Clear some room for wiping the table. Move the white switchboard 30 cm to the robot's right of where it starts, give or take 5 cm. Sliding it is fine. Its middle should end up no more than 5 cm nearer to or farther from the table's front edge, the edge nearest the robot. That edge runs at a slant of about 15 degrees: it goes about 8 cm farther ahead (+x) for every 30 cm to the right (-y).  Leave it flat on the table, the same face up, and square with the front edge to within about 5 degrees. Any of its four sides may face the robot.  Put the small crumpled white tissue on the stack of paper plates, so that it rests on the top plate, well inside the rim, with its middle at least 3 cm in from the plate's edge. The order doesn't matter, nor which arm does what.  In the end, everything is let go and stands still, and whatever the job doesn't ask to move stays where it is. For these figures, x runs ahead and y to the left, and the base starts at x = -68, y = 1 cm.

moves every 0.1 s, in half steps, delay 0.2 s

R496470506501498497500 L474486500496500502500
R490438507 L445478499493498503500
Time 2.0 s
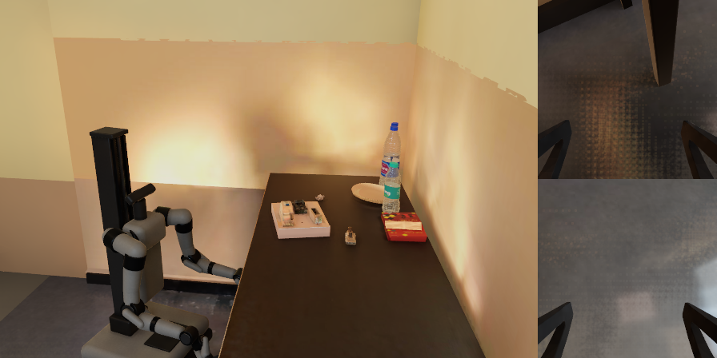C520 R459866634564567462465482408089e354810687 L514863762574566484460523411089e401810797

R490420507503496497500 L429478502493498505500
R490454502 L448502511499496507500
R485458500502498499500 L449500513499496507500
R481448506502498499500 L441484510496496506500e442518503
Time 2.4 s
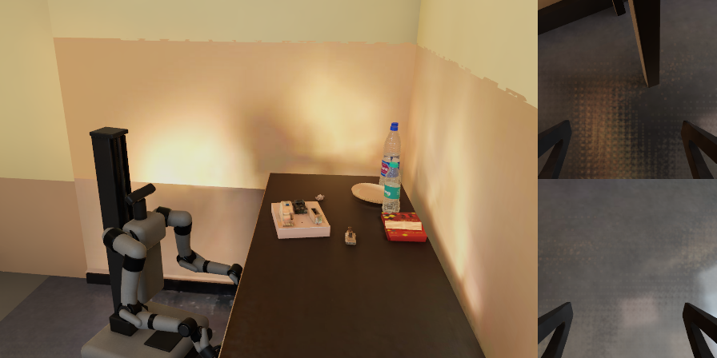C520 R459854637567566465466484407089e351810686 L506856760573565480459518411089e394812800

R485424506501496497500 L431474505493496505500e431520501
R489450500 L449498507494496507500
R488450498501498497500e491500499 L449498502494498507500
R485442506504498498500e491500499 L441486505494498507500
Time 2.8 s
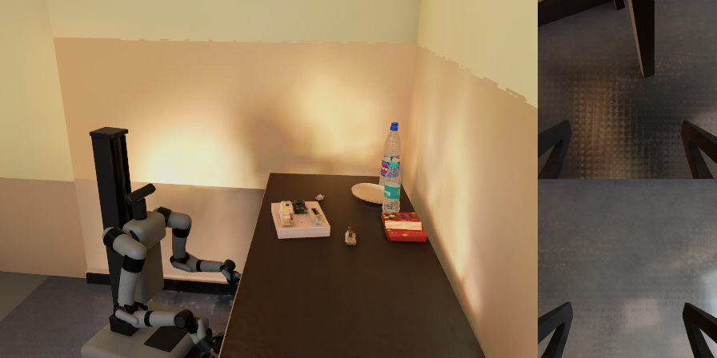C520 R457844639568565467468486406089e347811685 L497851761573566480461516409089e385815802

R487418505502498495500 L428476500492498506500
R493448503 L450494506495496504500
R490452502500498500500 L454494509496496506500
R486442508502496499500 L447482507496496506500
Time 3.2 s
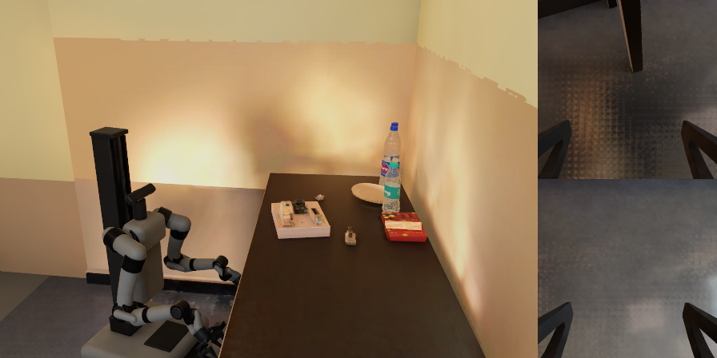C520 R455833641571564470469489405089e346811685 L487846760571566477461510409089e377816803

R488416507502496495500 L439468504493496505500
R492444501 L457488507496496506500e461502490
R492430508501496497500 L453476507494496507500e505476574
R487404514503494497500 L454466500489500509500
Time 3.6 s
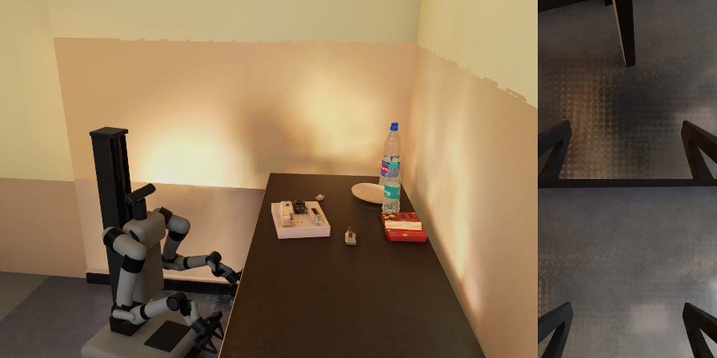C520 R453822642572564472471491405089e346810684 L477841760570567475461506408089e370815805

R492416506499496494500 L460462508497498503500e500434576
R497460499 L477472512504496498500
R490446507502498499500e481442486 L478468500496504500500
R489454505e477438486 L476468495496504502500
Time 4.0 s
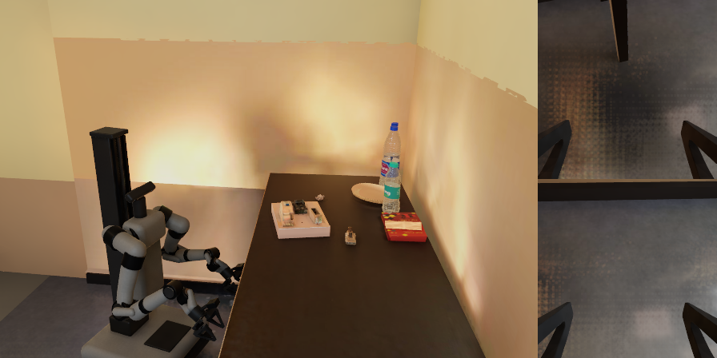C520 R452809644575562475473493404089e346806682 L471836761568568473462501407089e370809816

R493462494 L480474504503498501500
R491436499497498499500 L482464499496502500500
R487454499 L475466493494502501500
R491464499 L479476502
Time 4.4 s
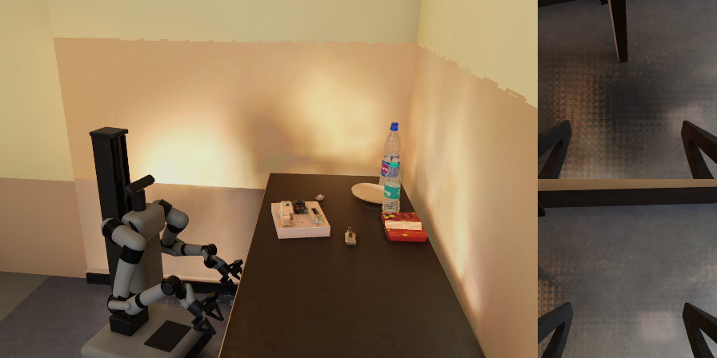C520 R451803646576561478475496403089e343797681 L468831761569567471461500408089e367799818

R490440507501498497500 L488460498497506497500
R492452506 L484458494497504499500
R492418512500496496500e487436490 L485446495497510497500
R493442509e481432491 L480452498500502500500
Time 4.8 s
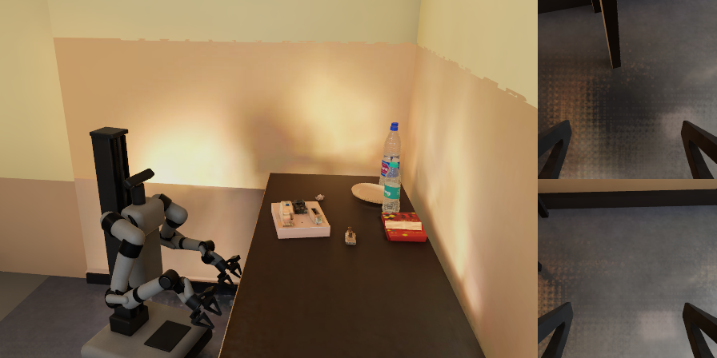C520 R450797647576561479476496403089e342791681 L465825760569565468459498409089e366791822

R488416507499498498500 L489440494497508499500
R489442505 L486446497501502502500
R489416511500498496500 L494434492497510497500
R492442508 L490442498501502497500
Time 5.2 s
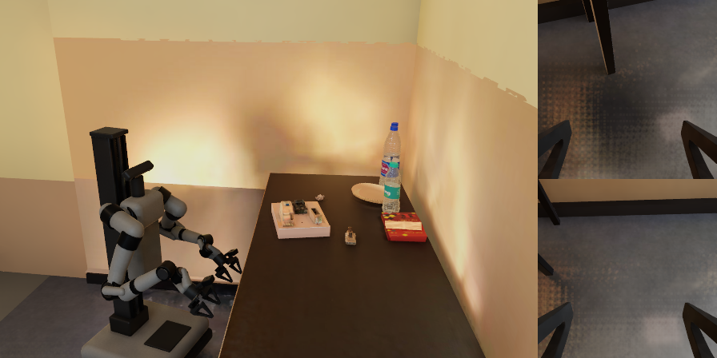C520 R449786650578559482479498402089e339781681 L463816758568563463455497411089e367778827

R493416514501492497500 L495432493497508497500
R493442509502494499500e480428484 L490444496500502500500
R492418512499492498500e484424478 L495432493497508497500
R493440505 L494444496500502500500
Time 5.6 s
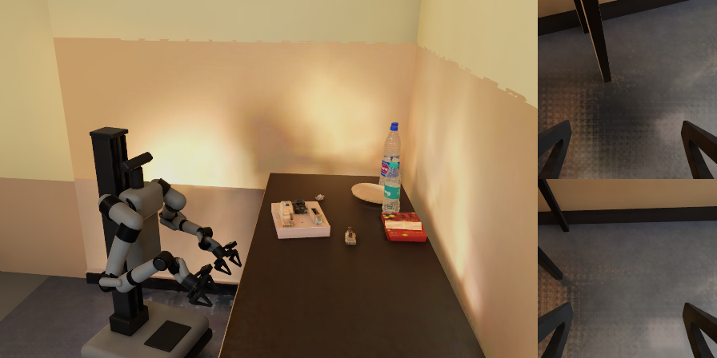C520 R448773653580558486482501402089e337770681 L463804757568561459450497413089e370764831

R492420512498482501500 L496432491497508497500
R492444512501484502500 L494444496500502500500
R492418512496480502500 L497428493497510497500
R496438510497486499500e475414467 L493444494500504500500
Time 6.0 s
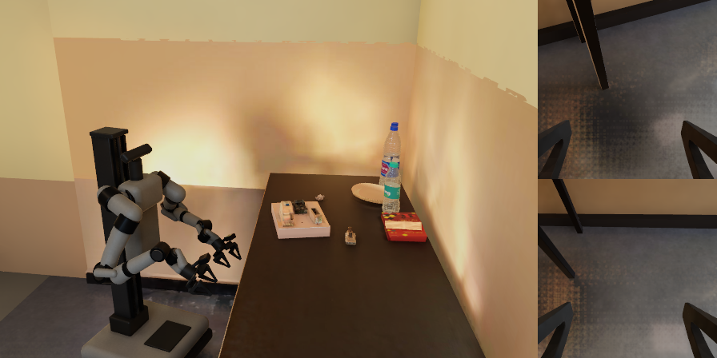C520 R447764655582557492488502401089e334760678 L462795756568559456447497415089e372753834

R495418515496478500500 L499430492497510497500
R495440509496484502500 L495444493499502498500
R494420511496478502500 L499430492496508495500
R498438512498484501500 L495444493497502499500
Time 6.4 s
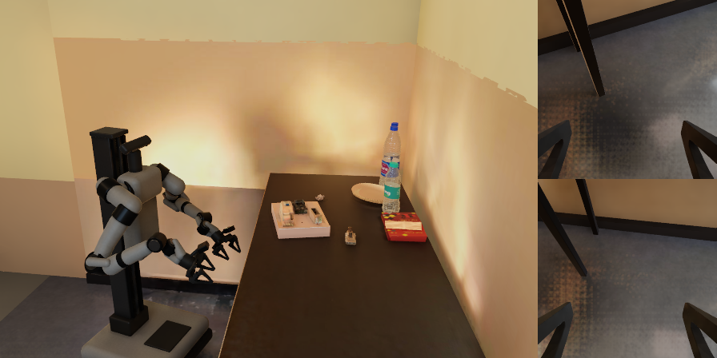C520 R447752659582556502501502400089e330745672 L461784754566558452444497417089e375739837

R497418512498480501500 L496430491495510498500e536404528
R498440512497484499500e485412469 L496444495499504498500
R497416514496478500500e486394456 L501428493498510496500
R497444508496486502500 L496446495500502500500
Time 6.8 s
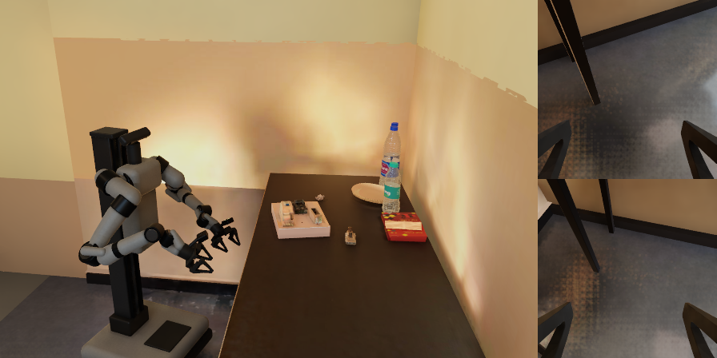C520 R446740662581557514516502401089e328730667 L461771752565554447439496421089e379725841

R497422514498478501500 L497430493497508497500
R499442509498484501500 L493446494499502498500
R498422512496480502500 L497430493497510497500
R499442507498486501500 L495446493499504498500
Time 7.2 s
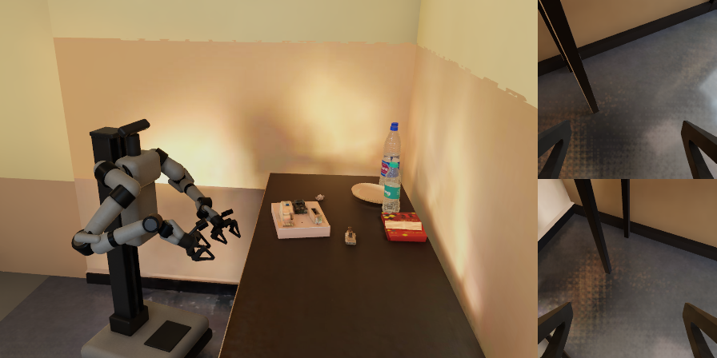C520 R446730666579557524527502404089e326716662 L461761751564553444436496423089e382713843

R500420515496478500500e499396466 L501426493498508494500
R499444509497486499500e495406472 L496446495499502498500
R500424515496478502500 L499426494497508497500
R499446509498486501500 L496446495500502500500
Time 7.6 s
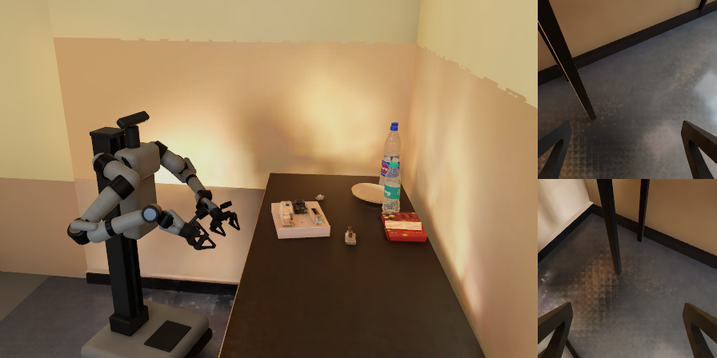C520 R445718669575557534541501409089e325700657 L460749749563550440432497427089e387698845

R500428522498478501500 L499428494498508496500
R500452515498484501500 L496448495499502498500
R501432517496478502500 L499428494498508496500
R500450511498486501500 L498446496499502498500
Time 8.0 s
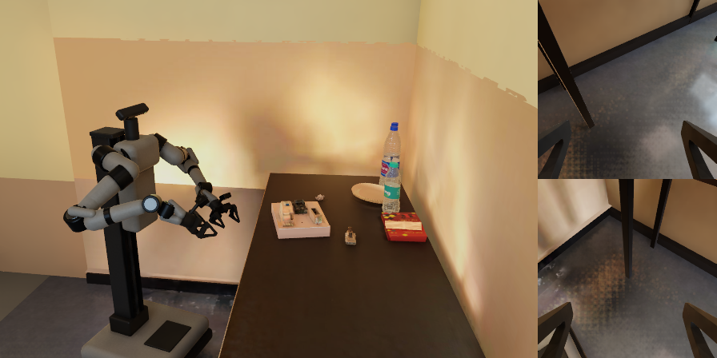C520 R445707673570556544552502415089e325685654 L460738748561548437429497429089e391685846

R502432521496478500500 L502426495498508494500
R501456513496486500500e507416482 L498446496498502496500
R502436519496478500500e515402479 L497426493499506498500e538400503
R503424527496472502500 L495404489497508497500
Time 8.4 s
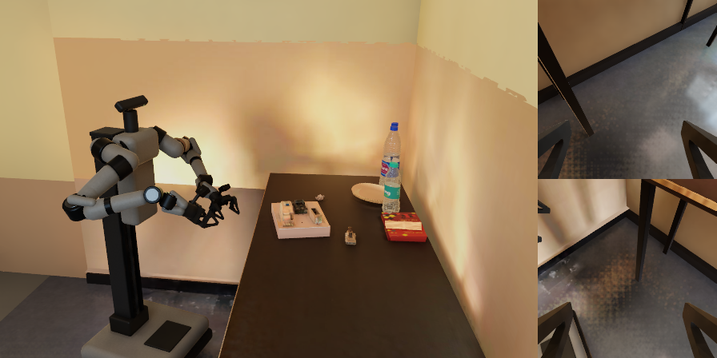C520 R445698678564556553563502422089e327673651 L460727747559545434426498433089e396670847

R503408542496464502500 L504376490498510490500
R506408541487464499500 L507368491499510487500
R506416541483466501500 L504372490498508490500
R509426542486470502500 L509382490497508488500
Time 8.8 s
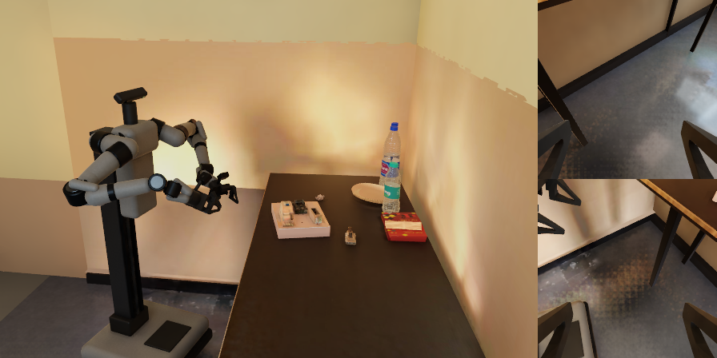C520 R445689684552557563576503435089e331659648 L458713744554543428422496438089e405650847

R510440533487476501500e544450490 L517394489496508486500
R506462530488480503500e538458493 L511412489496508491500
R505466533486476502500 L511422500496508495500
R508462540486474502500 L519422509496506495500
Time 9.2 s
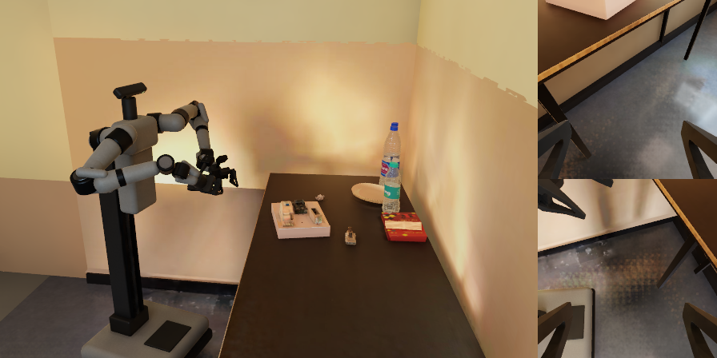C520 R445675694535564568589499455089e341647646 L458691743552540425418499443089e409625844

R508470534488480503500 L518440512498504494500
R508474534490482502500 L525454524501496497500
R509478535488478503500 L532460539502488504500
R507478536488478503500e544470505 L534462540501488502500
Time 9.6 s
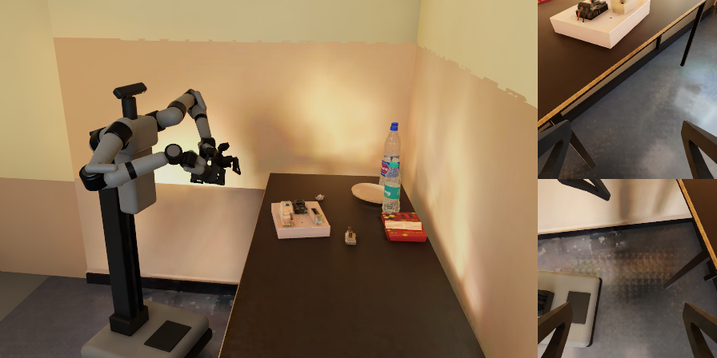C520 R446670702522570568596498471089e349643646 L462678745552537423417501445089e406611843

R509474535489480500500e543466508 L535466542503490501500
R508474534487480501500 L537472547503488503500
R507476536489480500500 L541472550503488501500e466472501
R506482524493486499500 L527480532503494501500e473492503
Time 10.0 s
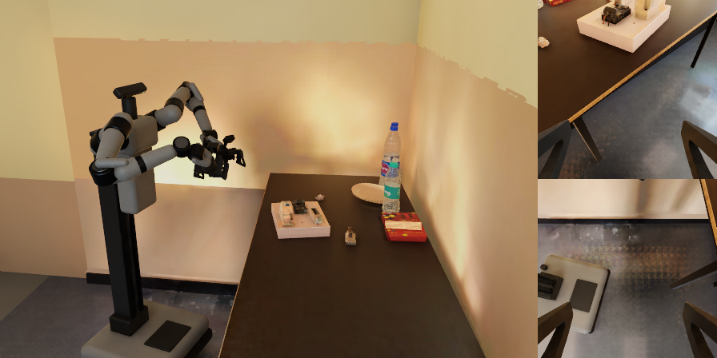C520 R447668710510575565599499486089e357639648 L468671753557539428422499438089e401602842

R504486516494490501500 L520480517502496499500
R504490516494490500500 L521474509499498498500
R503488518494490500500 L516488517499496503500
R504488514496492500500e516468506 L515494520
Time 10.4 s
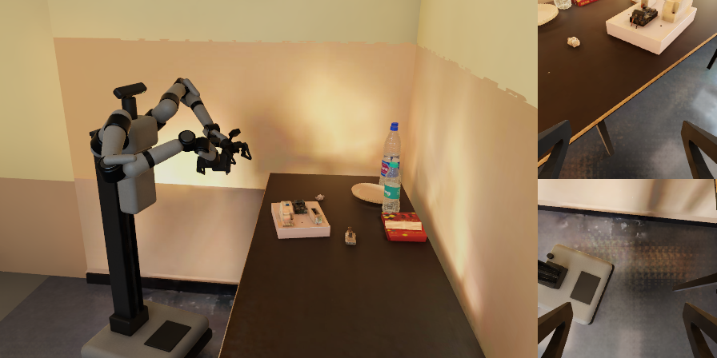C520 R447665715502578563600500496089e364637650 L474666760562540433426501432089e395598843

R504492509496494500500e512466503 L514492518503498501500
R505488507496496500500 L512492512503498501500
R507488506497496499500 L511494511
R503492507497494499500 L509496511501498502500
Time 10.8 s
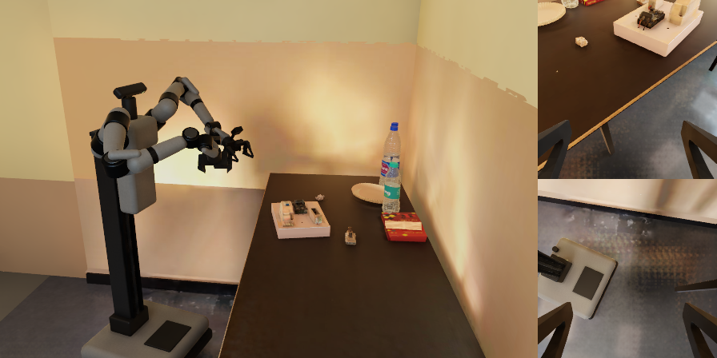C520 R447664718498580560600500502089e367633651 L477665764563541434428500431089e394596843

R500496506498494501500 L510496513e490504502
R500494506e506474504 L508494510503498501500e490506502
R501496502e503474501 L506494498
R504492498 L501490487
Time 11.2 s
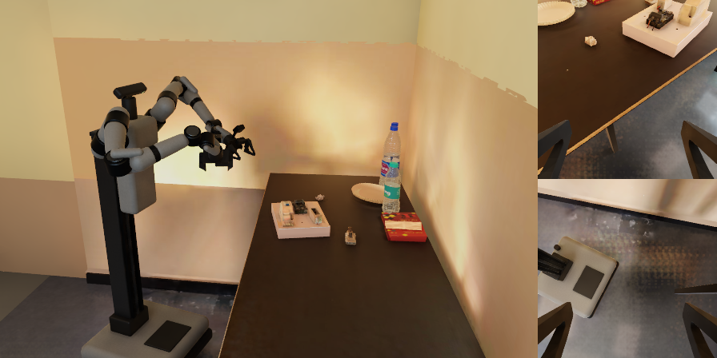C520 R448663720496580560600501506089e369632652 L479664768565542437430500428089e392596843

R504494494 L498502494
R504496494 L497506497
R502496495 L497506497
R503496497 L497506497
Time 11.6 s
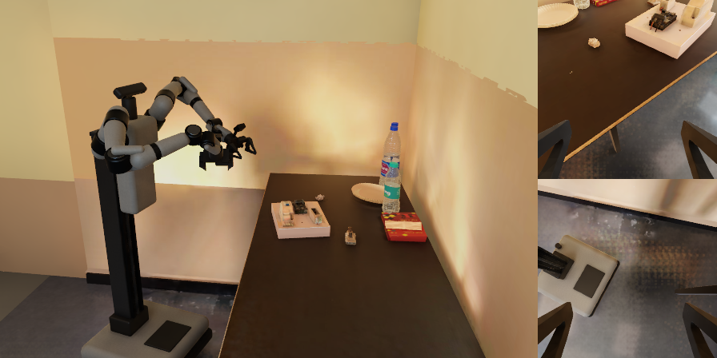C520 R448663721495580560600501507089e369630652 L480662767566542437430501428089e392596843

R503496497 L497504499
L497504499
hold
hold
hold
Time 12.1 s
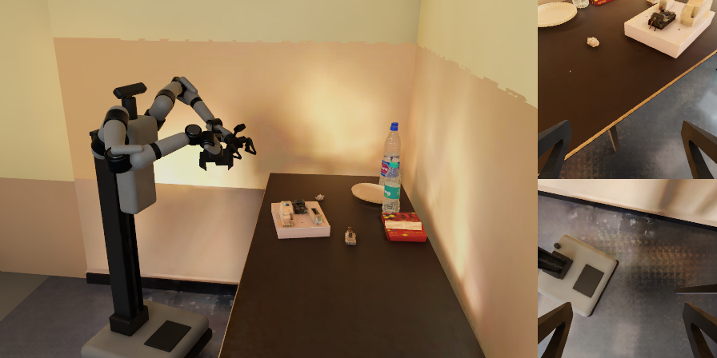C520 R448663721496580559600501507089e369629652 L480663767565542437430501428089e392596843

hold
B504498500
B509496500
B513494500
B517492500
B518492500
B518492500
B518492500
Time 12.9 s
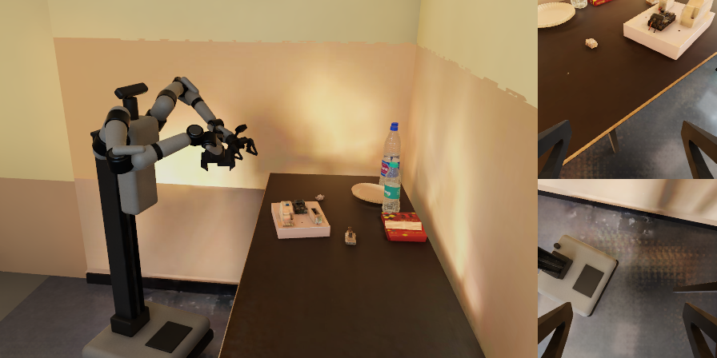C520 R450663719496580559600500506089e371629650 L481663765565542437430501429089e394596841

B518492500
B518492500
B518491500
B518491500
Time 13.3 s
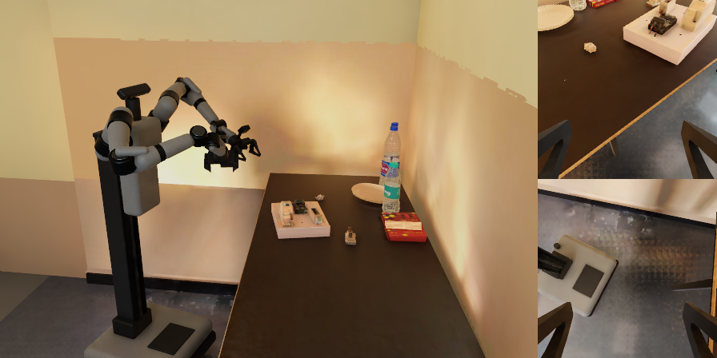C520 R454663715496580559600501506089e375629646 L485663761565542437430501429089e398596837

B518491500
B518492500
B518492500
B517492500
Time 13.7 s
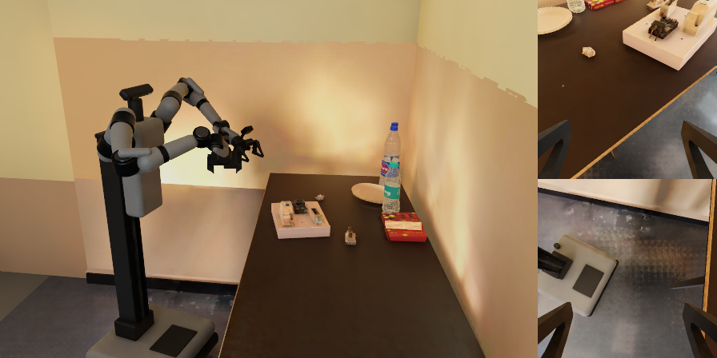C520 R457663711496580559600501506089e378629643 L489663757565542437430501429089e401596833

B517492500
B517492500
B518492500
B518492500
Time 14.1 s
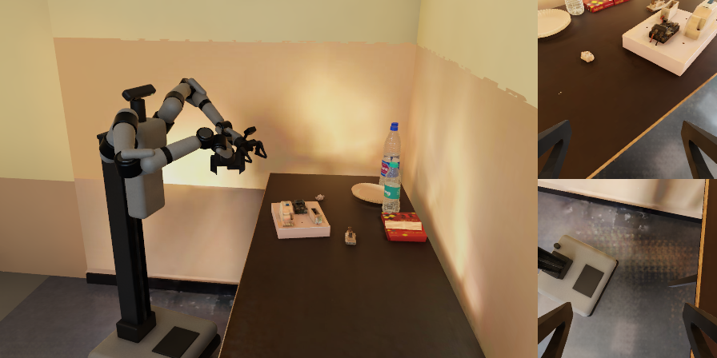C520 R460663708496580559600501506089e381629640 L492663754565542437430501429089e404596830

B518491500
B518491500
B518491500
B518492500
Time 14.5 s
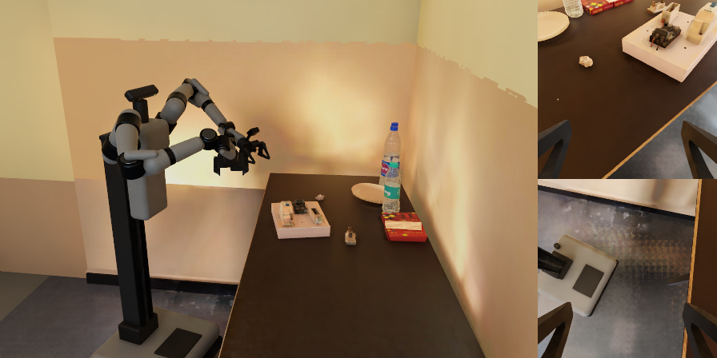C520 R464663704496580559600501506089e385629636 L495663750565542437430501429089e408596826

B518492500
B518492500
B518492500
B518492500
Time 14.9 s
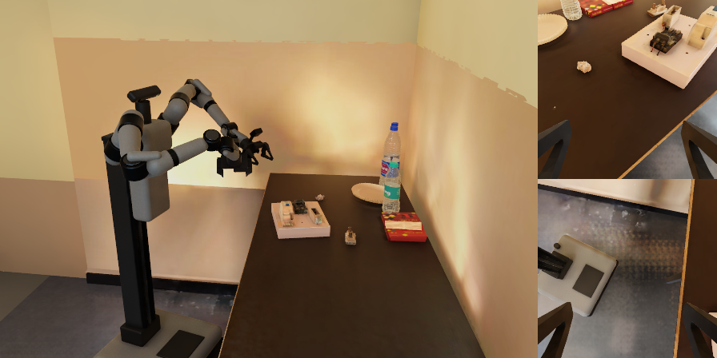C520 R468663701496580559600501506089e389629632 L499663747565542437430501429089e412596823

B518491500
B518491500
B518491500
B518492500
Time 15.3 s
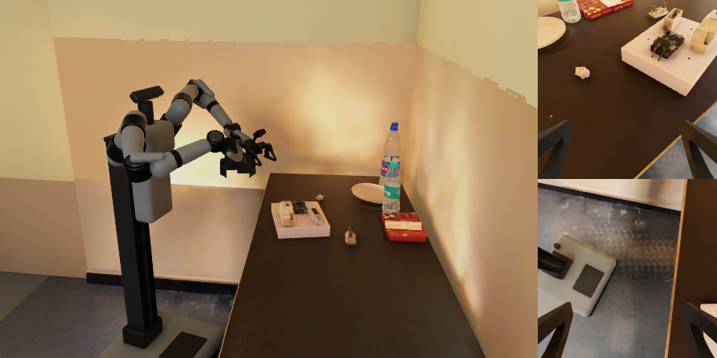C520 R471663698496580559600501506089e392629629 L502663744565542437430501429089e415596820

B518492500
B518492500
B518492500
B518492500
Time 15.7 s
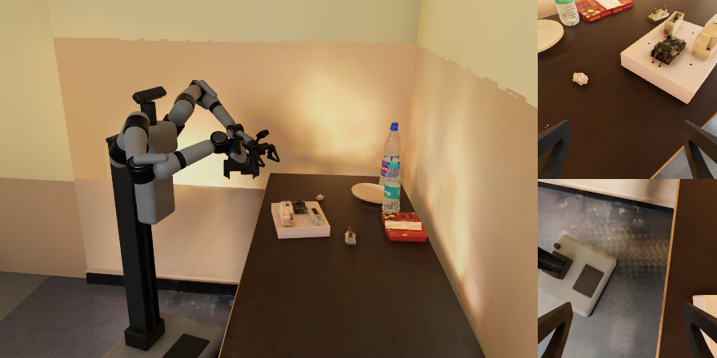C520 R475663693496580559600501506089e396629625 L506663740565542437430501429089e419596816

B518492500
B517491500
B517491500
B518491500
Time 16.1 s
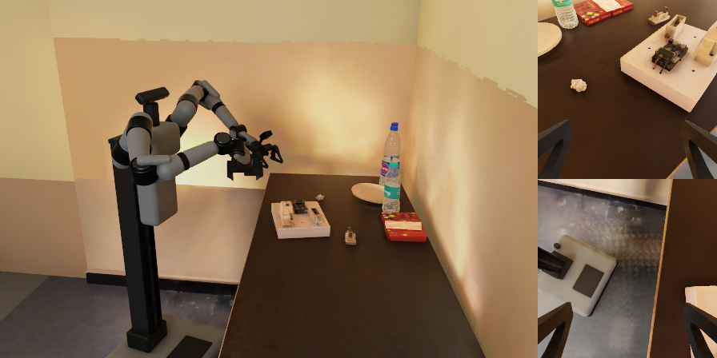C520 R478663690496580559600500506089e399629621 L510663736565542437430501429089e422596812

B518492500
B518492500
B518492500
B518492500
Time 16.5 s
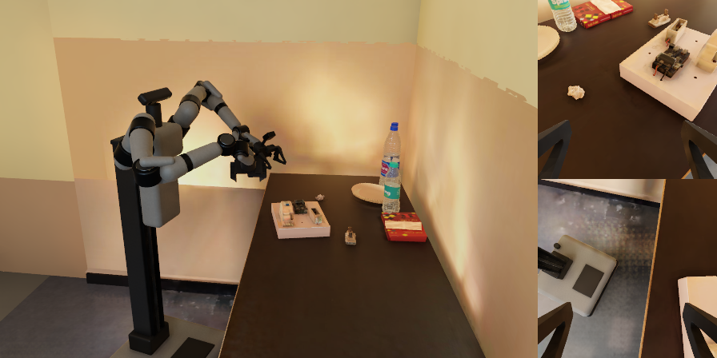C520 R482663686496580559600500506089e402629618 L513663732565542437430501429089e425596808

B518492500
B518492500
B518491500
B518491500
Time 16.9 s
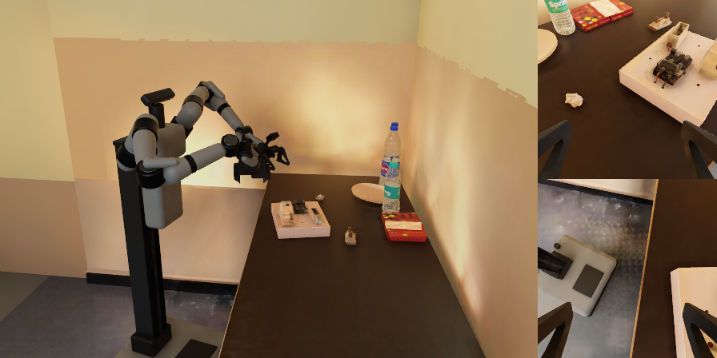C520 R485663683496580559600500506089e406629614 L516663729565542437430501429089e429596805

B518491500
B518492500
B518492500
B518492500
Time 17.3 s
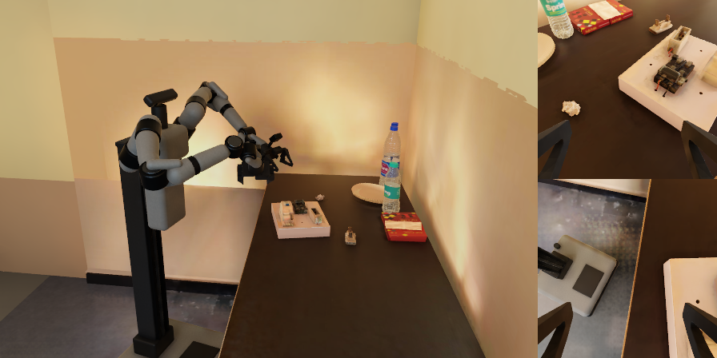C520 R489663679496580559600500506089e410629610 L520663725565542437430501429089e432596801

B517492500
B517492500
B517492500
B518492500
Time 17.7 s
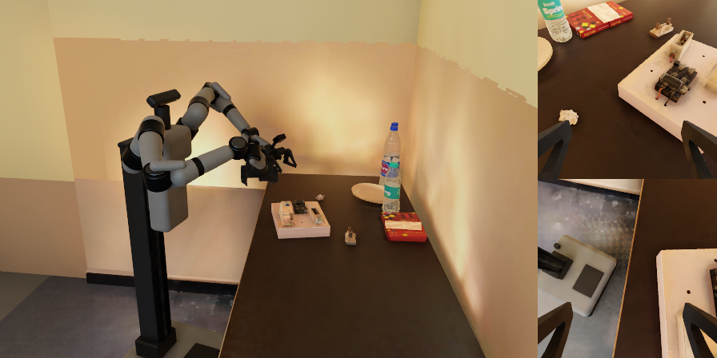C520 R492663676496580559600500506089e413629607 L523663722565542437430501429089e436596798

B518491500
B518491500
B518491500
B518492500
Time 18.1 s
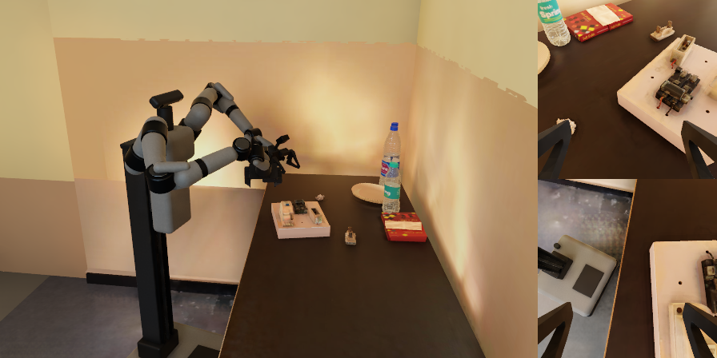C520 R495663672496580559600500506089e416629603 L527663718565542437430501429089e439596794

B518492500
B518492500
B518492500
B518492500
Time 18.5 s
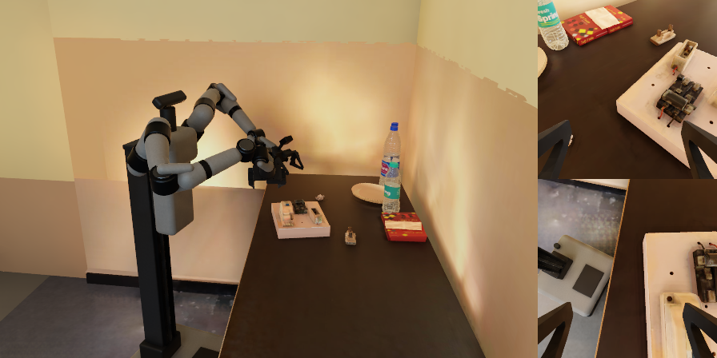C520 R499663668496580559600500506089e420629600 L530663715565542437430501429089e443596791

B518491500
B518491500
B518491500
B518492500
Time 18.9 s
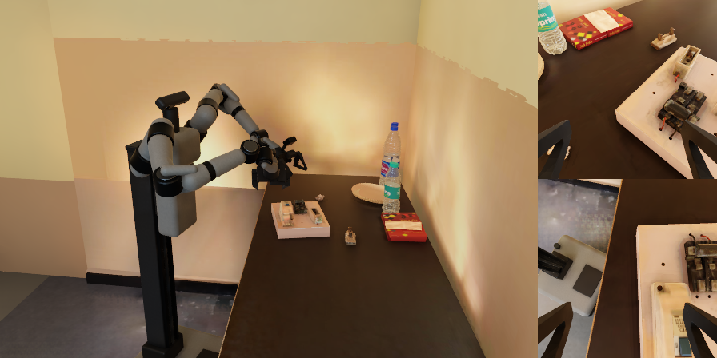C520 R502663665496580559600500506089e423629596 L534663711565542437430501429089e446596787

B518492500
B518492500
B518492500
B518492500
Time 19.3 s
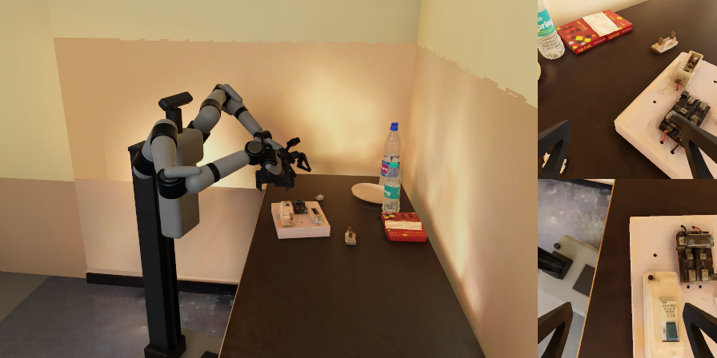C520 R505663662496580559600500506089e426629593 L537663708565542437430501429089e449596784

B518492500
B518491500
B517491500
B517491500
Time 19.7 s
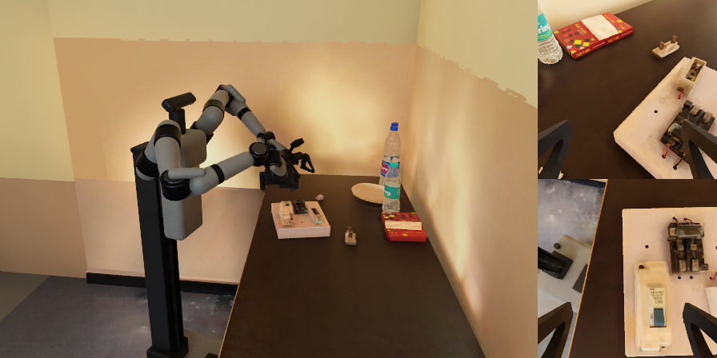C520 R509663658496580559600500506089e430629589 L541663704565542437430501429089e453596780

B518492500
B518492500
B518492500
B518492500
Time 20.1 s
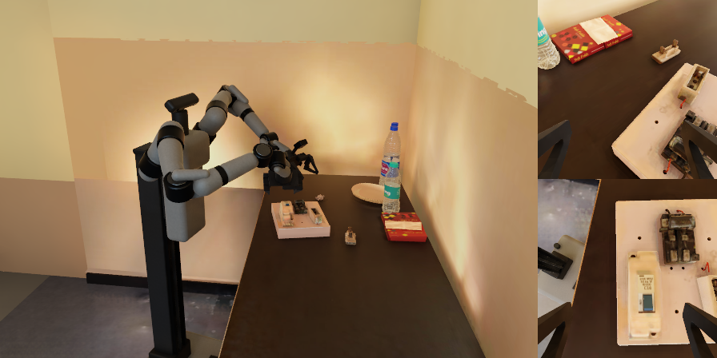C520 R512663654496580559600500506089e433629586 L544663701565542437430501429089e456596777

B513493500
B509495500
B505497500
hold
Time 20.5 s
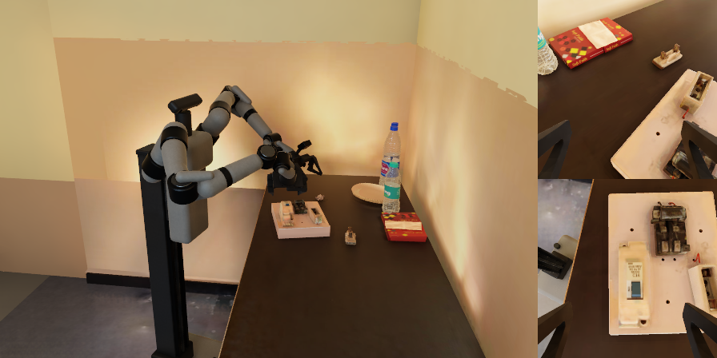C520 R516663651496580559600500506089e437629582 L547663697565542437430501429089e460596773

hold
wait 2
R503526512498496501500
R505554526498494501500
R504552529
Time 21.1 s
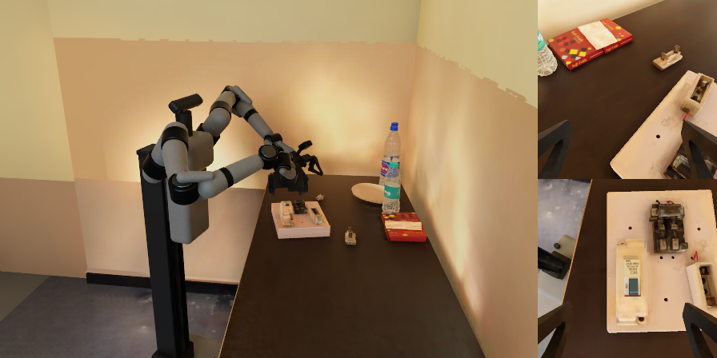C520 R517663650496580559600500506089e438629581 L548663696565542437430501429089e461596772

R500548526500496500491
R504546516499498498491
R501546517500498500495
R497532514
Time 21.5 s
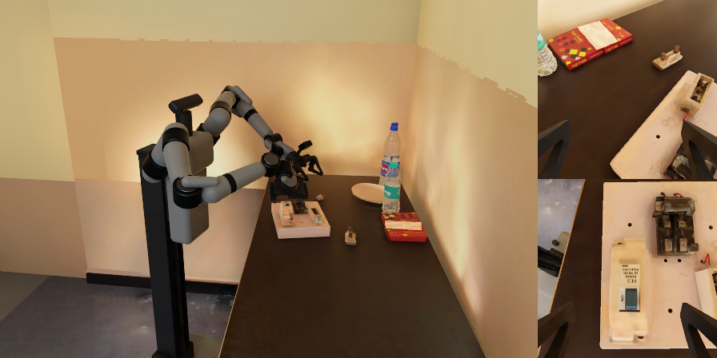C520 R517672654495581558600501508083e440633583 L548663696565542437430501429089e461596772

R500524511500498500488
R502522510499498498488
R498526512500500500493
R498522510
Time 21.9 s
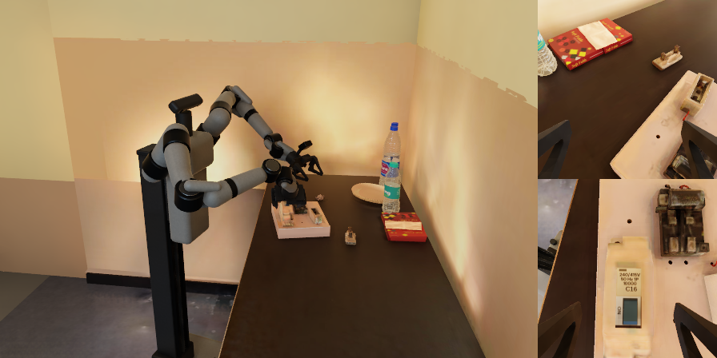C520 R518678656494581558600501509071e441636584 L548663696565542437430501429089e461596772

R499518507
R499518507
R499520507
R499520507
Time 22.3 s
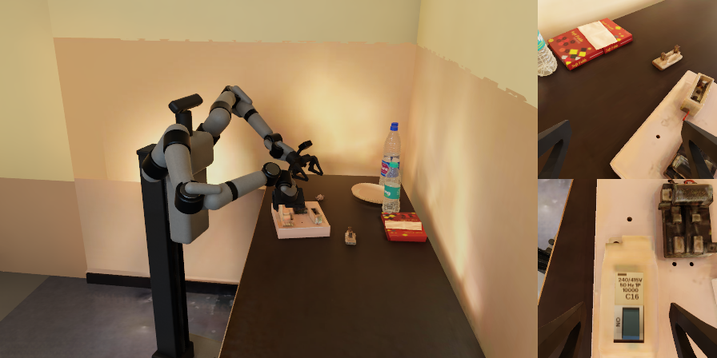C520 R517681657495581558600501508067e441638584 L548663696565542437430501429089e461596772

R500512506500498500460
R500506504500498500460
R498504505500498500460
R498504505500498500461
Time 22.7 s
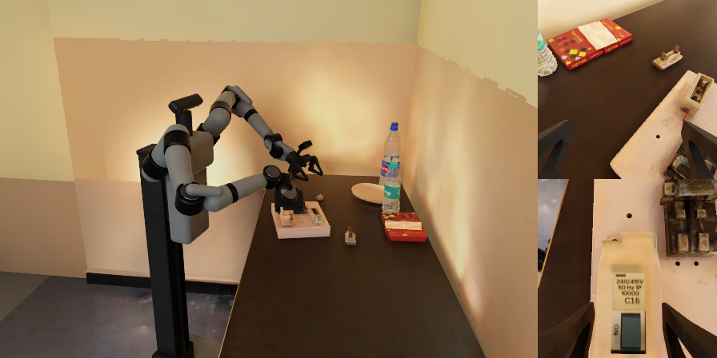C520 R517684657494581558600501508047e441639585 L548663696565542437430501429089e461596772

R497504503500498500461
R497504503500498500461
R497502503
R497502503
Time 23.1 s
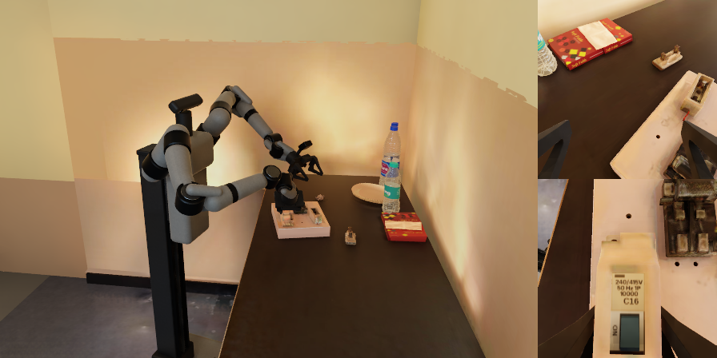C520 R517684657494581558600501508040e441639585 L548663696565542437430501429089e461596772

R499502503
R497502503
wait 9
R496486491 L504506520505494507500
R494472481500502500490 L510510539507490512500
R494472459500504500490 L515510550510488513494
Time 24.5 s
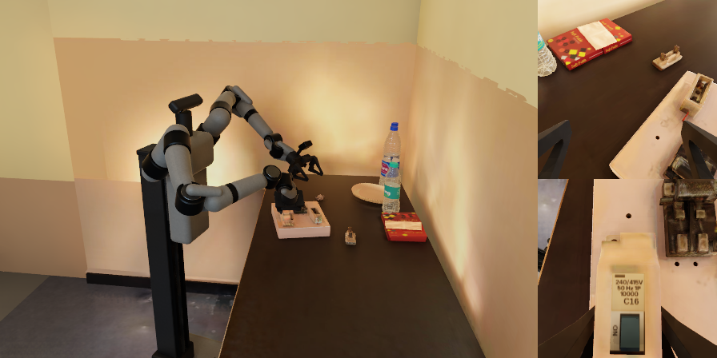C520 R517684657494582558600500509040e441639584 L548664696564543437430500429089e460596772

R492478440500506500490 L520504557512486512494
R497480425502508499490 L515506550512488512494
R495478422502508499490 L514504544509490511500
R495478437502508499490 L512500534508492508500
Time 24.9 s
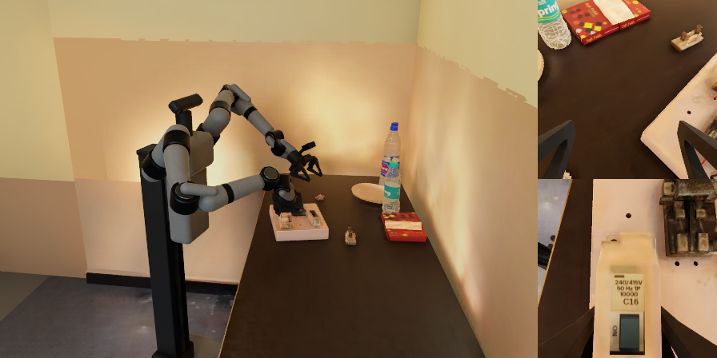C520 R516684652494582557600502508040e438638583 L549667704564552444435498424083e459595772

R497478436501508497490 L512502534507492506500
R497478430501508497490 L510504535508490508500
R496478428501508497490 L512506538508490508500
R499478425501508497490 L512506534508490508493
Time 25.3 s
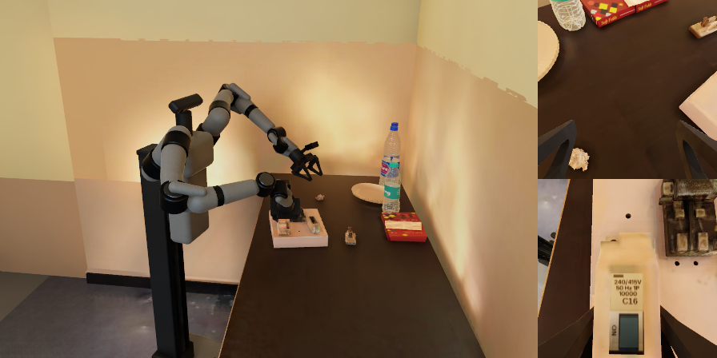C520 R514684639496581558600502504040e430635579 L551669711563560451440498420081e458594772

R498476423501508497490 L513508536508490510493
R498476427501508497490 L512510534508490508500
R499476425498508496490 L511514530507492506500
R498476423500508496490 L510520528507494506500
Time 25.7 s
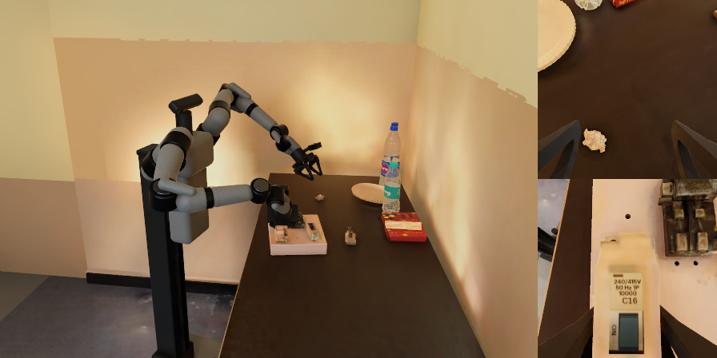C520 R511684625498581558600502500040e423633576 L553671719562567458445498416074e458594772

R499476425501510497490 L510522528506494504500
R500476422499510498490 L508530525
R498476423499508498490 L507536521
R498476427500508496490e484472498 L506538519
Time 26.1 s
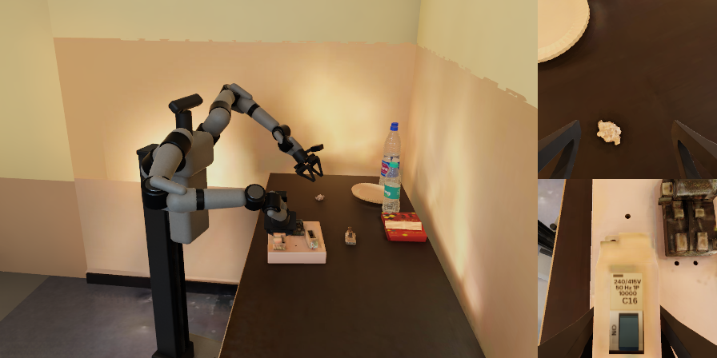C520 R509684611500581558600502496040e418630575 L554675724561570463448499414074e460595772

R499476426500510496490e487472499 L500542515
R501474430498510496490 L501542513
R500476437499508498490 L500538511
R501476445498506496490 L500530506
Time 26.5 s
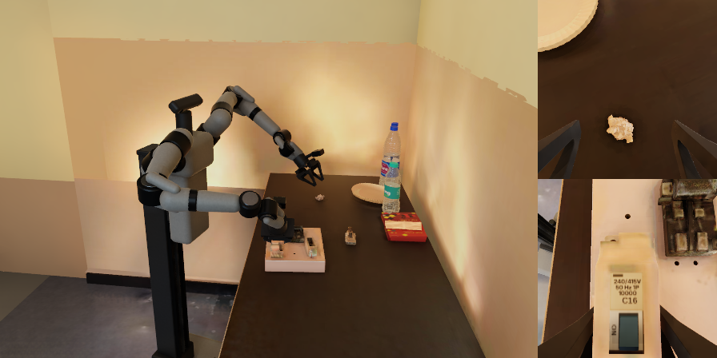C520 R508684599502581559600502493040e416628575 L556682727562570464449501414074e462597772

R502476464498506496490 L499518503
R504480472500504496490 L498508501
R505484472 L498504501
R507484469500506496490 L498504501
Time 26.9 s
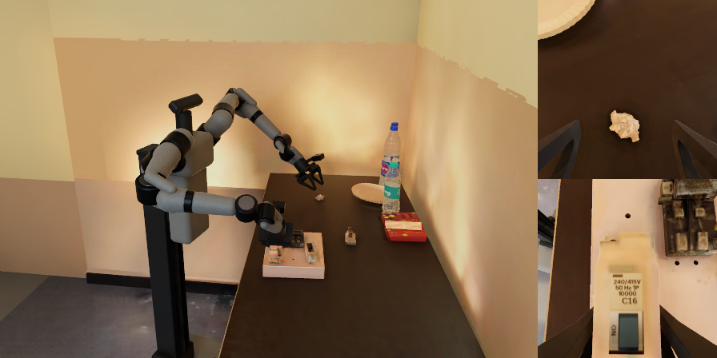C520 R506684591504581558600502491040e415627575 L556686729561571465449500414074e464599772

R506486474498506496490e503484501
R506488478e503482503
R506490474499506498490
R506490474498506496490
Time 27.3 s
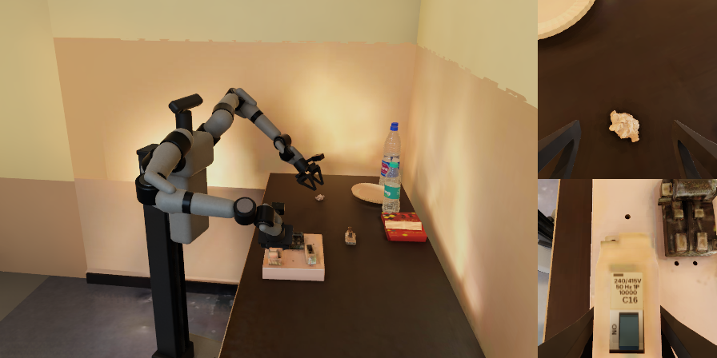C520 R506684588504581559599502490040e415627575 L556686729561571464449500414074e465599772

R503494477
R505492481
R503492481
R504492483
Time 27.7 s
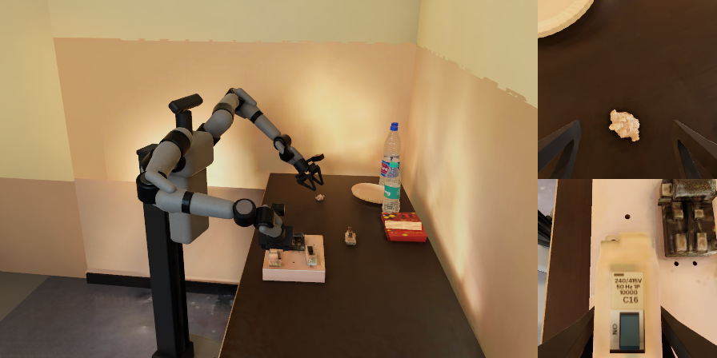C520 R507684587505581559599501490040e416626575 L556687729561570464449500414074e465599772

R504492483
R504492483
R504492483
R504492483
R504492483
R504492483
R504492483
R502494484
R502494484
R504492483
R502494484
R502494488
R502494495
R502494499
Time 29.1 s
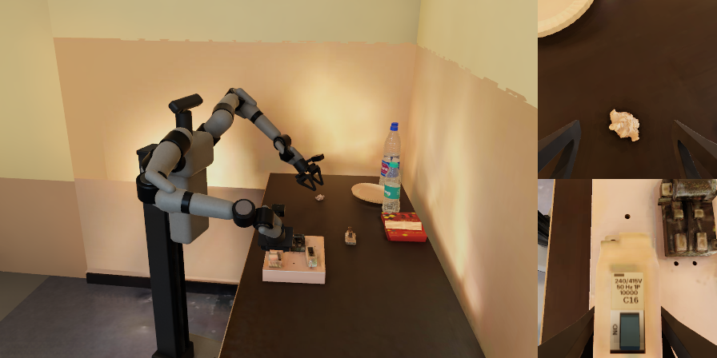C520 R507684585506581558599501488040e416626575 L556687729561570464449500414074e465599772

R502494499
R502494499
R503494501
R503494503
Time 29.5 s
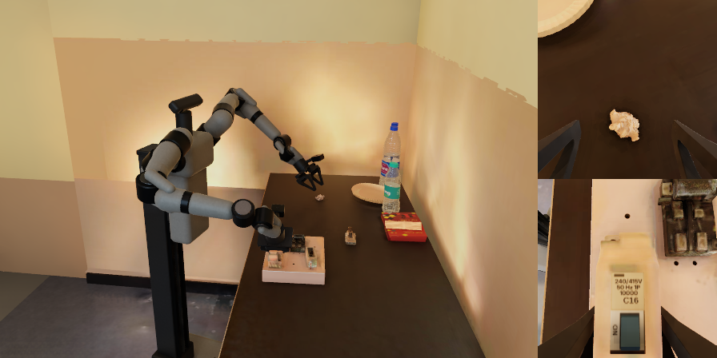C520 R506684584507581558599501488040e415626575 L556687729561570464449500414074e465599772

R503494503
R503494503
R503496501
R502498504
R502498504
R502498504
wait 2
R501498502501500502537 L504510498500500500495
R500498500501500502537 L507522497500500500495
R498496501500500500533 L507532497500498500492
R496496502501500502513 L509530496500498500494
R496466502 L510526498500498500492
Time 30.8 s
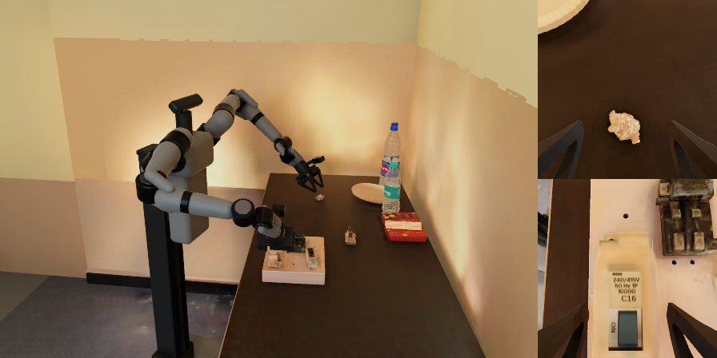C520 R507683584507581558599500487069e415626575 L557690728561570464449500414068e466601772

R499442503 L509520501502498499495
R497430503 L509516501
R490442506e489456505 L509512501
R482460508e485458506 L510508502
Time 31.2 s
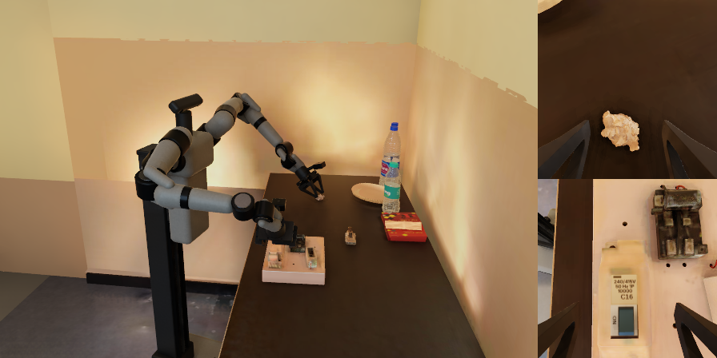C520 R507677584507581558599500487076e415623575 L557695727560571463449498414058e470604772

R479472507 L510502502
R485476506 L510500502
R485484511 L510498502
R487488510 L510498502
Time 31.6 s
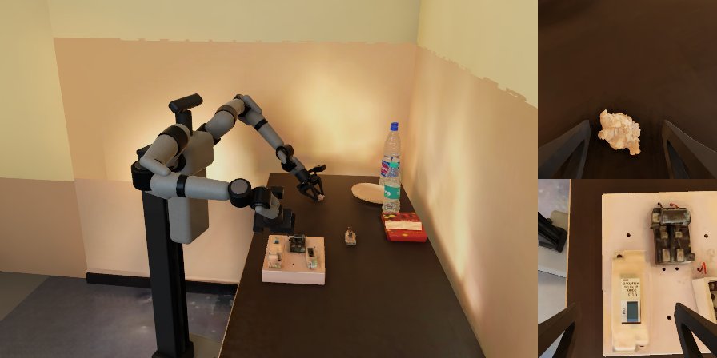C520 R505668584508581557599500486076e413616576 L558698727560571463449498414058e471606772

R486490508 L510496504
R486490508 L510496502
R486490508 L510496502
R488492507 L510496502
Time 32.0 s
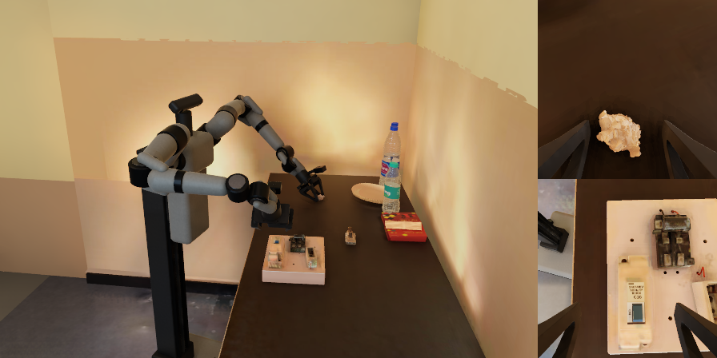C520 R504665585508581557599499487076e411614576 L558699727560571463449498414058e472607772

R490498506 L510494502501498497495
R492502508 L510492504501498497495
R492504506 L508492503501498497492
R492504506 L508494503501498497492
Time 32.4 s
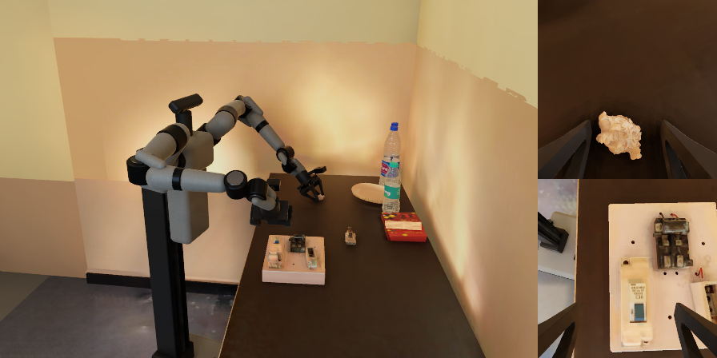C520 R503663585509582557599499486076e410613576 L558700727560571463449498414055e472607772

R492504508 L505496502501498497492
R492504508 L503496501501498497492
R493502505 L502496499500500500492
R496500502 L500498500500500500492
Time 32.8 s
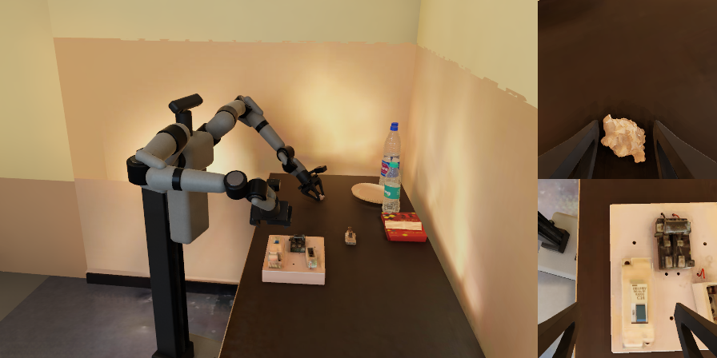C520 R503663585508581558599500487076e410613576 L559699727561571464450499413042e472607772

L499498498500500500492
L497500499501500502492
L498500501501500502492
L500500500500500500492
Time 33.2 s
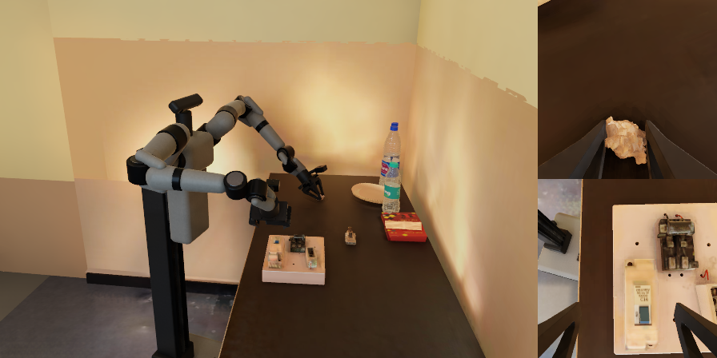C520 R502664586507581558599500487076e410613576 L560699728562570465450500413030e472607772

L498500501500500500495
L499498498500500500495
L498500501500500500506
hold
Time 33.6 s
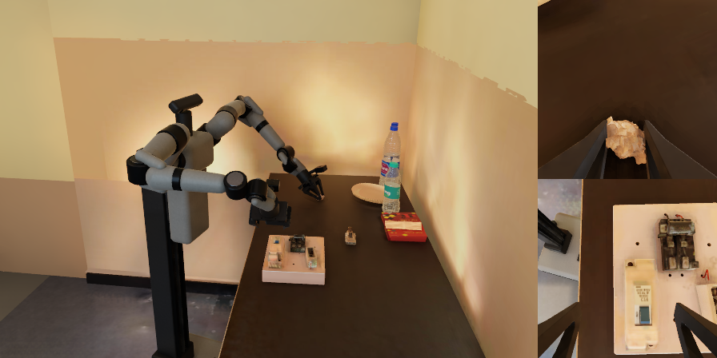C520 R502664586507581558599501487076e410613576 L560699728562570465450500413029e472607772

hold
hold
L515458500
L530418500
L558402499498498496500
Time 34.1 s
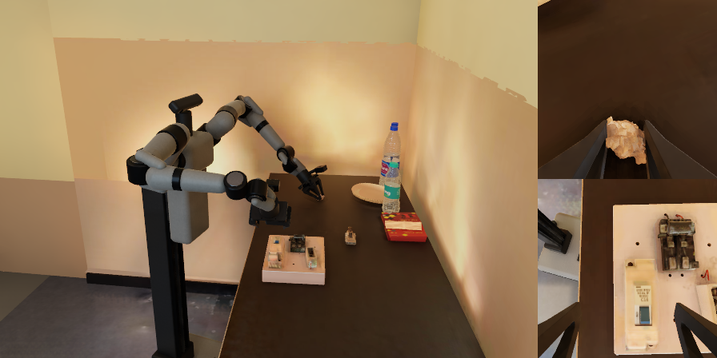C520 R502664586507581558599501487076e410613576 L559699728561571465450500413029e472607772

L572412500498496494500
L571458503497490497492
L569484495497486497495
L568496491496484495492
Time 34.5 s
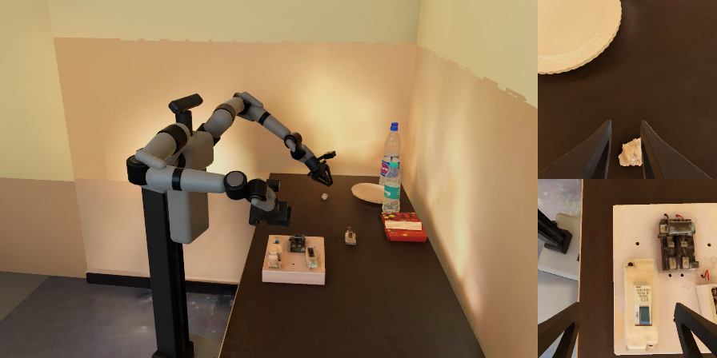C520 R502664586507581558599501487076e410613576 L571683729564569467453501412022e472604771

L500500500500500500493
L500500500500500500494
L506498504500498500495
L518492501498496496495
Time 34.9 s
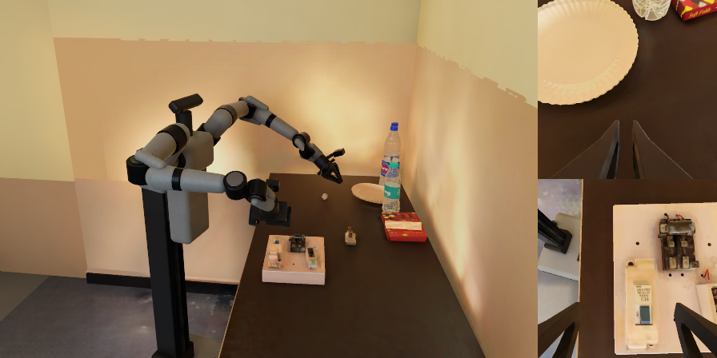C520 R502664586507581558599501487076e410613576 L579681728567568470458500409010e477608770

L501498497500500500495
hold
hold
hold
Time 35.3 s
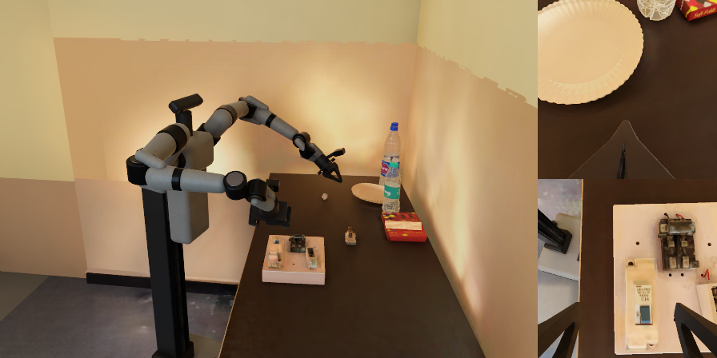C520 R502664586507581558599501487076e410613576 L580680729568567471459501409000e477608770

L482506499501504502518
L463512500501506502518
L452516505502508504533
L453516511502508504520
L459512506499508503529
L463512505499506503520
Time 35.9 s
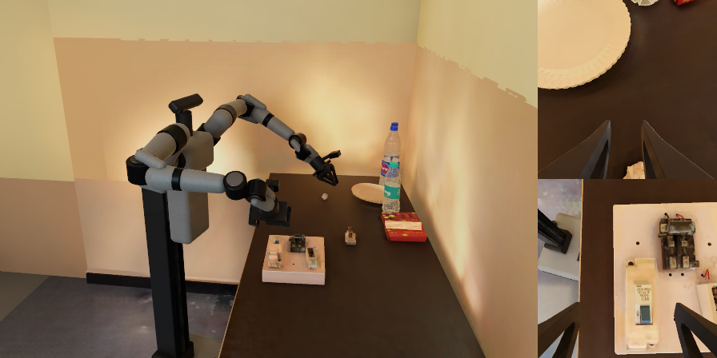C520 R502664586507581558599501487076e410613576 L574683728565569468456501410029e474606770

L471510504501506502511
L482506503
L486506502500504500519
L483506501498504501519
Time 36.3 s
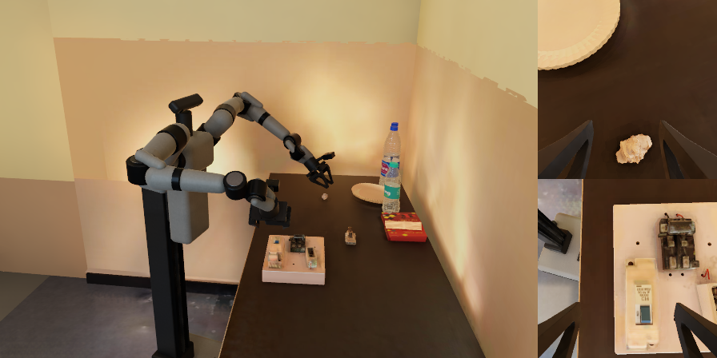C520 R502664586507581558599501487076e410613576 L568685729563570466453501412053e471603771

L478508500499504503511
L481508501
L484506503500504500500
L483506501
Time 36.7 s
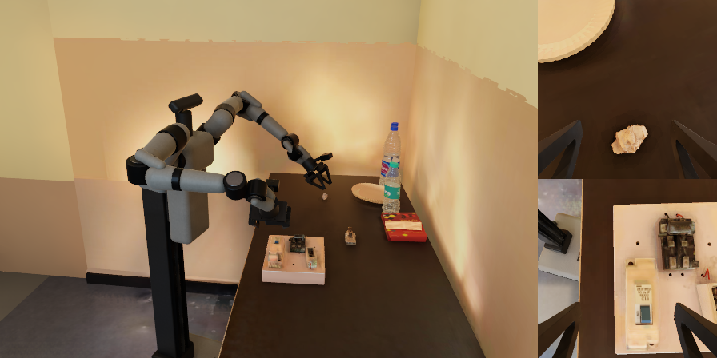C520 R502664586507581558599501487076e410613576 L565685729562570465451500413071e470602772

L488506503
L492504501
L496502500
L496502500
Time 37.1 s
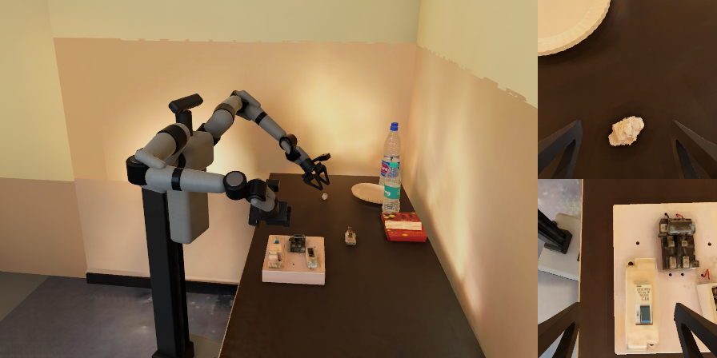C520 R502664586507581558599501487076e410613576 L563686729562570465450501413071e468602772

L496502500
hold
hold
hold
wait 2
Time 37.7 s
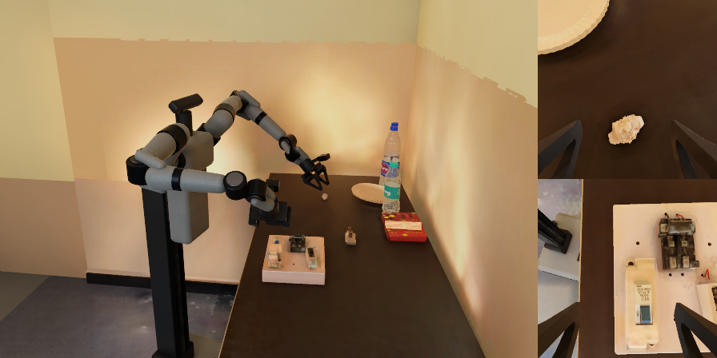C520 R502664586507581558599501487076e410613576 L563686729562570464450500413071e469602772

L504516498501500502495
L507530497501500502495
L507524497
L507520497499498498494
L513518499499498498495
L509524501
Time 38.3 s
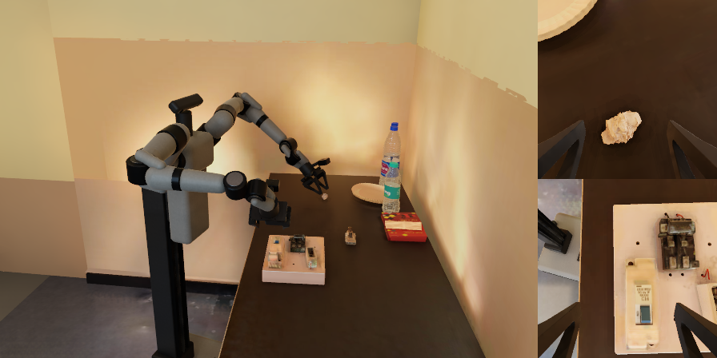C520 R502664586507581558599501487076e410613576 L562691728561571464449499414065e471604772

L507514501
L509506501501498497495
L512508503503496497495
L510512502503496497495
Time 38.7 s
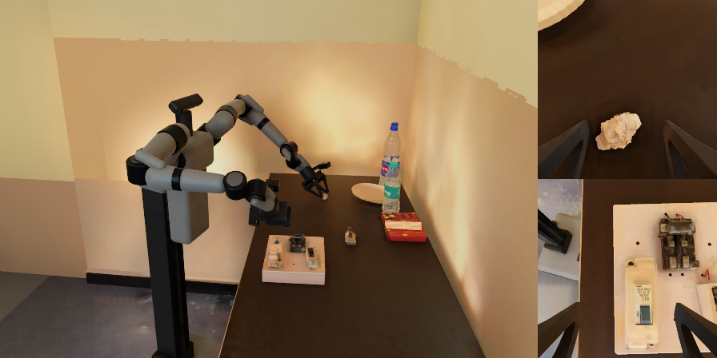C520 R502664586507581558599501487076e410613576 L563695728560571463449498414060e472606771

L509512501
L512510502
L510508504
L508502503502498499495
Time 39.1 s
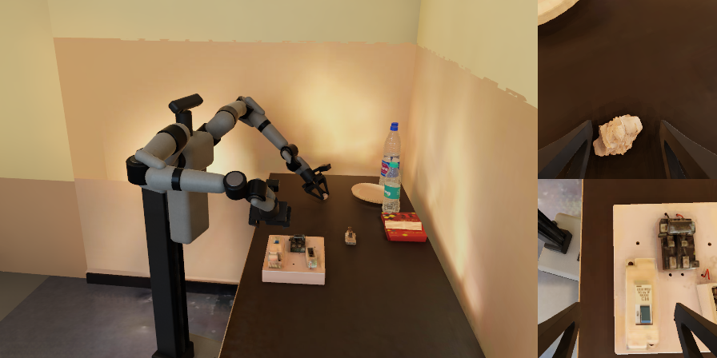C520 R502664586507581558599501487076e410613576 L563697727561570464450499414055e474608771

L508496503502498499495
L509496505502498499492
L509494505501498497492
L508494503501498497492
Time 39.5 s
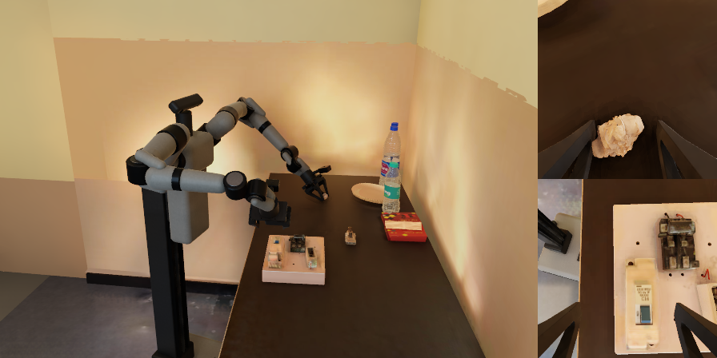C520 R502664586507581558599501487076e410613576 L564699727561571464450499414048e474609771

L505496502502498499492
L504496500500500500492
L504496500500500500492
L501498502500500500492
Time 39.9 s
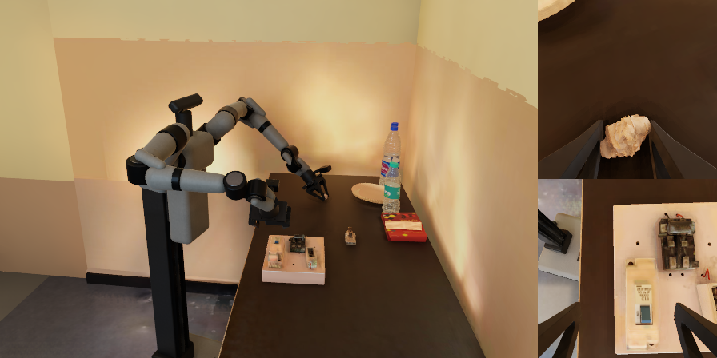C520 R502664586507581558599501487076e410613576 L564699728561570464450500413035e475609771

L500500500500500500492
L499500498500500500492
L499498498500500500495
L499498498500500500495
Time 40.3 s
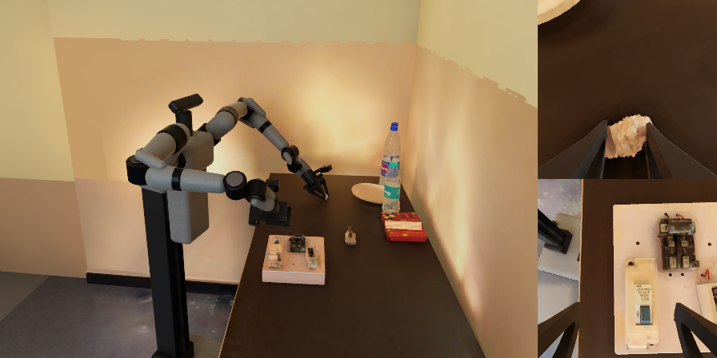C520 R502664586507581558599501487076e410613576 L565699728562570465450500413029e475609771

L500500500500500500506
hold
hold
hold
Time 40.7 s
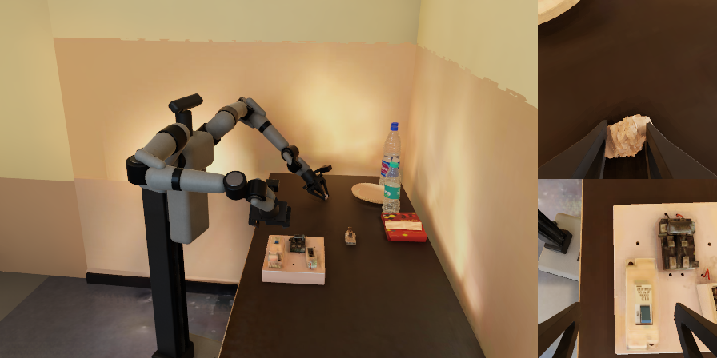C520 R502664586507581558599501487076e410613576 L565699728562570465450500413029e475609771

L513460499
L527422502
L554404499498498496500
L563414499498496494500
L565456501497490497500
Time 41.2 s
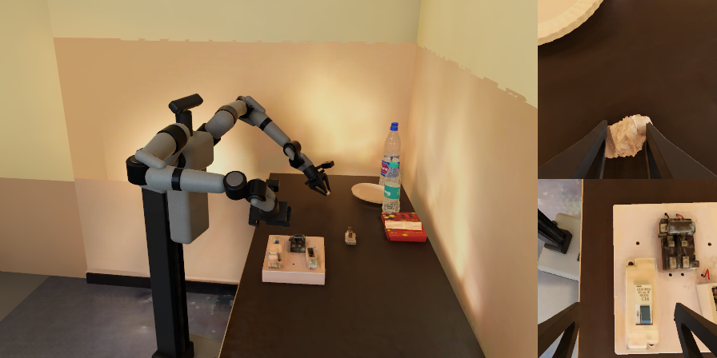C520 R502664586507581558599501487076e410613576 L568691728561571466451500413029e474607771

L568482495496484495500
L559492495496484495500
L559498495496484495500
L566506502498484496500
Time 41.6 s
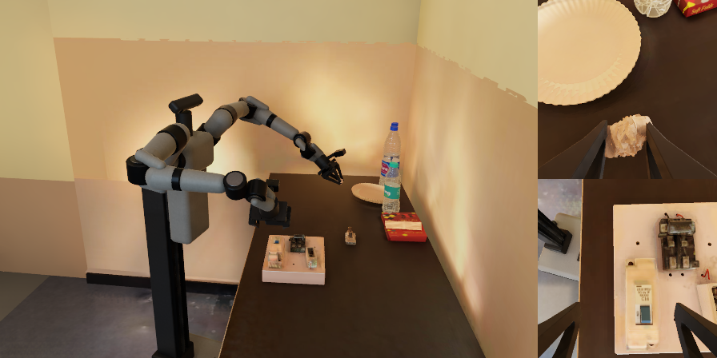C520 R502664586507581558599501487076e410613576 L582681728567567469458501409029e478609769

L569510499498482496500
L568512497497482497500
L568514495496482495500
L562512498498484494500
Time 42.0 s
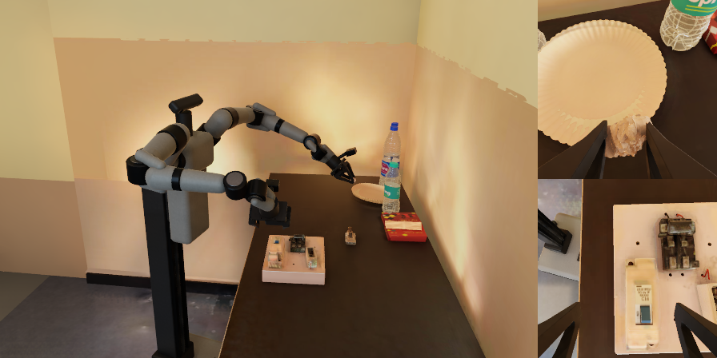C520 R502664586507581558599501487076e410613576 L596680729573564477469500405029e486616765

L550522496499490498500
L540528496500494500500
L532528498500496500500
L519522494
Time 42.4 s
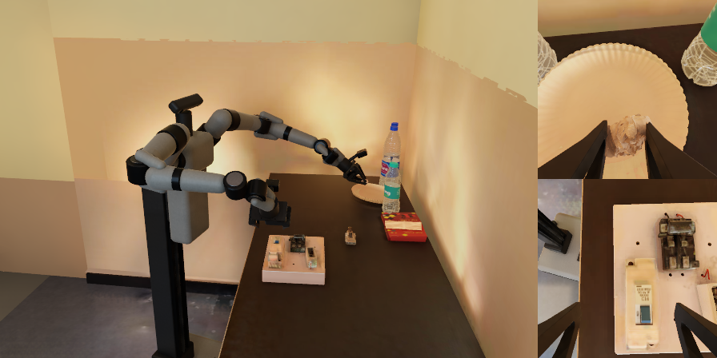C520 R502664586507581558599501487076e410613576 L608682729578561484479500402029e494625758

L513520495
L510518498
L508522499
L506520498
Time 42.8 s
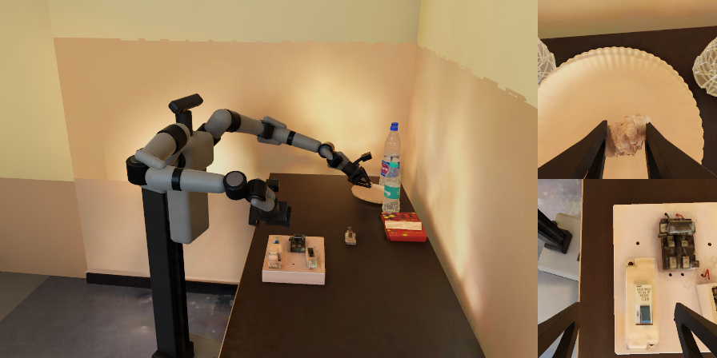C520 R502664586507581558599501487076e410613576 L612685729578561485481500402029e497628755

L505518496
L506516498e507500486
L506516500e508500483
L507508497
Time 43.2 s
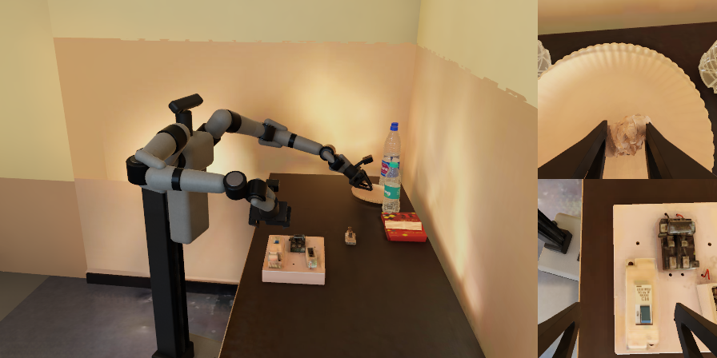C520 R502664586507581558599501487076e410613576 L614689729578561485481500402029e498631752

L507494491
L504492494
L503494497
L504494498
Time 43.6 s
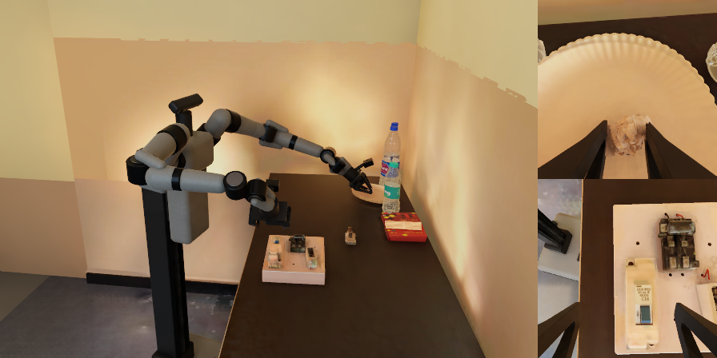C520 R502664586507581558599501487076e410613576 L614692730577562485481500402029e499631751

L504492498
L502494499
L502496499
hold
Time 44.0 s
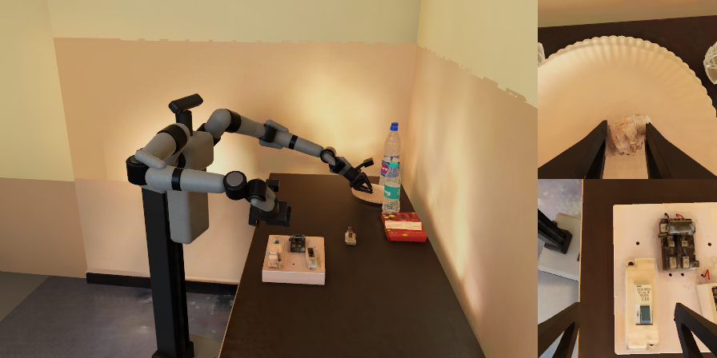C520 R502664586507581558599501487076e410613576 L614692729577562485481500402029e499631751

hold
L500498500500498500525
L500500500500498500525
L500500500500498500516
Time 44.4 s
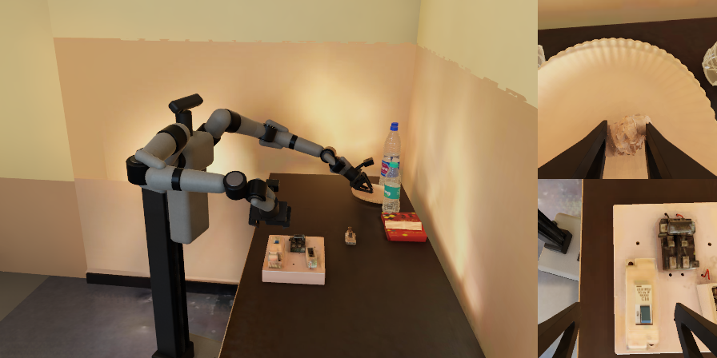C520 R502664586507581558599501487076e410613576 L614691729577561485481500402033e499631750

hold
hold
hold
hold
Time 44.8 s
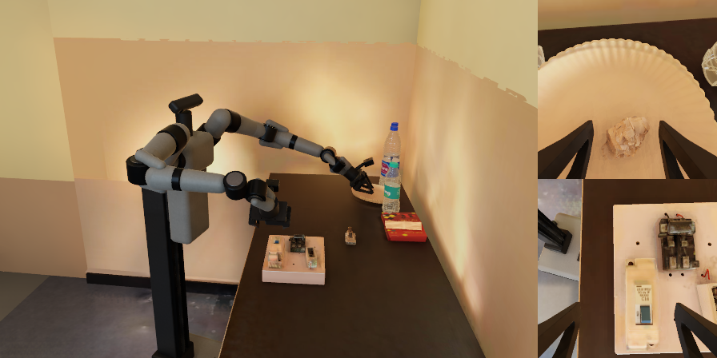C520 R502664586507581558599501487076e410613576 L614691729577561484481500402053e499631751

L483464505
L466428508
L451406518
L442408533
L429428532
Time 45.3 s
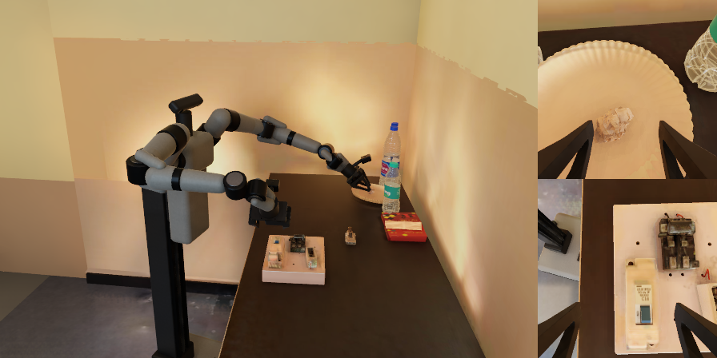C520 R502664586507581558599501487076e410613576 L610684727577561483480498402053e496626755

L424436530
L456456523
L488476518
L501496508
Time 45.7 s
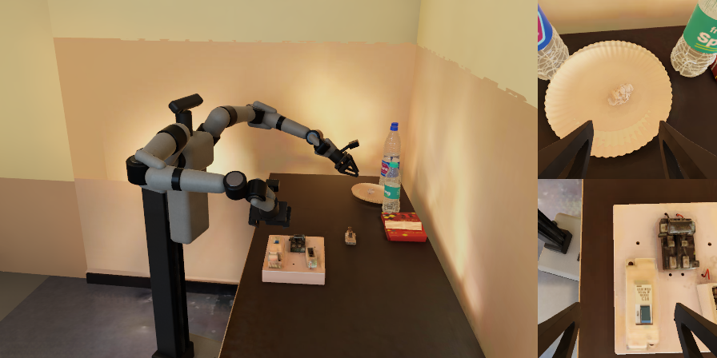C520 R502664586507581558599501487076e410613576 L597670731577562484480499402053e486613764

L499502503
L499502503
L499502503
L499502503
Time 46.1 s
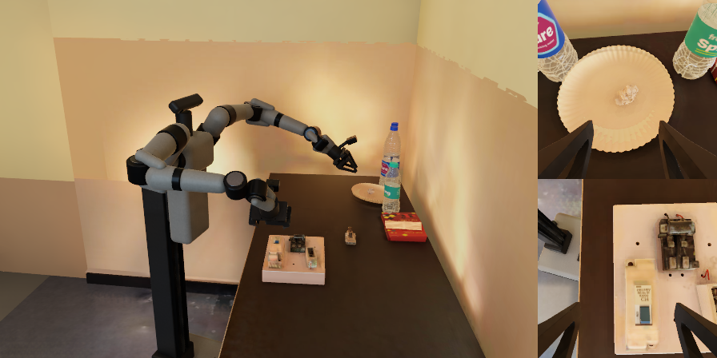C520 R502664586507581558599501487076e410613576 L596668732578561485481500402053e484611765

hold
hold
hold
hold
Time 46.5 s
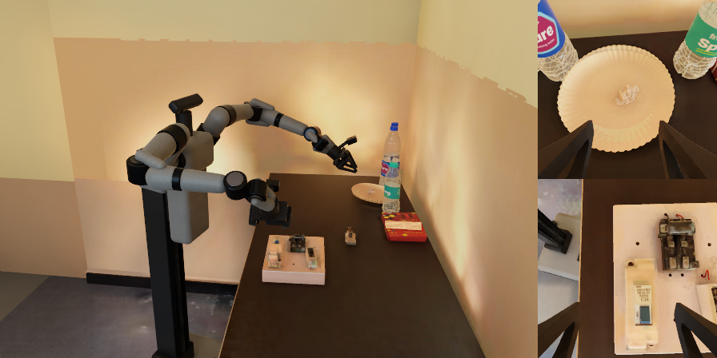C520 R502664586507581558599501487076e410613576 L596668732578561485481500402053e484611765

hold
hold
hold
hold
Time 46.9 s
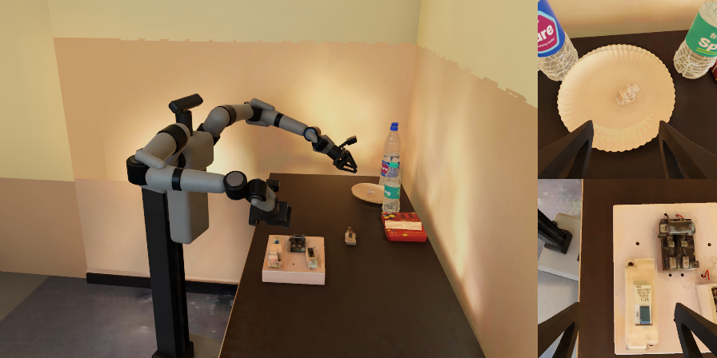C520 R502664586507581558599501487076e410613576 L596668732578561485481500402053e484611765

hold
hold
hold
hold
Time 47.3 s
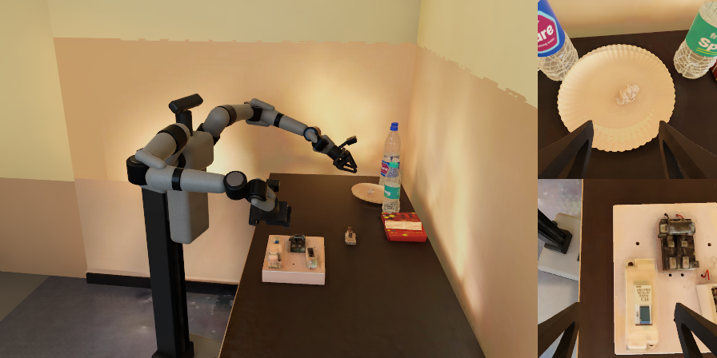C520 R502664586507581558599501487076e410613576 L596668732578561485481500402053e484611765

done
